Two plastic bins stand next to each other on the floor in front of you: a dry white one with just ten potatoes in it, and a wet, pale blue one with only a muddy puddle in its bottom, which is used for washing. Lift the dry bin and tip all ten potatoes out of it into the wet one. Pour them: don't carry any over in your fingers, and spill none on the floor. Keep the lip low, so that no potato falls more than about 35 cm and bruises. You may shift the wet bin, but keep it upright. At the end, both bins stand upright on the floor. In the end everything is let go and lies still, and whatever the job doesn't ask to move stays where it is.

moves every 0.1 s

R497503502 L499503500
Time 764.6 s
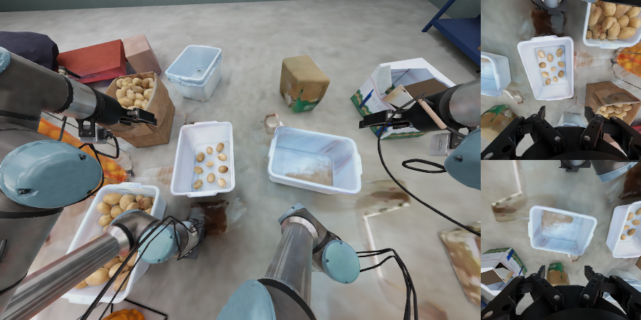C565 R599587315504588548400501507088 L413591329501589546400499504088

R493505505 L499505500498500500500
R483513512 L497512500495500500500
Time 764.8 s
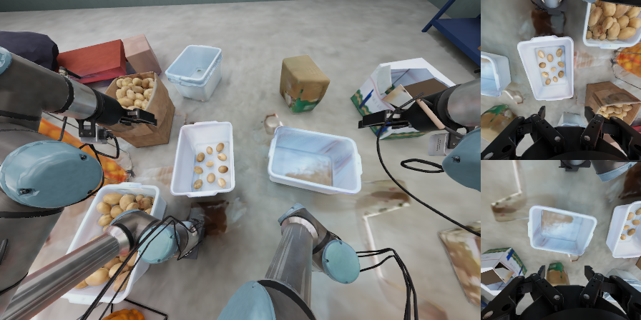C565 R599588316504588548400501507088 L413591329501589546400499504088

R475519518500499501500 L496519499493500499500
R461530528499499501494 L493529499488500499495
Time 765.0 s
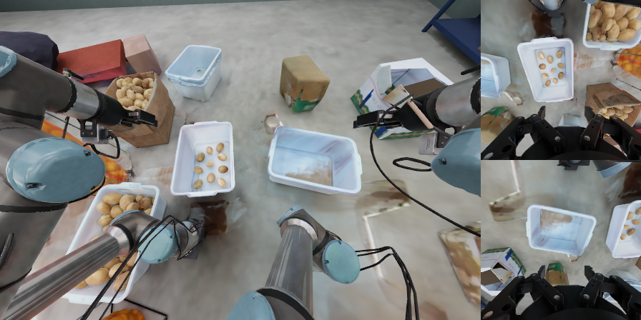C565 R596590318504588548400501506088 L412593329501590543400499504088

R450538536499498501494 L491537498486500499495
R437548544499498501490 L489547498482500498492
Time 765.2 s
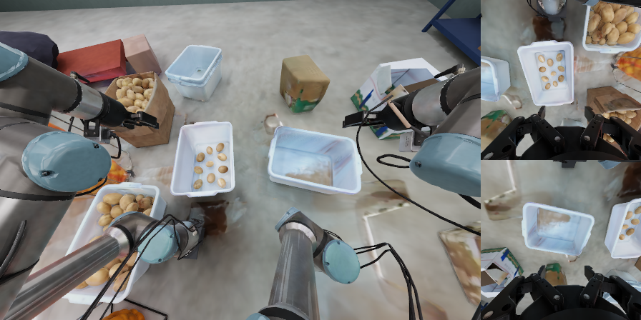C565 R590594322503588548400500506086 L411597329502592538400500504085

R428554550499498502490 L488553498480500498490
R421559554499498502489 L487558497478500498494
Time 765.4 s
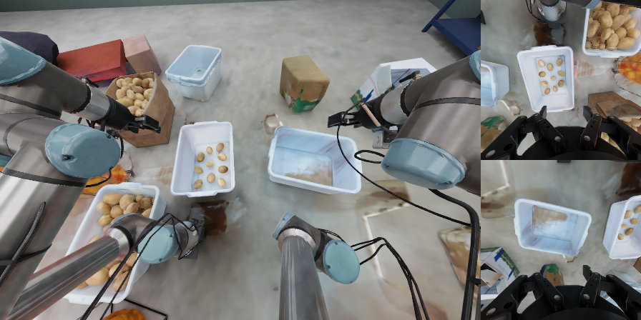C565 R582600328502588547400500505081 L410603329502595530400501504081

R418562556499498502492 L486560497477499498494
R416563557499497502490 L486561497476499498494
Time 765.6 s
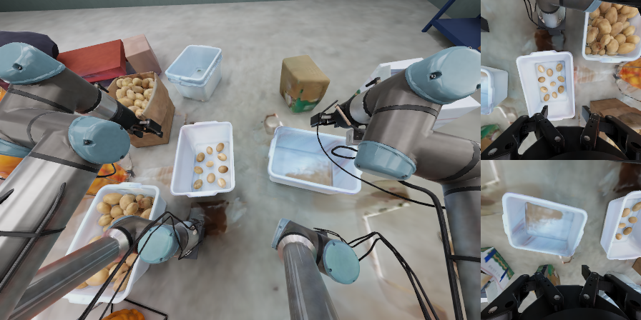C565 R573607334501588547400499504077 L408610328503598521400503504078

R415564557499497502492 L486561497476499498500
R414564557499497502490 L486561497476500498493
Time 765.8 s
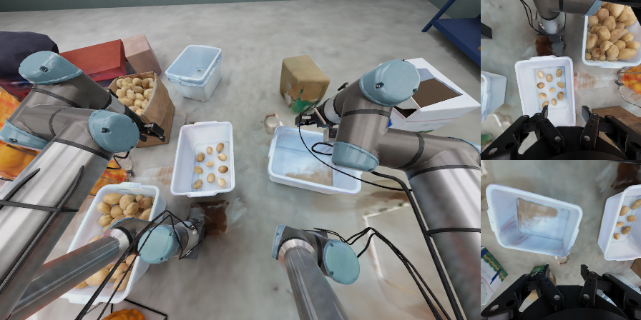C565 R563615341499589546400498503072 L407618328504599511400504503076

R414564557499497502492 L486561497476500498494
R414564557499497502490 L486560497476500498493
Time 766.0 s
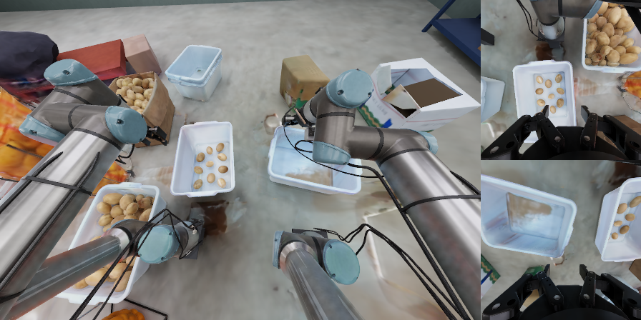C565 R552623348498589546400497501069 L405626328505600501400505502072

R414564558499498502492 L485560497477500497493
R415563558499498502490 L485560497477499497494
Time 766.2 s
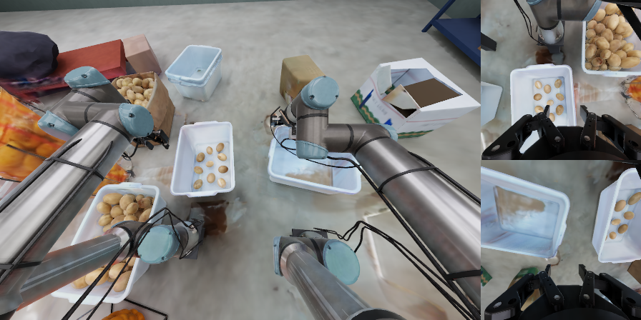C565 R542630355497589545400496500065 L403633327506599491400506502069

R415563559499498502492 L485560497477499497494
R415564559499497502490 L486560497477499498493
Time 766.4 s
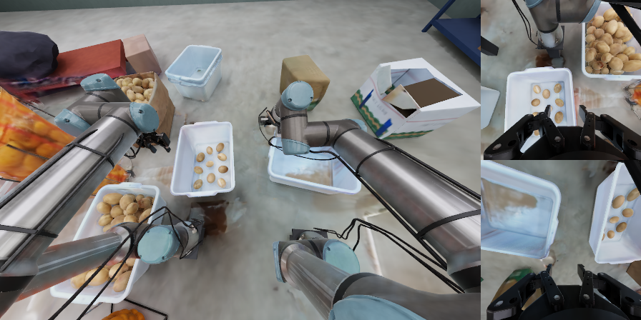C565 R532638362495589545400495500060 L402640327508598482400508501066

R415564559499497502493 L486559498476500498494
R415564558499497502491 L486559498476500498493
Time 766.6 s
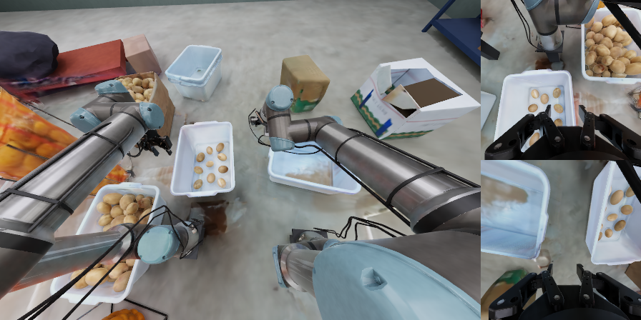C565 R522646369494590544400494498057 L400647326508596472400509500063

R415564558499497501492 L486559498476500498493
R415564558499498501490 L486560498476500498494
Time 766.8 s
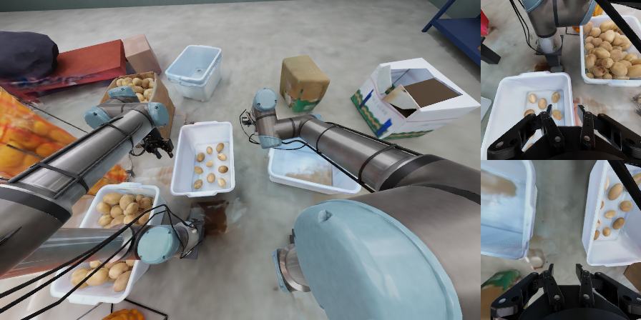C565 R512653376493590544400494497053 L398655326509592462400510499060

R415564558499498502492 L486560498477499498494
R419562556500498502490 L486557498478499498494
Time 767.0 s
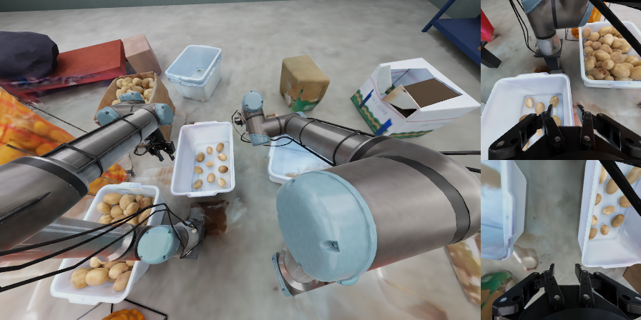C565 R501661383492590543400493496049 L397662326510588453401510498057

R422559553500498502492 L487555498479499498494
R432551546500498501493 L488547498481500498495
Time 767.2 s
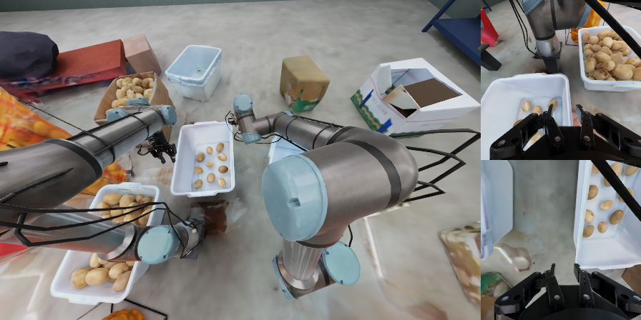C565 R492668389491590543400492495045 L395669325511583446401511496054

R441545540500498501495 L490541498484500498500
R455534531 L492531499487500498500
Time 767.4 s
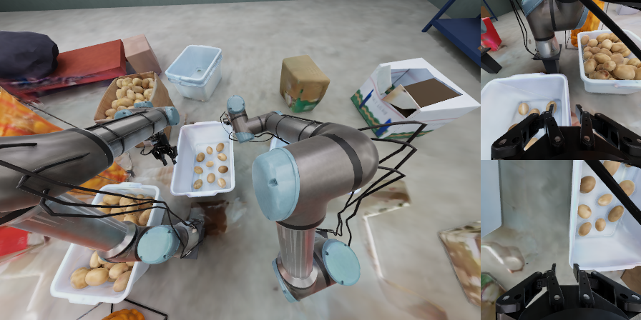C565 R484673394490590543400492495042 L394674325512579440401512495052

R467525523 L494523499491500499500
R479516515 L496515500494500499500
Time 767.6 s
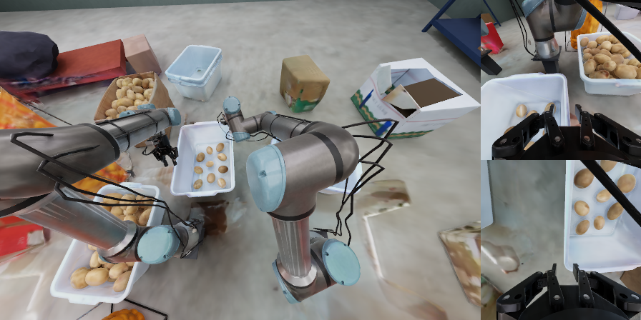C565 R480677397490590543401492494041 L393677325513576437401512495051

R487510508 L497509500497500500500
R493505504 L498505501
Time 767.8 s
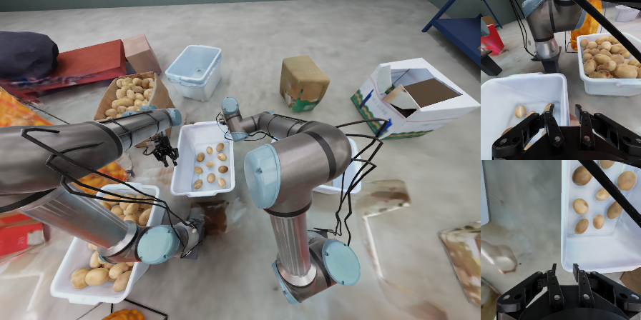C565 R478678398490590543401491494041 L393678325513575435401512495051

R496503502 L499503501
R498501501
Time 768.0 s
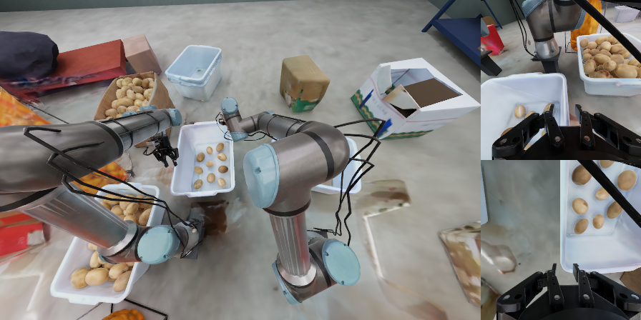C565 R478679398490590543401491494041 L393679325513575435401512495051

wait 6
R500504501 L500503500
R499507501 L500506500
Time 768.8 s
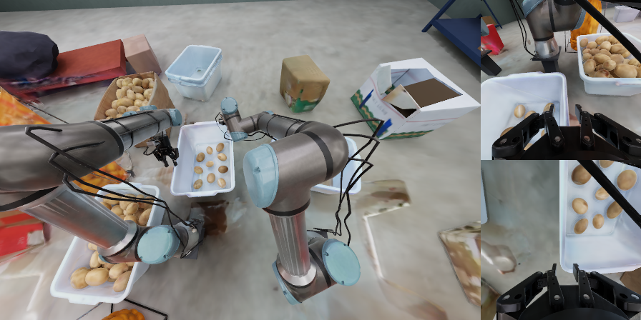C565 R477679398490590543401492494041 L393679325513575435401512495051

R499511502 L499510500
R499513502 L499513500
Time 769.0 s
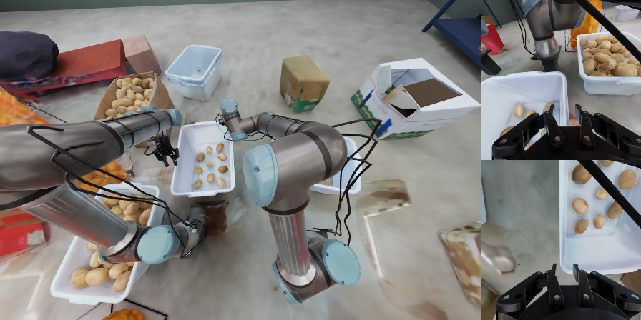C565 R477680399490590543401492494041 L393680325513575435401512495051

R499513501 L499514499
R499513501 L500514499
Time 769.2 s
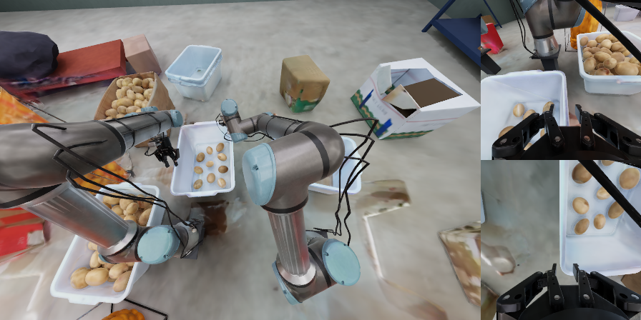C565 R477682399490590543401492494041 L392682325513575435401512495051

R499513500 L500514498
R500513500 L500513498
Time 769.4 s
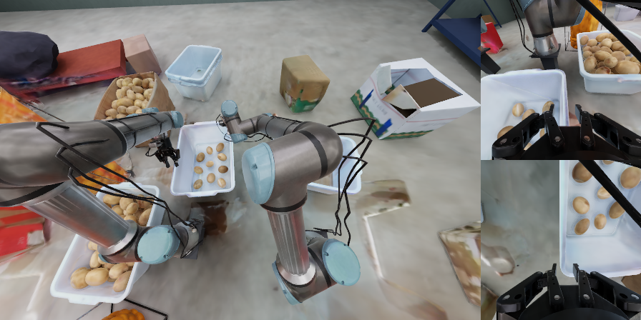C565 R477683399490590543401492494041 L392683325513575435401512495051

R500514500 L500514498
R500515499 L500514498
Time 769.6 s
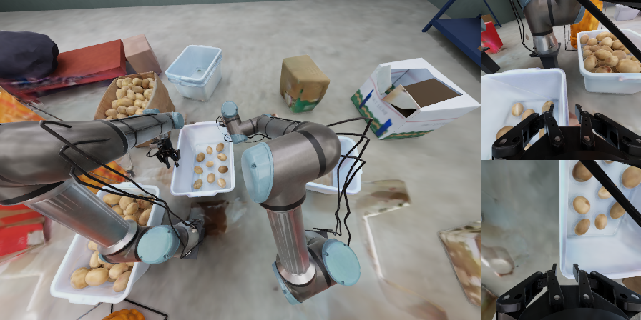C565 R477685399490590543401492494041 L392685325513575435401512495051

R500518499 L500518498
R500521499 L500521498
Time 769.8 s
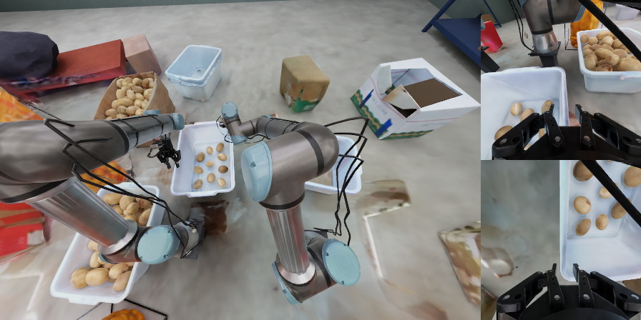C565 R477686399490590543401492494041 L392687325513575435401512495051

R500522499 L500521499
R500522499 L500521499
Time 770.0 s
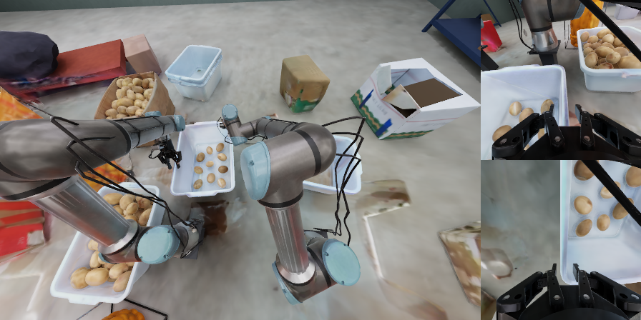C565 R477689399490590543401492494041 L392689325513575435401512495051

R500517500 L501517499
R499513499 L501513498
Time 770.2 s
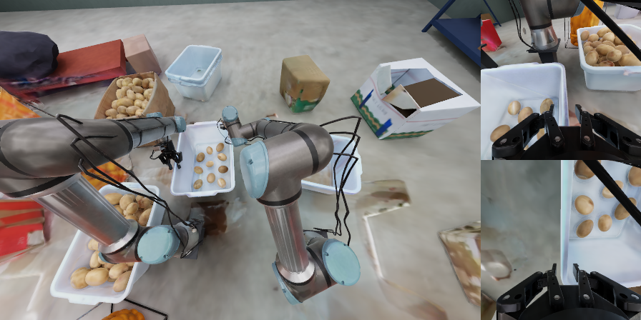C565 R477691399490590543401492494041 L392691325513575435401512495051

R499509499499499500460 L502508498499500500460
R498506499499499500460 L503505498499500500460
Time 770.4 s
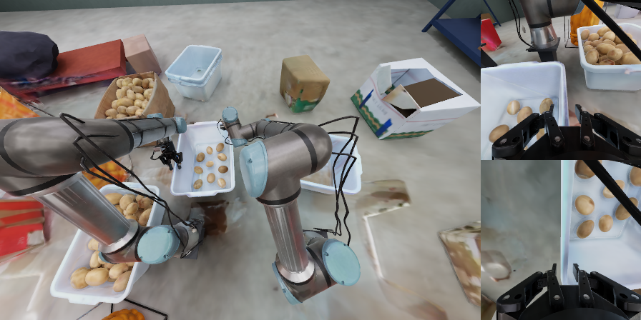C565 R477692399490590543401492494041 L392692325513575435401512494051

R498504499499499500460 L503503498499500500460
R498502500 L502502499
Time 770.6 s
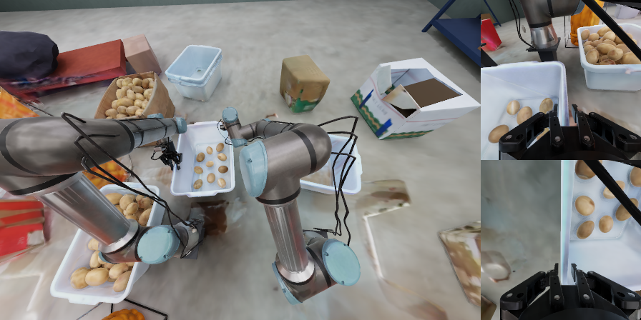C565 R477693399490590542401492494024 L393693325513575435401512494026

R499501500500500500468 L502501499500500500466
R499500500500500501483 L501501499500500500482
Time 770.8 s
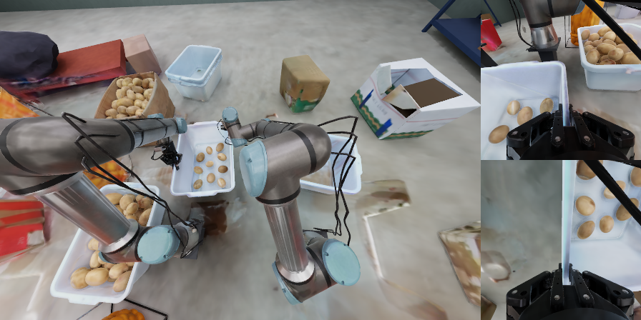C565 R477693399490590542401492494015 L393693325513575435401512494015

R500500500500500501485 L501501499500500500485
R499500500500500501485 L501501499500500500485
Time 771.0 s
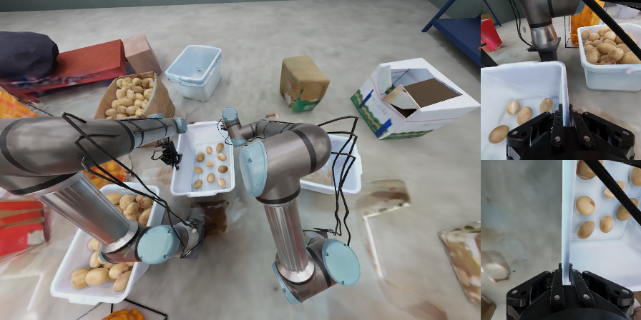C565 R477693399490590542401492494015 L393693325513575435401512494015

R500500500500500501485 L501501499500500500485
hold
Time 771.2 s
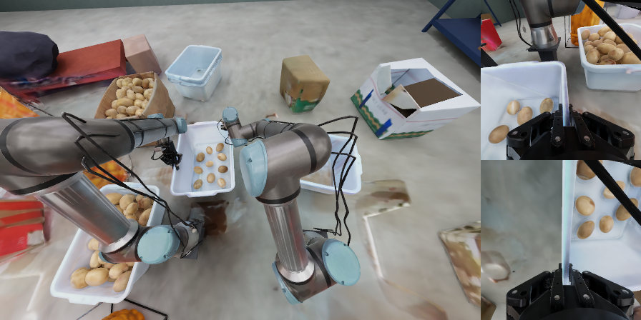C565 R477693399489590542401491493015 L393693325513575435401512494015

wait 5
R502496500 L503498500
R505492500501500500490 L504495500
R512481501503501501490 L510486503502501500490
R520470501505502501490 L515477505504502501490
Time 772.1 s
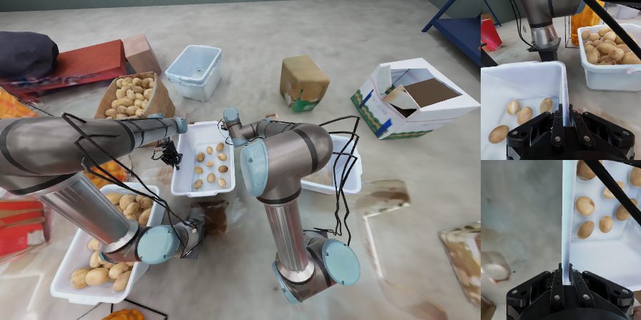C565 R478692399489590542401491494015 L394692326513575435401512494015

R529452503508503502490 L522463510507503502490
R537438504509504502490 L528453513509504502490
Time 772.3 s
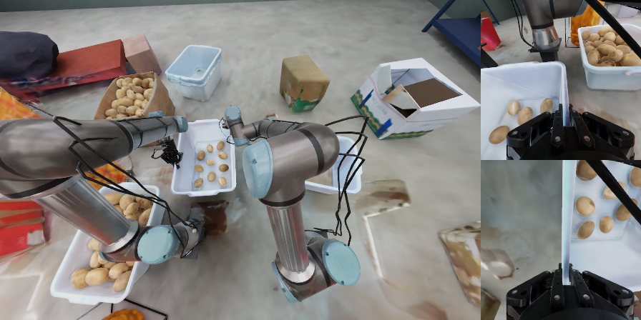C565 R481687399489589545401490495015 L396688327511577437401511496015

R544426505511504503490 L534444516510504503490
R549417505512504503490 L538437519511504503490
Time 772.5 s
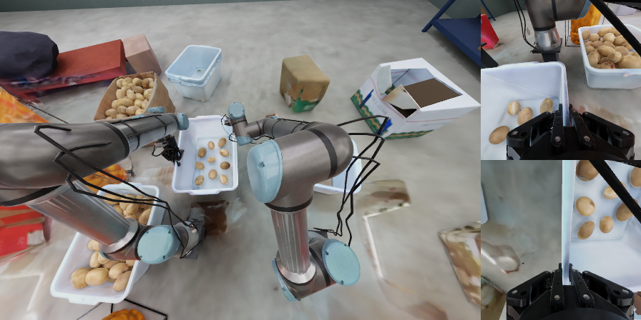C565 R486679400489587548401489496016 L400682329509579440401510498015

R551412505513505503490 L540433520512505503490
R553409505513505503490 L541430522513505503490
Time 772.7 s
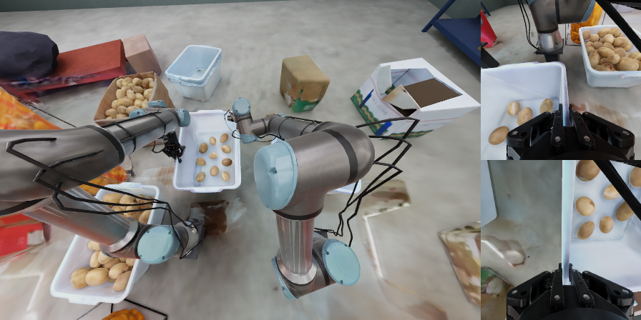C565 R492669401488584553401488497016 L404675331507582443400509500015

R554408505513505503490 L542428522513505503490
R555407505513505503490 L543428523513505503490
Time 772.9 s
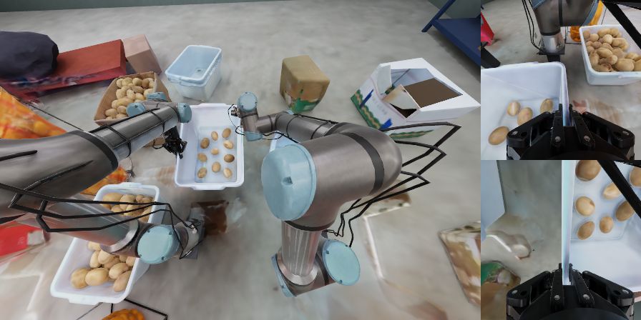C565 R498659401489581557401487499016 L409666334505585448400507503015

R556408504514505503490 L544428523513505503490
R557408503514504503490 L545429522514505502490
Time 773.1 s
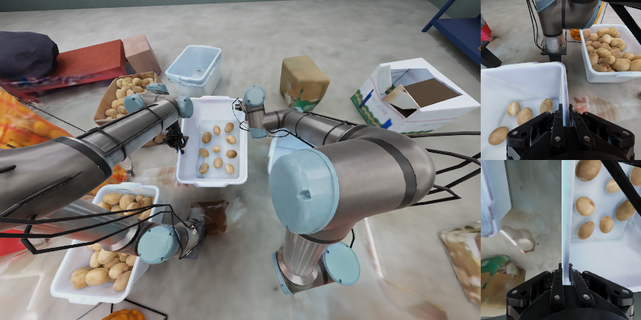C565 R505648402489578562401486500016 L414658337502588452400505505015

R559409502514504503490 L548430522514505502490
R560410500514504503490 L550431521514505502490
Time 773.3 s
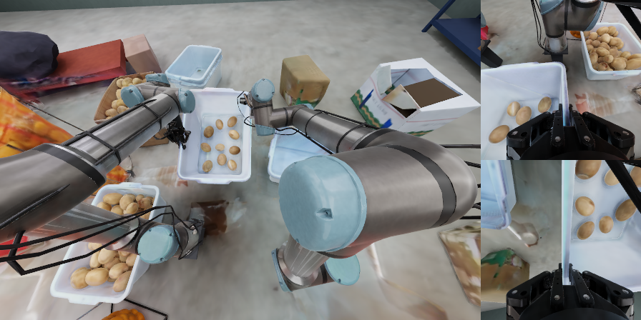C565 R512637403489574566401484501016 L420650340500590457400504507015

R563412499515504502490 L553434520514504502490
R565414498515504502490 L555435519514504502490
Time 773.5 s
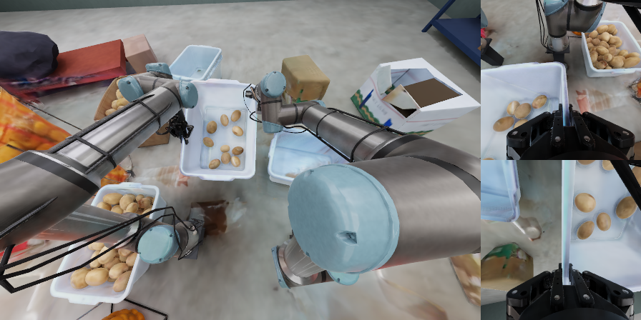C565 R519627403489570570401483502015 L426642343499593462400502509015

R566415499515504501490 L558438518515503501490
R566415500516503501490 L561441517515503501490
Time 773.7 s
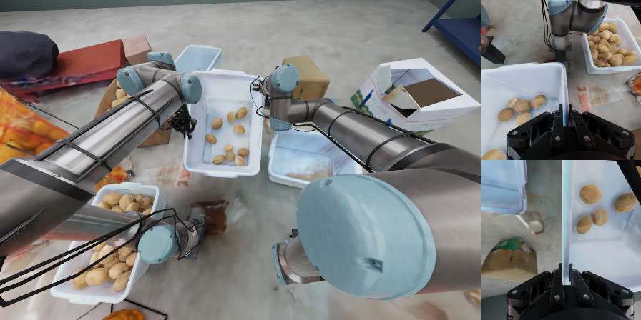C565 R527617403490566575402482502016 L433635345497595468401501511015

R567416501516502500490 L564445516516501500490
R568416502516501499490 L567448515516501499490
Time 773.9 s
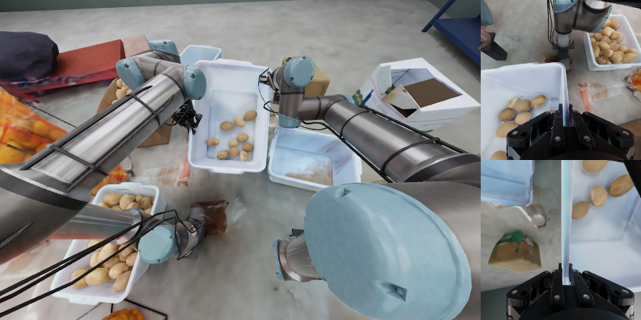C565 R535608403490561579402481502016 L440628347497596474401500512015

R569417502517500498490 L571453515516500498490
R571418502517499497490 L575457514517499497490
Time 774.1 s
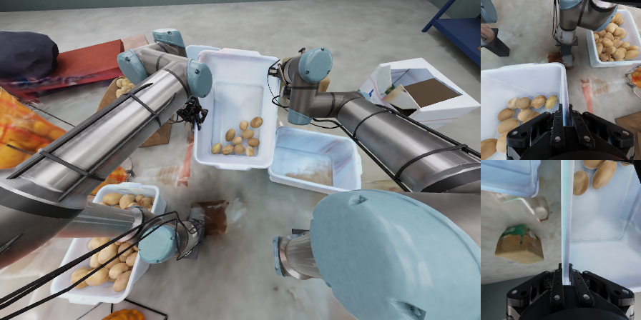C565 R543598404490556582402482501016 L448623349497598480401499512015

R574420501518499496490 L580462514517499496490
R577422500518498496490 L584467514517499495490
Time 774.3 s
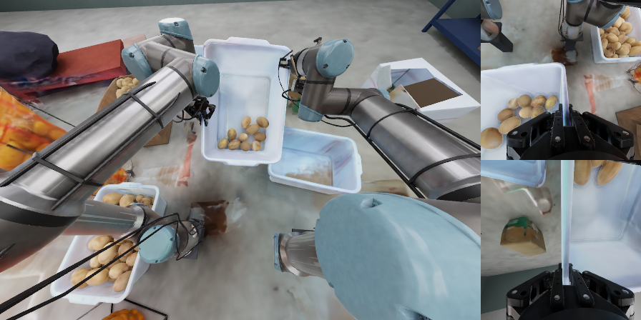C565 R552589404490550586402483499016 L458619351498599487401499511015

R579425498518498494490 L589474514518499494490
R581427498518498493490 L592479515518498493490
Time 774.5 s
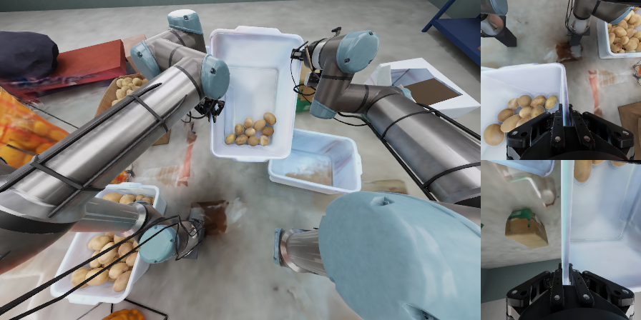C565 R561581405490544589401484497016 L468616353500600494401500511015

R580428498518498491490 L596487516518498491490
R578429499518498489490 L599493518518497489490
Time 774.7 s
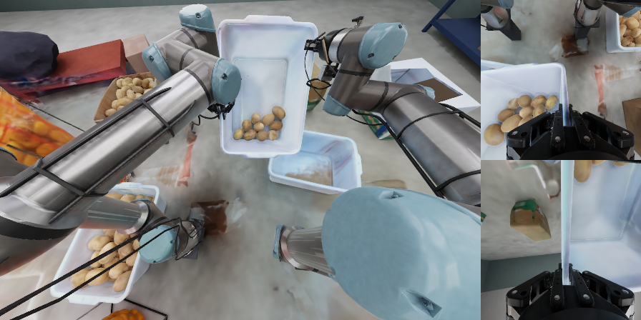C565 R571573405491538592401488495016 L479614356503600502401503510015

R575432499518498486490 L601502520517497486490
R571435498518498485490 L602509521516497485490
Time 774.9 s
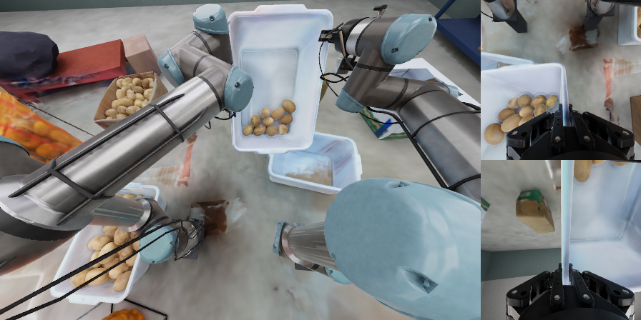C565 R580565405492532594400493494016 L491614358508599509401507509015

R565442497517498484490 L599515521515498484490
R560449496515498483490 L595519521514499483490
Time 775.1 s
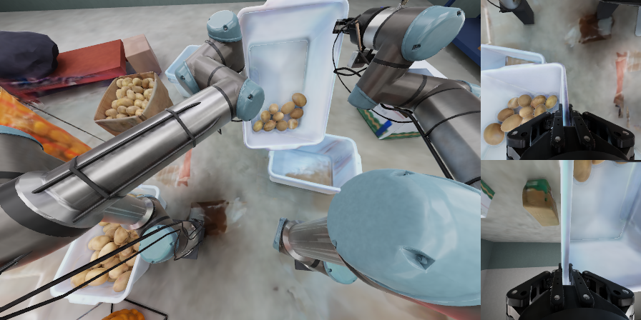C565 R588558405493525596400500492016 L503616361514598516401513509015

R550459494513499485490 L584520519512500485490
R542466493511500486490 L573520517511500486490
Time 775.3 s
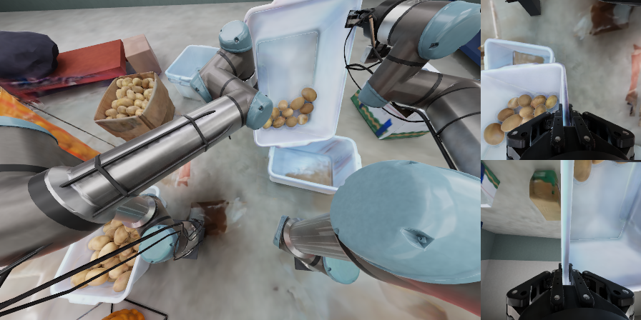C565 R594553405493521598401506492015 L514618364520596521402519509015

R532475493509501489490 L555516513508501490490
R523481494507501492490 L541513509506501492490
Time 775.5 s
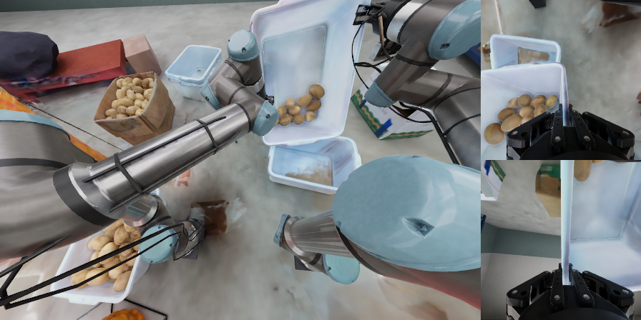C565 R599551404494517598401511492015 L521621366525594525403523510015

R515487496505501494490 L526508506504501495490
R509490497503500496490 L515504503502500497490
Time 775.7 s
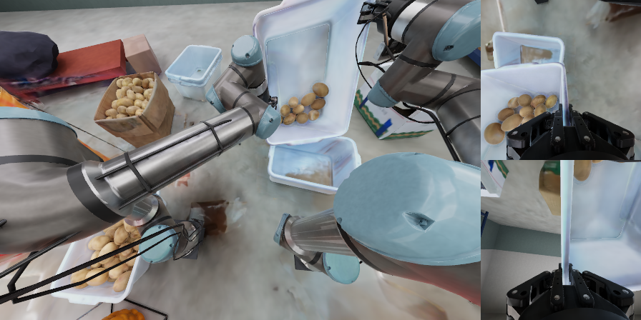C565 R601549404495515599401514493015 L525622367527593526404525511015

R505493498502500498490 L508502501
R503494498 L504501500
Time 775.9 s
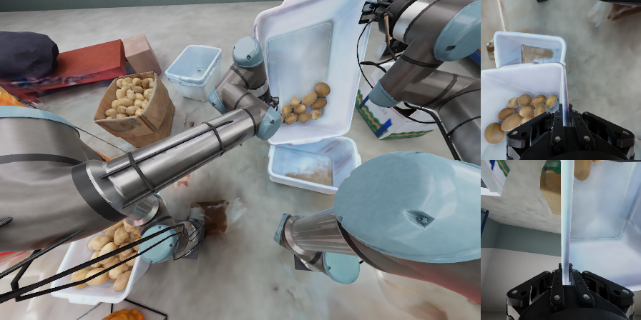C565 R601549404495515599401514493015 L526622367528592527404526511015

R501495498
R501495498
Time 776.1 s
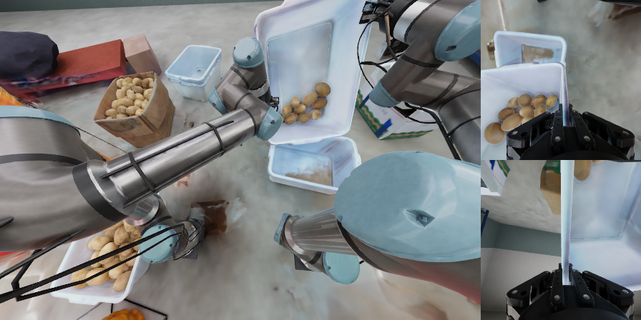C565 R602549404495515599401515493015 L526622367528592527404526511015

R500495498
R500495499
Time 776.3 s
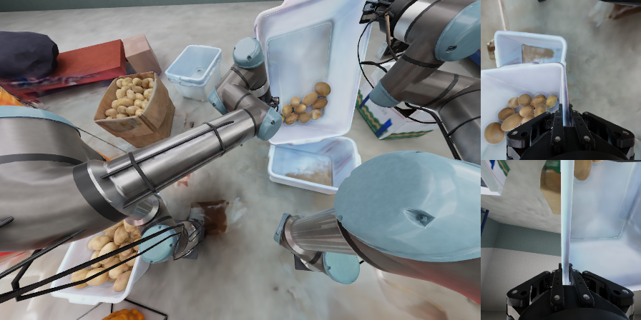C565 R602549404495515599401515493015 L526622367528592527404526511015

R500496499
R500497499
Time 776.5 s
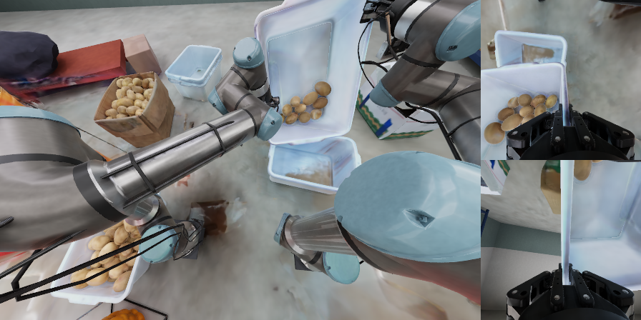C565 R602548404495514599401515493015 L527622367528592527404526511015

R500498499
hold
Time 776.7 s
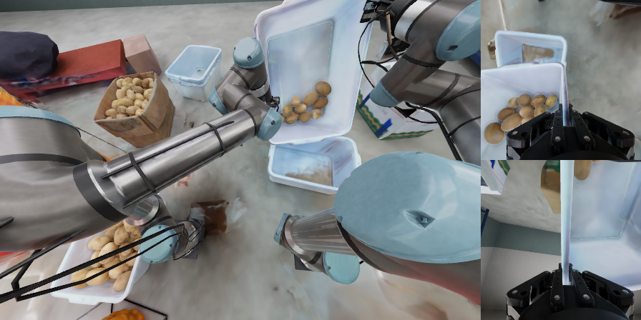C565 R601548404495514599401515493015 L527622367528592527404526511015

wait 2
L498501500
L498501500
R503500500500501499490 L503502501500500500490
R505499499501501498490 L507504502501501499490
R512496496503501496490 L520509506503501497490
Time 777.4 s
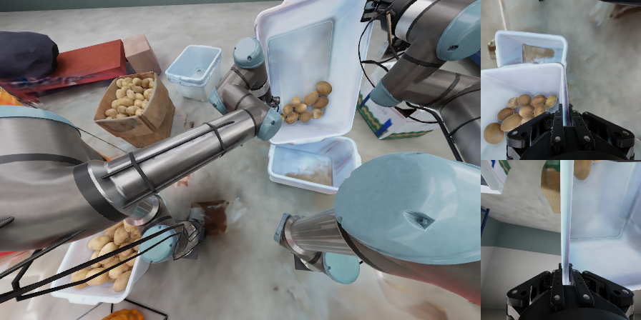C565 R602547403495514599401516493015 L527622368529592528404527511015

R519495494504502493490 L532514509504502494490
R525493489506503490490 L548523513506503491490
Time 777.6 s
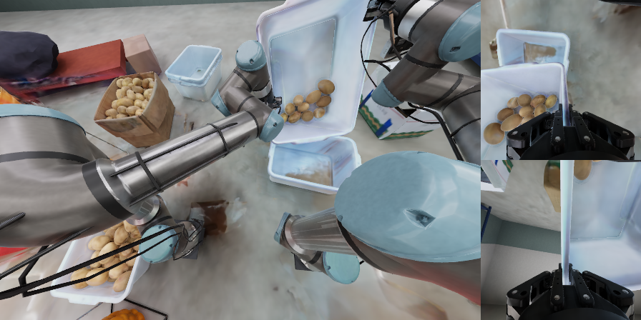C565 R604546403497512599402518494015 L531623369531590529405529513015

R530493485507504488490 L559531516508504488490
R529494480509505485490 L568538518509505485490
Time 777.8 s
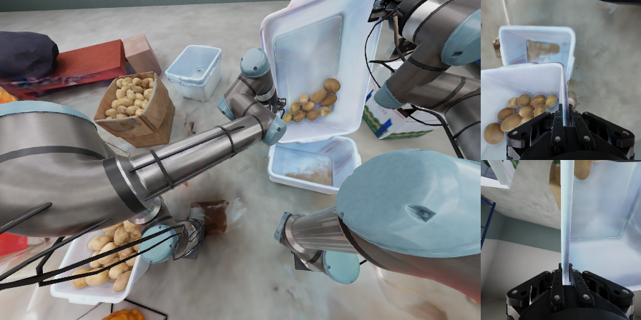C565 R607545401499509600403523497015 L538626371536588532407533515015

R527494476510506483490 L573543519510506483490
R517497469510507480490 L573548518510507480490
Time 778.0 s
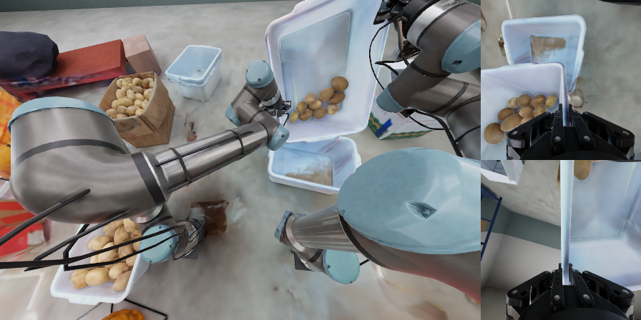C565 R611544398501504600405530500015 L547631373543584534410538519015

R508499464511509478490 L571551516511509478490
R495503459510510477490 L562551512511510478490
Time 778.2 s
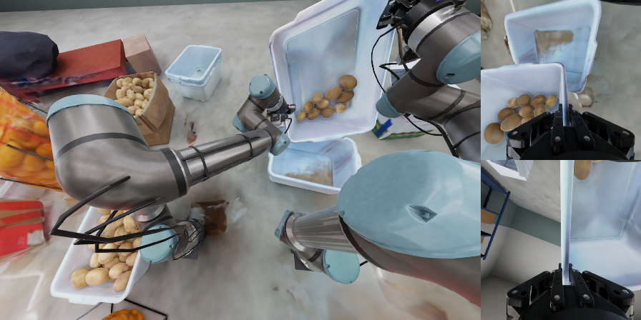C565 R612544394505499600408538505015 L556637376551578537414545524015

R484505455510511478490 L553550509511511478490
R473508455509511479490 L541545505510511479490
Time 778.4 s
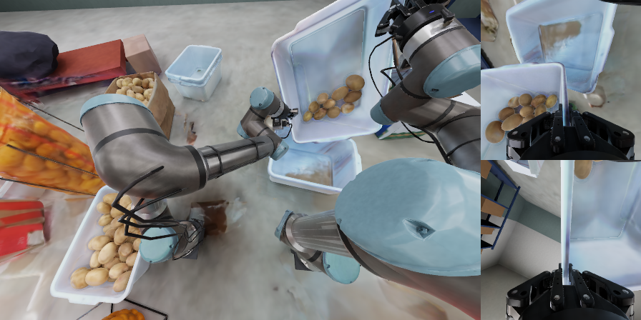C565 R611544389509494599412547511015 L563643377560571538420552530015

R464509455509510480490 L531542502509511481490
R458509458508509482490 L520536500508510482490
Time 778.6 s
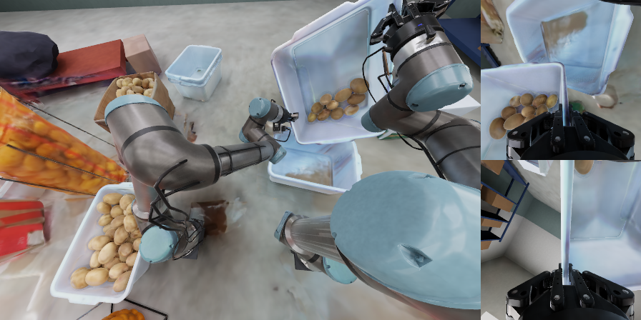C565 R607545384513489599417553517015 L567648378567564538426557535015

R455509461507508483490 L513532499507509484490
R453509464506508485490 L507528498506508485490
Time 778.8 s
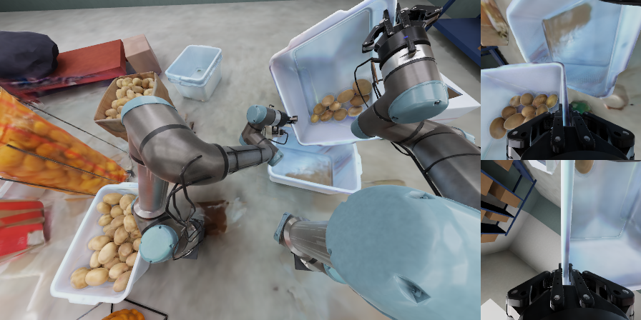C565 R602546379515485598422559522015 L569651377573557537432561540015

R452509467506507486490 L504525497506507487490
R452509468506506487490 L500522497505506488490
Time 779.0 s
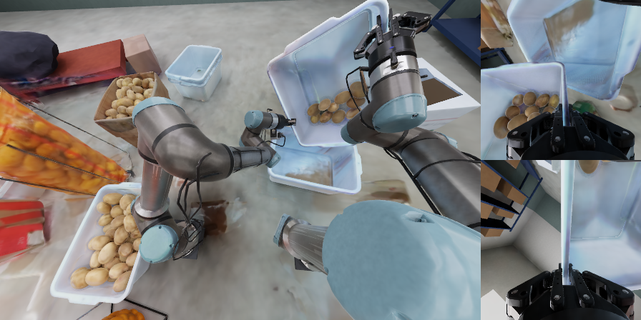C565 R597547375518481597426562526015 L570654377578552536437564544015

R452509468506506488490 L498520496505506489490
R452508468506505489490 L497517495505505489490
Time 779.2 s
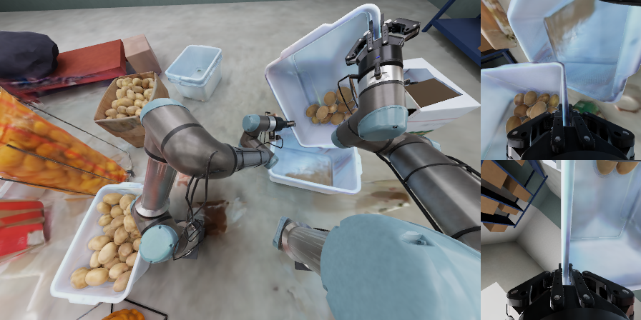C565 R591548371519478596430565529015 L570656377581547535441566547015

R452508468506505489490 L495516495506505490490
R451508468506504489490 L494513495506504490490
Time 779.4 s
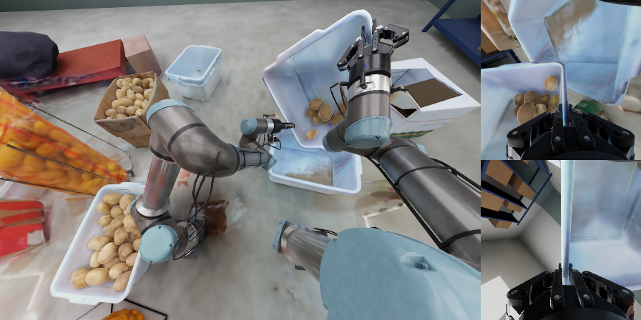C565 R586549367520474595434568532015 L570658376584542534445567550015

R451507468506503490490 L492511495506503490490
R451507468506502490490 L491509495506502490490
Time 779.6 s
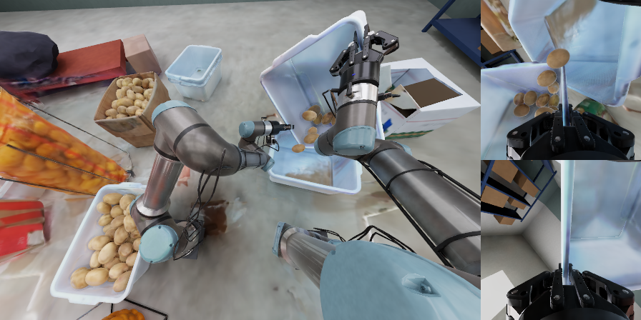C565 R580549363520471593438570535015 L569659375586538534449568553015

R451506469506501490490 L490508495506502490490
R451506469506501490490 L490506495506501491490
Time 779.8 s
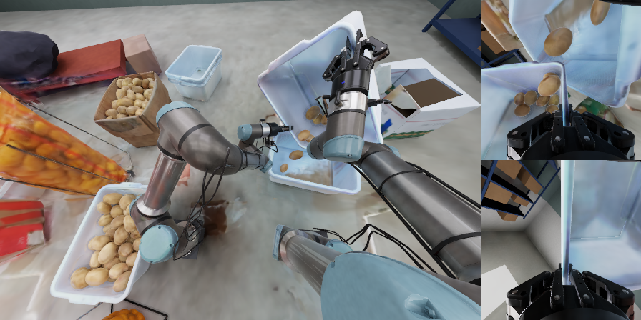C565 R574550359520468592441571538015 L568659375588533535453569555015

R452505469506500490490 L489504496506501491490
R453505469506500491490 L489503496507500491490
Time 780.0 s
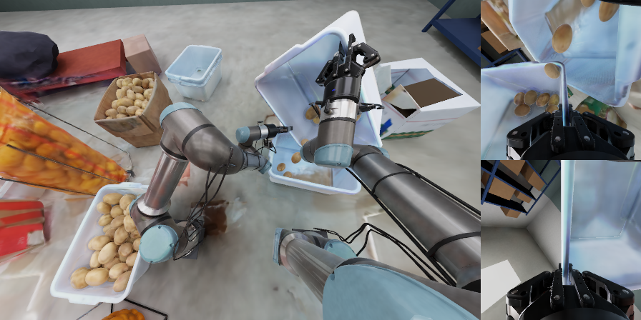C565 R569550355519464591444572540015 L567659374589528535456569557015

R454505468507499491490 L488501496507499492490
R455504467507499491490 L488499497507499492490
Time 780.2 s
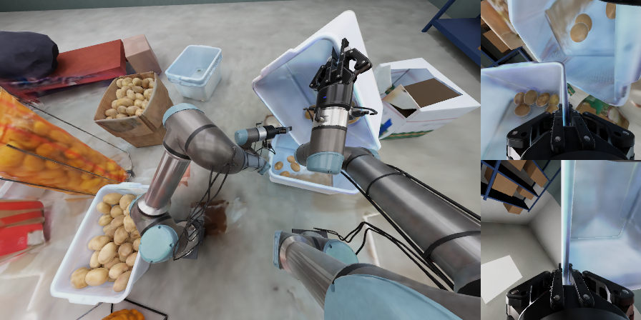C565 R563550352517461590447573542015 L566659373590524536458569559015

R455503466508498491490 L488497497507498492490
R455502464508498491490 L487494498508498492490
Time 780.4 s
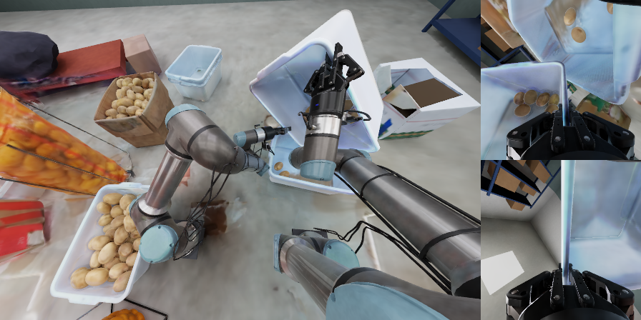C565 R558550347516457589449574544015 L565658373591519537460568561015

R455501462509497491490 L486491499509498492490
R453500460510497491490 L485487500510498492490
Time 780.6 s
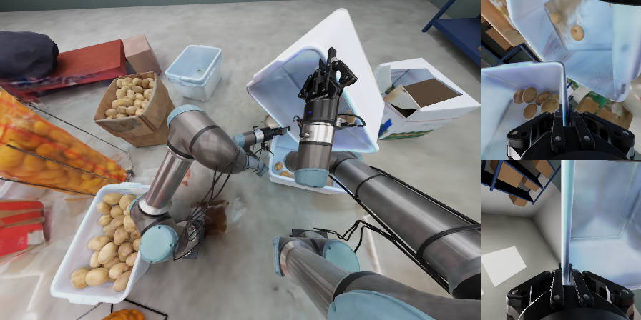C565 R553550343513453587451574547015 L563656372591514538463567564015

R452499460510498491490 L484484502510498492490
R452498461511498491490 L484481504511498492490
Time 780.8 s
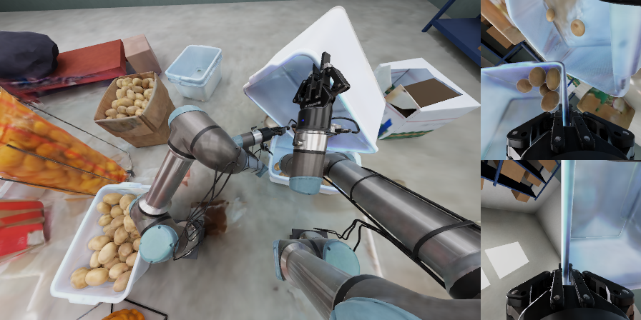C565 R548550338511449585454573550015 L562654372591509540464566566015

R453498463511499491490 L485479506511499492490
R460498470509499492490 L487481507509499493490
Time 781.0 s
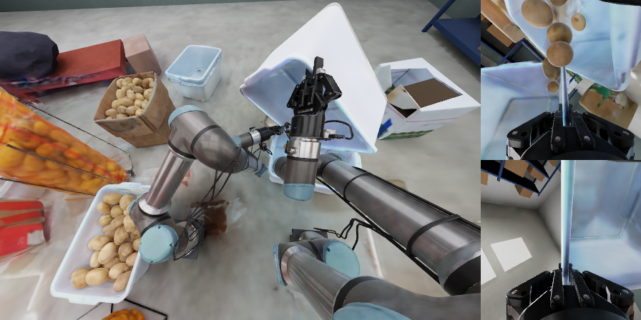C565 R543549333508444582456572553015 L560651372591504540466564569015

R467499477507500494490 L490484507508500495490
R477500486504500496490 L493490506505500497490
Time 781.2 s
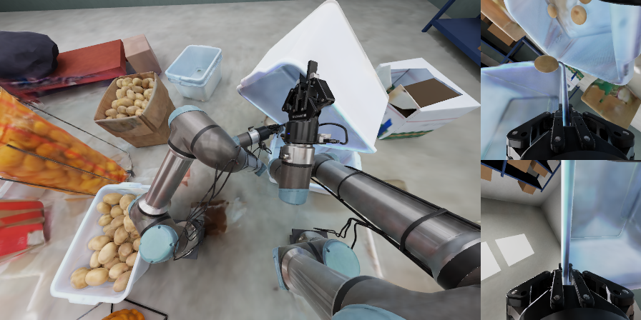C565 R539549330507441580458571556015 L558648373591500540468562572015

R485501492502500497490 L495495505503500498490
R491502497 L497499504
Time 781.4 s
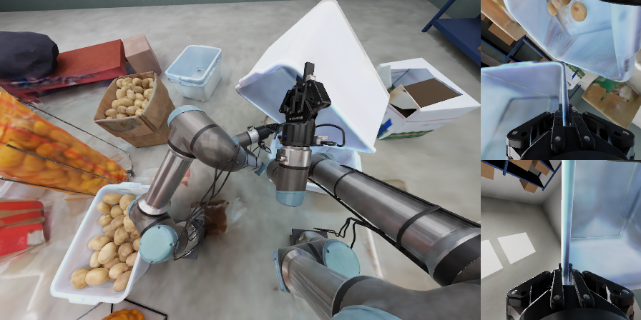C565 R537548328507440579459571557015 L558647373591498540469561573015

R494502499 L498502503
R496502501 L499503503
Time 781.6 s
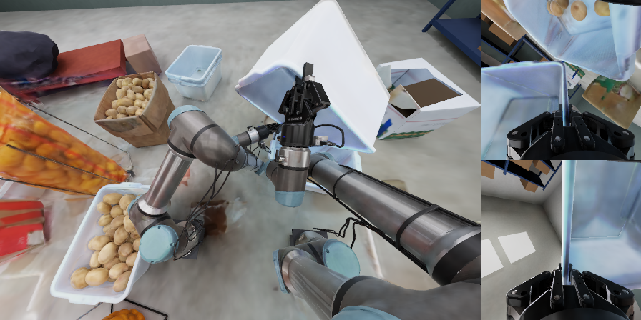C565 R536548328506439579459571558015 L558647373592498540469561573015

R497502501 L499504503
R497502501 L499504503
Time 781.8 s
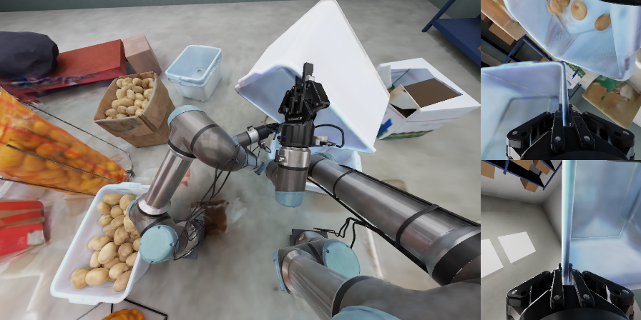C565 R536548328506439579459571558015 L558647374592498540469561573015

R497503501 L499504502
R497503501 L499504502
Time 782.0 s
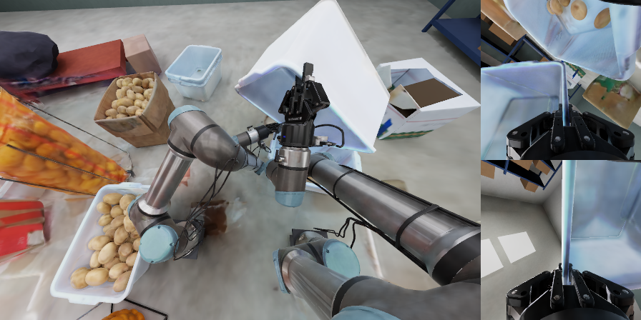C565 R536548328506439579460571558015 L558647374592497540469561573015

R497503501 L499504502
R497503501 L499504502
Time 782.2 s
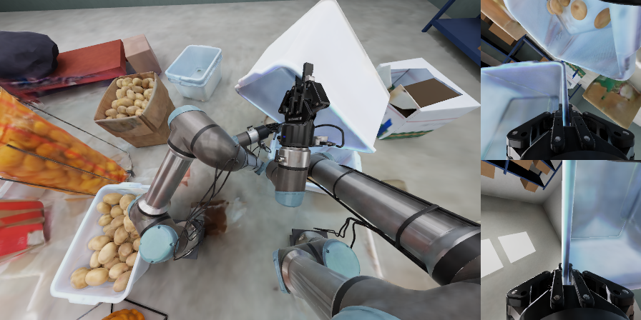C565 R536548328506439579460571558015 L558647374592497540469561573015

R497503501 L499504502
R497503501 L499504502
R497503501 L499504502
R500499506498498502490 L494504502498498503490
R502496510496497503490 L488505501496497505490
R509488524491493509490 L471505498491494510490
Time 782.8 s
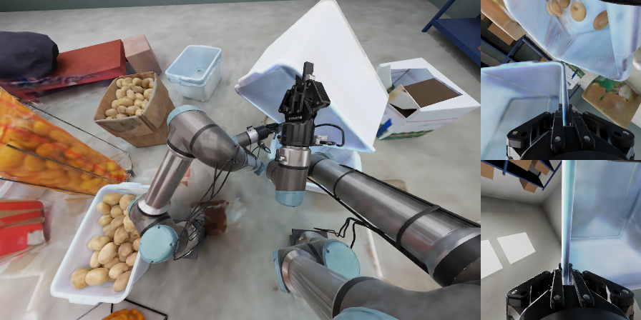C565 R537548329507440580458571556015 L557647373591499541468561572015

R515480535487490513490 L457504496487490514490
R520474556480485519490 L433502489480486521490
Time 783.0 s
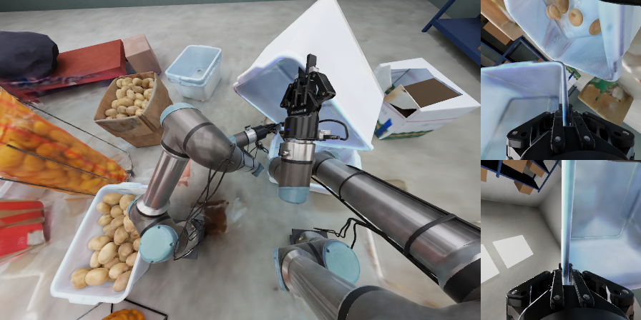C565 R539545333506444583453571552015 L552647373590506544462563568015

R524471574474482525490 L414501482474482526490
R518479590469481528490 L397500473469481529490
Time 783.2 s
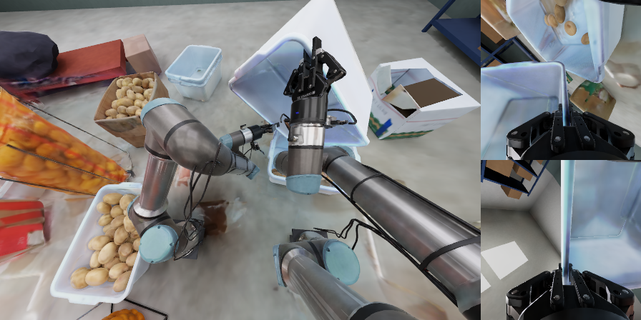C565 R541541341505453588443571541015 L543647371585520549451565558015

R512489602464480531490 L385499466466481530490
R497506606462483530490 L377498460464483530490
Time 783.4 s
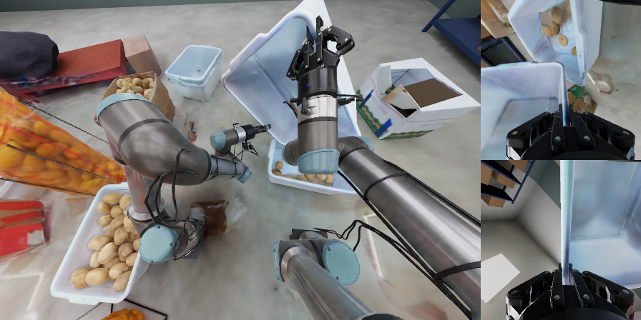C565 R543538353502466594432568526015 L530647368577537551439566544016

R485520607461485529490 L373497457464485528490
R470535602462489527490 L371495457465489526490
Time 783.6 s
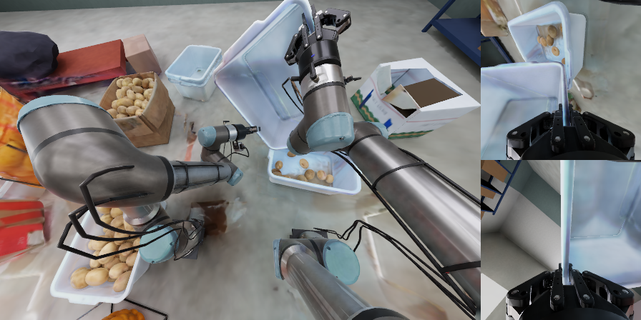C565 R541539365499481598423562511015 L515647363569554549429564530016

R458545598463492525490 L370494457465491524490
R447556589464495523490 L370492458466495522490
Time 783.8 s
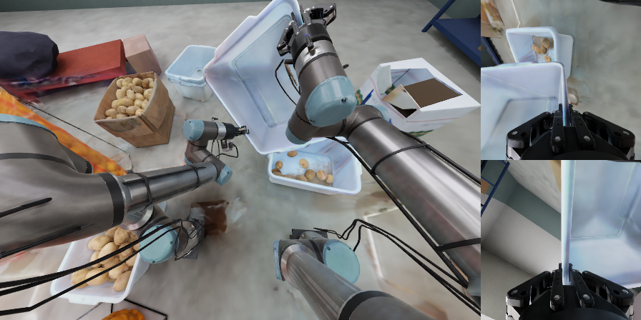C565 R537543377496496600416555499015 L500646358561567543422559518016

R440564583464498521490 L370491460466497521490
R435576573465500520490 L371494461466500519490
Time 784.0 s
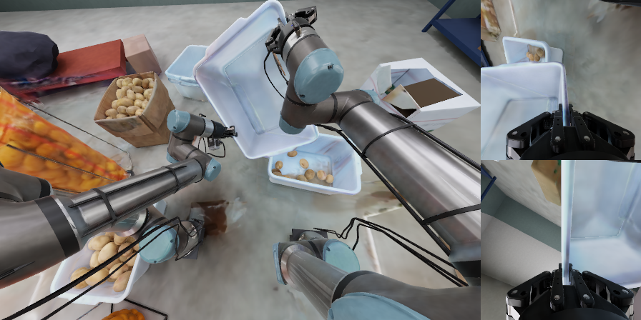C565 R530550387494511599412546490015 L484645353553578533416554508016

R433585565465502518490 L372495463466502518490
R434598554466504517490 L377502465467505517490
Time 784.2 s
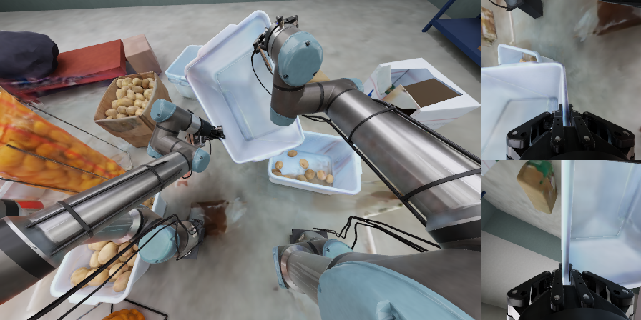C565 R522559395493524597408537484015 L469645349547586521412548502016

R436607545467506516490 L382507467468506515490
R441616534469507514490 L391515470469507514490
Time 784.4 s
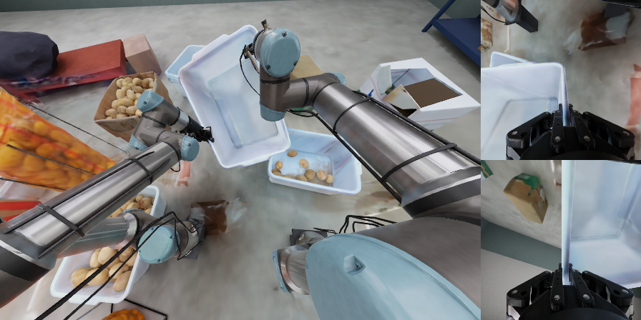C565 R514571401493537593406528482015 L455646345541591508409542498016

R445622526470508513490 L399521472471507513490
R451627517471508512490 L409528475472507511490
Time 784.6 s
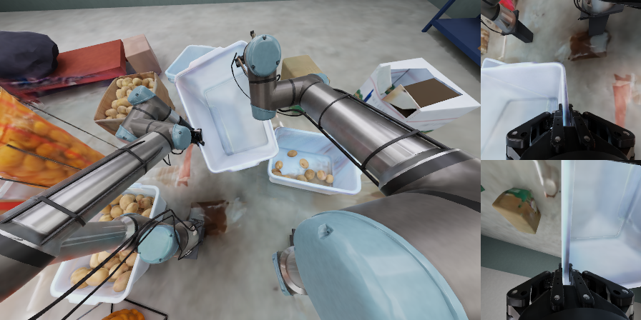C565 R507584405494547588404521482015 L442649341536593495407536495016

R454631511473507511490 L415533477474507510490
R458633505474507510490 L423539479475507509490
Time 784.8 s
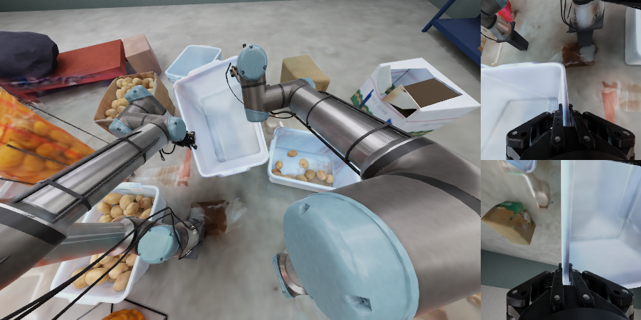C565 R502599406494556582402514483015 L432653338532593484405531494016

R460634500475506509490 L429542480476507509490
R462635496476506508490 L436546481477506508490
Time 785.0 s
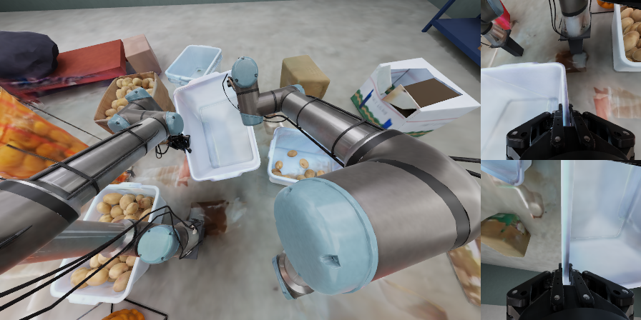C565 R497614407494564577402509485015 L423658335528592474404527494016

R463636493476505508490 L440549482478505508490
R465634490477505507490 L445550483479505507490
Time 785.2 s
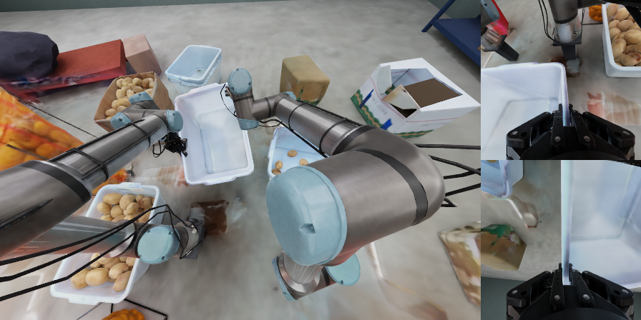C565 R493629407493570571401504486015 L416664333524590464403523494016

R466631488478504507490 L449551484480504507490
R469621487480504506490 L455547486482504506490
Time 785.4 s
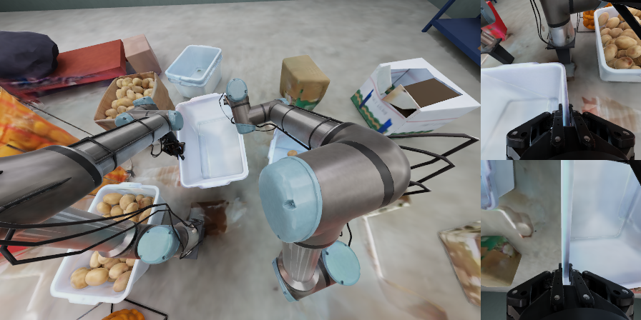C565 R489644406492576564401500488015 L410670331521588456402520494016

R471611487481503505490 L460544488484503505490
R475596487484502504490 L467539490486503504490
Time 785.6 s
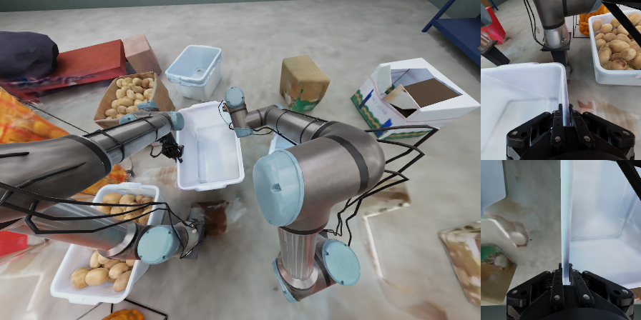C565 R485656405491580559401497490015 L405676329518585450402517494016

R478585487486502503490 L472534492488502503490
R482572488488501502490 L477529494490502502490
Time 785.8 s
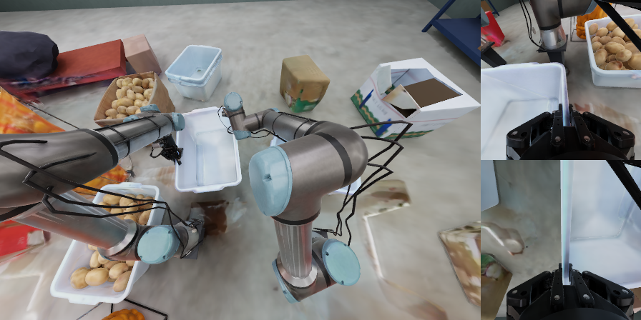C565 R483666404490583555401495491015 L401680328516582445401516494016

R484563488489501502490 L480525495491501502490
R486554489491501501490 L483521496493501502490
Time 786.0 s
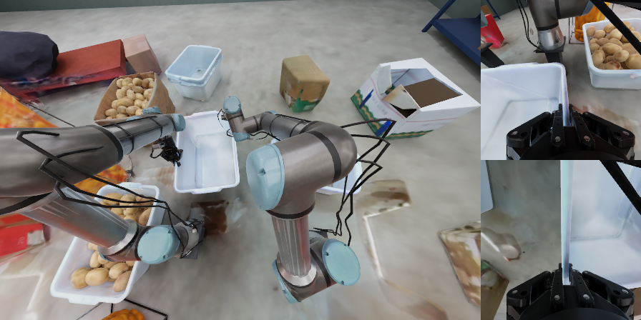C565 R481672403490585552401493492015 L399683327515580442401515494015

R488548490491501501490 L485518497494501501490
R489542491492501501490 L488515498495501501490
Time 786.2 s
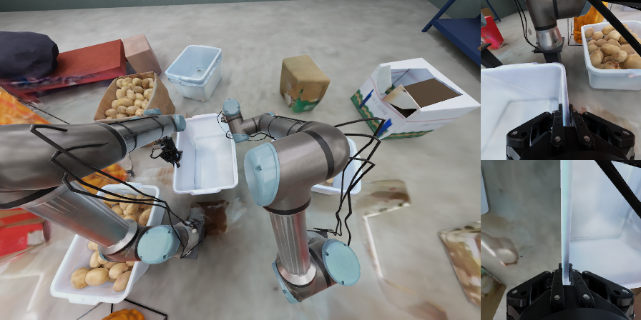C565 R480677402490586549401493492015 L397686327515578440401514494015

R491538491493500501490 L489513498495501501490
R492535491494500500490 L491511499496501501490
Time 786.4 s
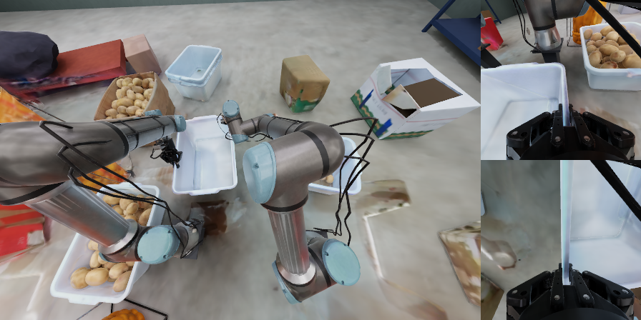C565 R479681402489587547401492493015 L396687326514577438401513494015

R493532491494500500490 L492510499496501501490
R494528492495500500490 L493508499497500500490
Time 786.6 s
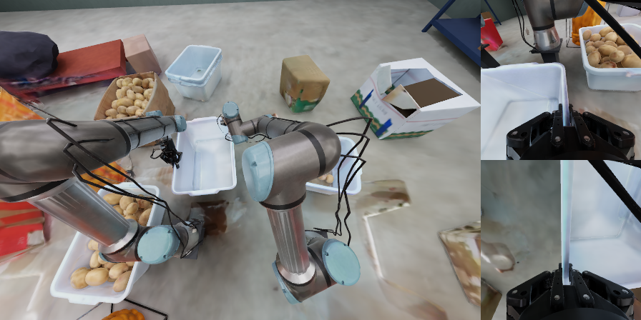C565 R478684401489588546401492493015 L395688326513576437401513494015

R494525492495500500490 L494507500
R495522493496500500490 L495506500498500500490
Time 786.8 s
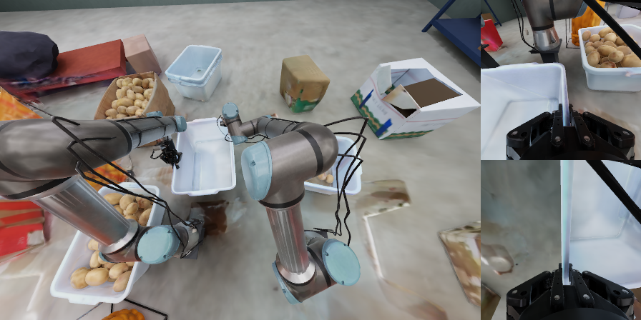C565 R477686401489589545401491493015 L394689326513576436401512494015

R496520493496500500490 L496505500
R497517493497500500490 L497503501
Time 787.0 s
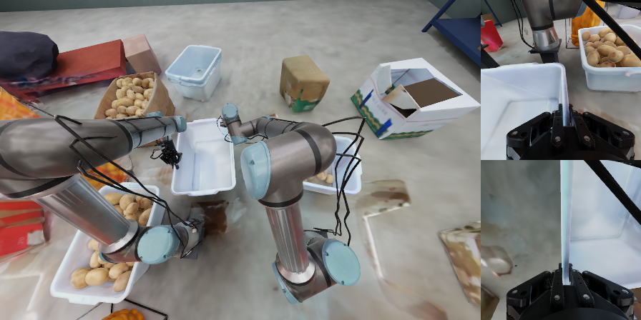C565 R477687401489589544401491493015 L394690326513575435401512494015

R498514494497500500490 L498502501
R498512494 L498501501
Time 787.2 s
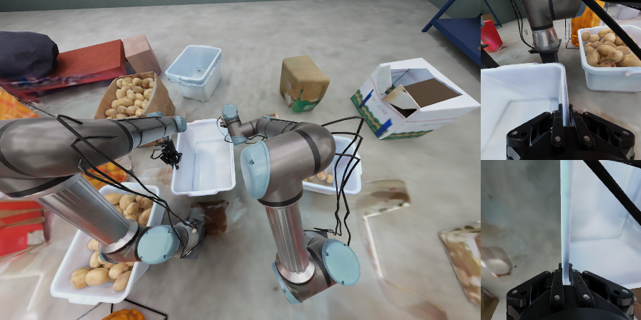C565 R477688401489589544401491494015 L394690326513575435401512494015

R499511494
R499510494
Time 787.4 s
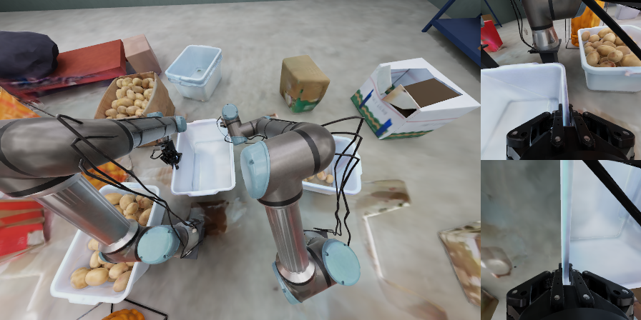C565 R477688401489589544401491494015 L393690326513575435401512494015

R499510494
R499509494
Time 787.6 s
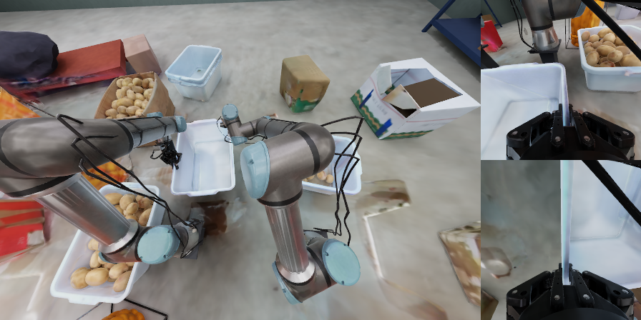C565 R477689400489589544401491494015 L393690326513575435401512494015

R499508495
R499506496
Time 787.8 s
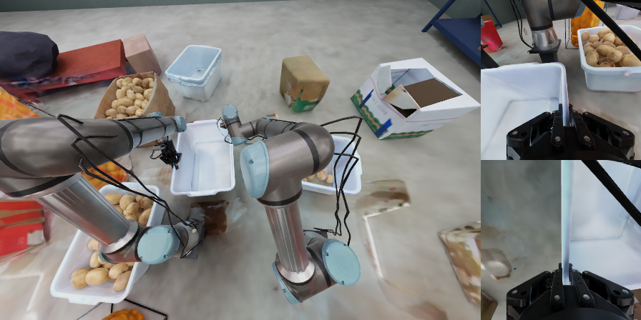C565 R477690400489590543401491494015 L393690325513575435401512494015

R499503497
R499501498 L502500501
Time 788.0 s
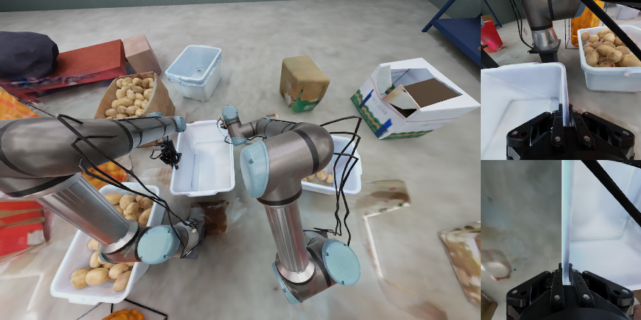C565 R477690400489590542401491494015 L393690325513575435401512494015

L502500501
L502500501
R498499499 L502500501
R498499500 L502500501
R498499500 L502500501
R498499500 L502500501
R498499500 L502500501
R498498500 L502500501
R498498500 L502500501
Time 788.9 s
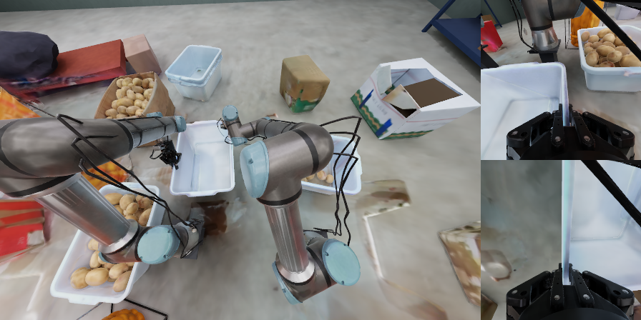C565 R477691399490590542401491494015 L393690325513575435401512494015

R498498500500499500531 L502499501500500500531
R498498500500499500531 L502499501500500500531
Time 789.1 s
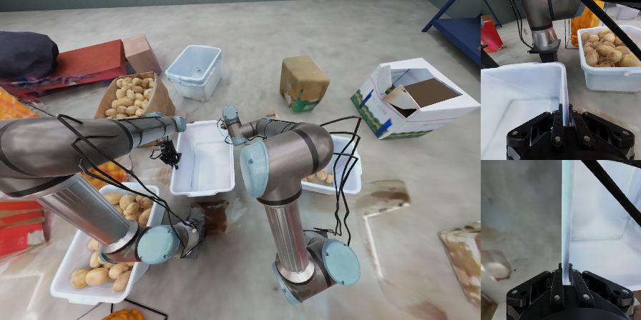C565 R477691399490590542401491494015 L393690325513575435401512494015

R498496500500499500531 L502498501500500500531
R498494500501499500531 L502497501500500500531
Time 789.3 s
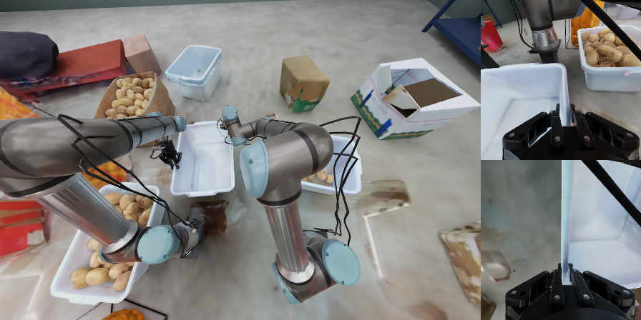C565 R476691399489590541401491493026 L393690326513575435401512494034

R500487502501500500528 L501490500500500500521
R500479502501500500512 L501483500
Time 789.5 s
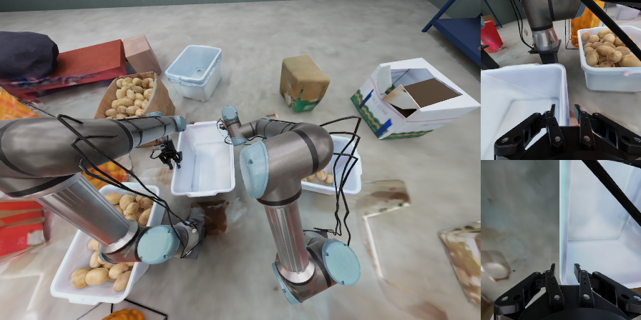C565 R476691399489590541401491493047 L393690326513575435401512494046

R503462501 L501466499
R505448499 L501452498
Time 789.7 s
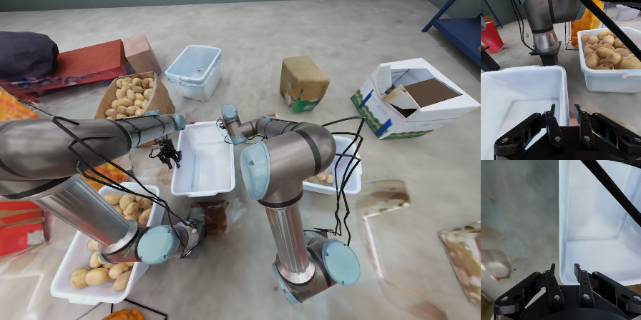C565 R476688398489590541401491493046 L393687326513575435401512494046

R515430492 L501437495
R524417485 L501426491
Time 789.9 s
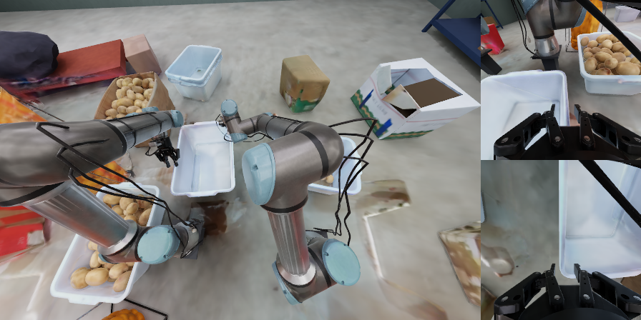C565 R477680398489590541401491493046 L393680325513575435401512494046

R539409473 L502424486
R551405463 L502424482
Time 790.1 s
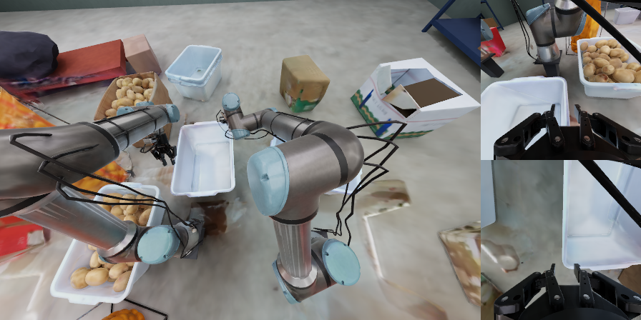C565 R481670395489590541401491493046 L393670324513575435401512494046

R563407453 L502434480
R571411447 L502444479
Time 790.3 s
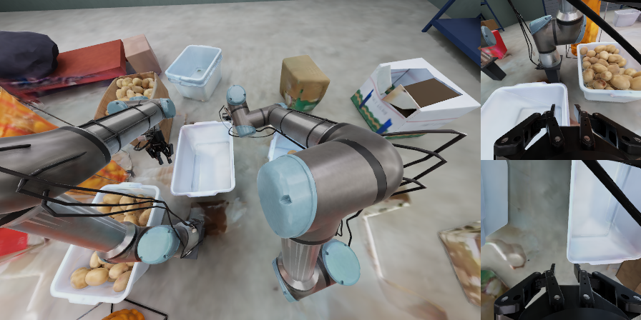C565 R488659390489590541401491493046 L393662322513575435401512494046

R573421444 L502459483
R573431444 L502471486
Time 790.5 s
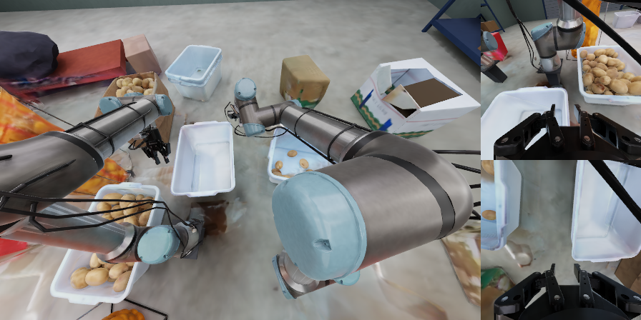C565 R497649383489590541401491493046 L393657319513575435401512494046

R567445449 L502482491
R560457454 L501489494
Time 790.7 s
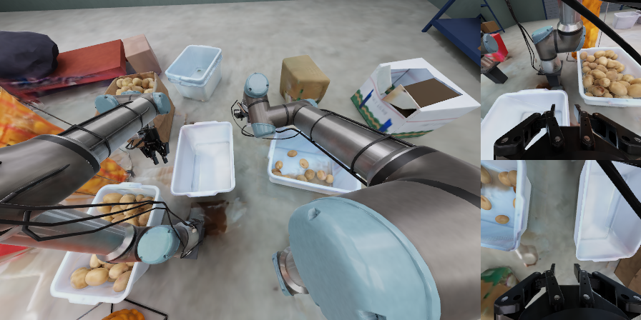C565 R506642377489590541401491493046 L393654318513575435401512494046

R547470464 L501494497
R536479472 L501496498
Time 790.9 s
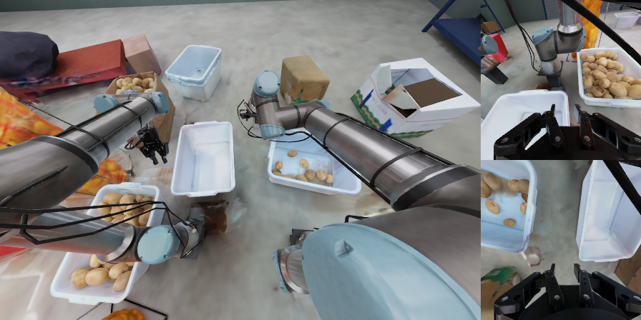C565 R512638372489590541401491493046 L393653318513575435401512494046

R524487482 L501498499
R515491490 L501499499
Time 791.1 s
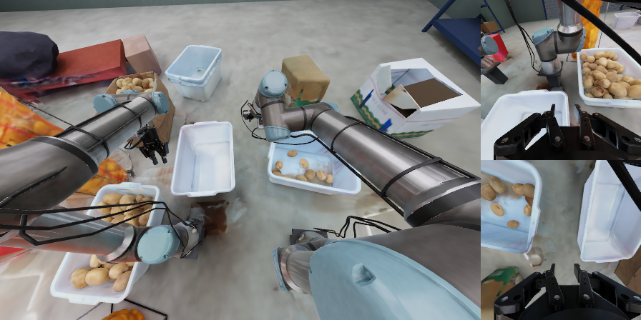C565 R515636370489590541401491493046 L393653318513575435401512494046

R509494495
R505496498
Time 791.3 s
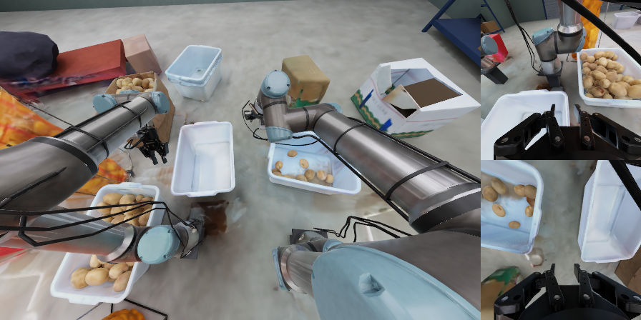C565 R516636369489590541401491493046 L394653318513575435401512494046

R503496500
R502497501
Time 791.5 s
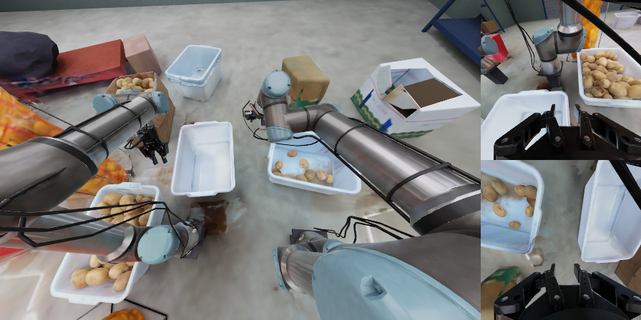C565 R516636369489590542401491493046 L394653318513575435401512494046

R502497501
R501498501
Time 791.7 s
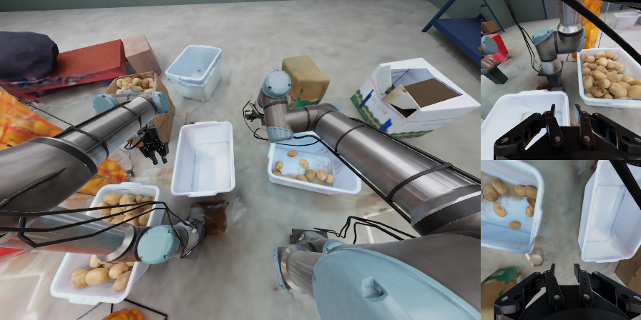C565 R517636369489590542401491493046 L394653318513575435401512494046

hold
hold
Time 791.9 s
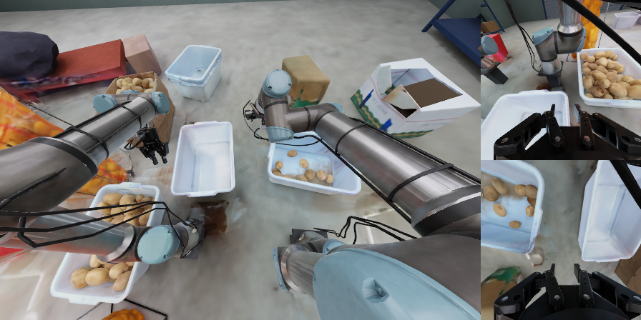C565 R517635369489590542401491493046 L394653317513575435401512494046

hold
hold
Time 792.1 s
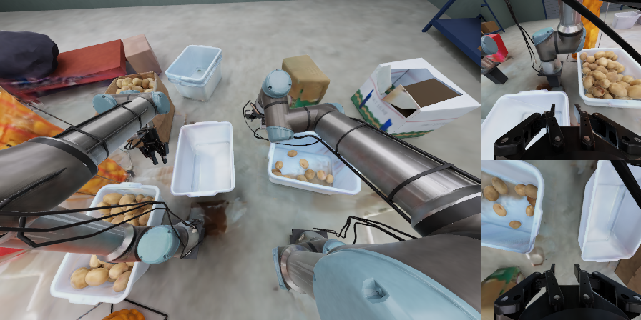C565 R517635369489590542401491493046 L394653318513575435401512494046

hold
hold
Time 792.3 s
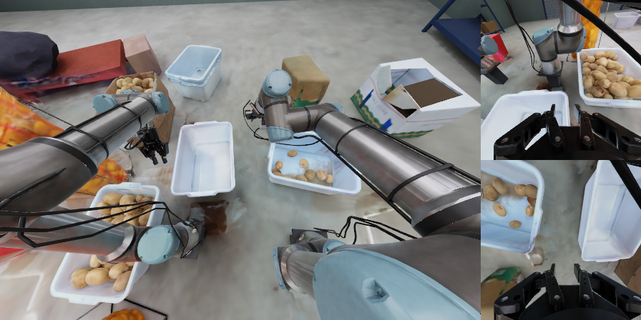C565 R517635369489590542401491493046 L394653318513575435401512494046

hold
hold
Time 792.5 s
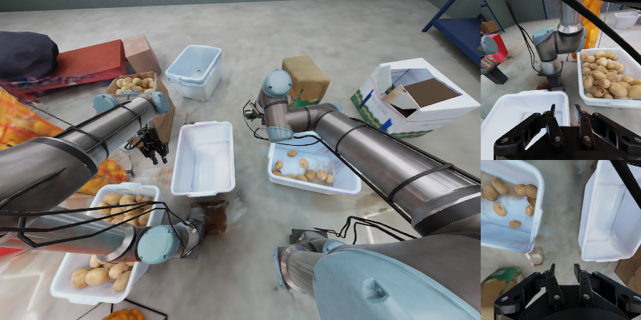C565 R517635369489590542401491493046 L394653318513575435401512494046

hold
hold
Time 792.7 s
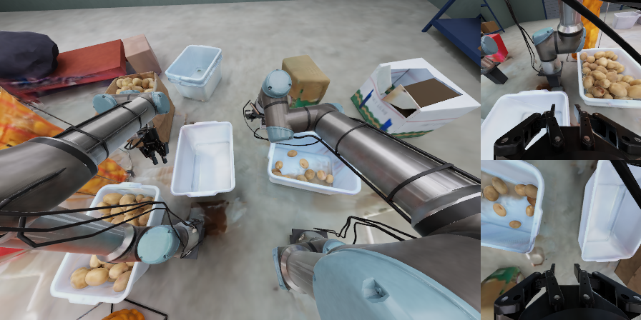C565 R517635369489590542401491493046 L394653318513575435401512494046

hold
hold
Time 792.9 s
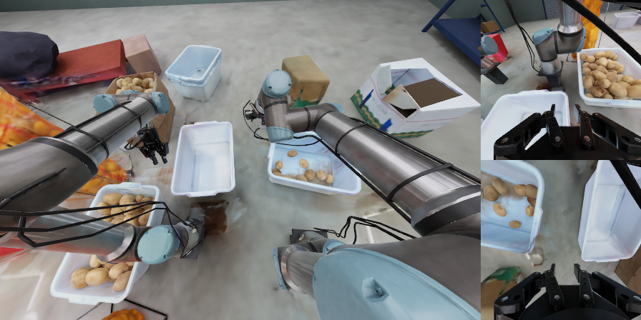C565 R517635369489590542401491493046 L394653318513575435401512494046

done
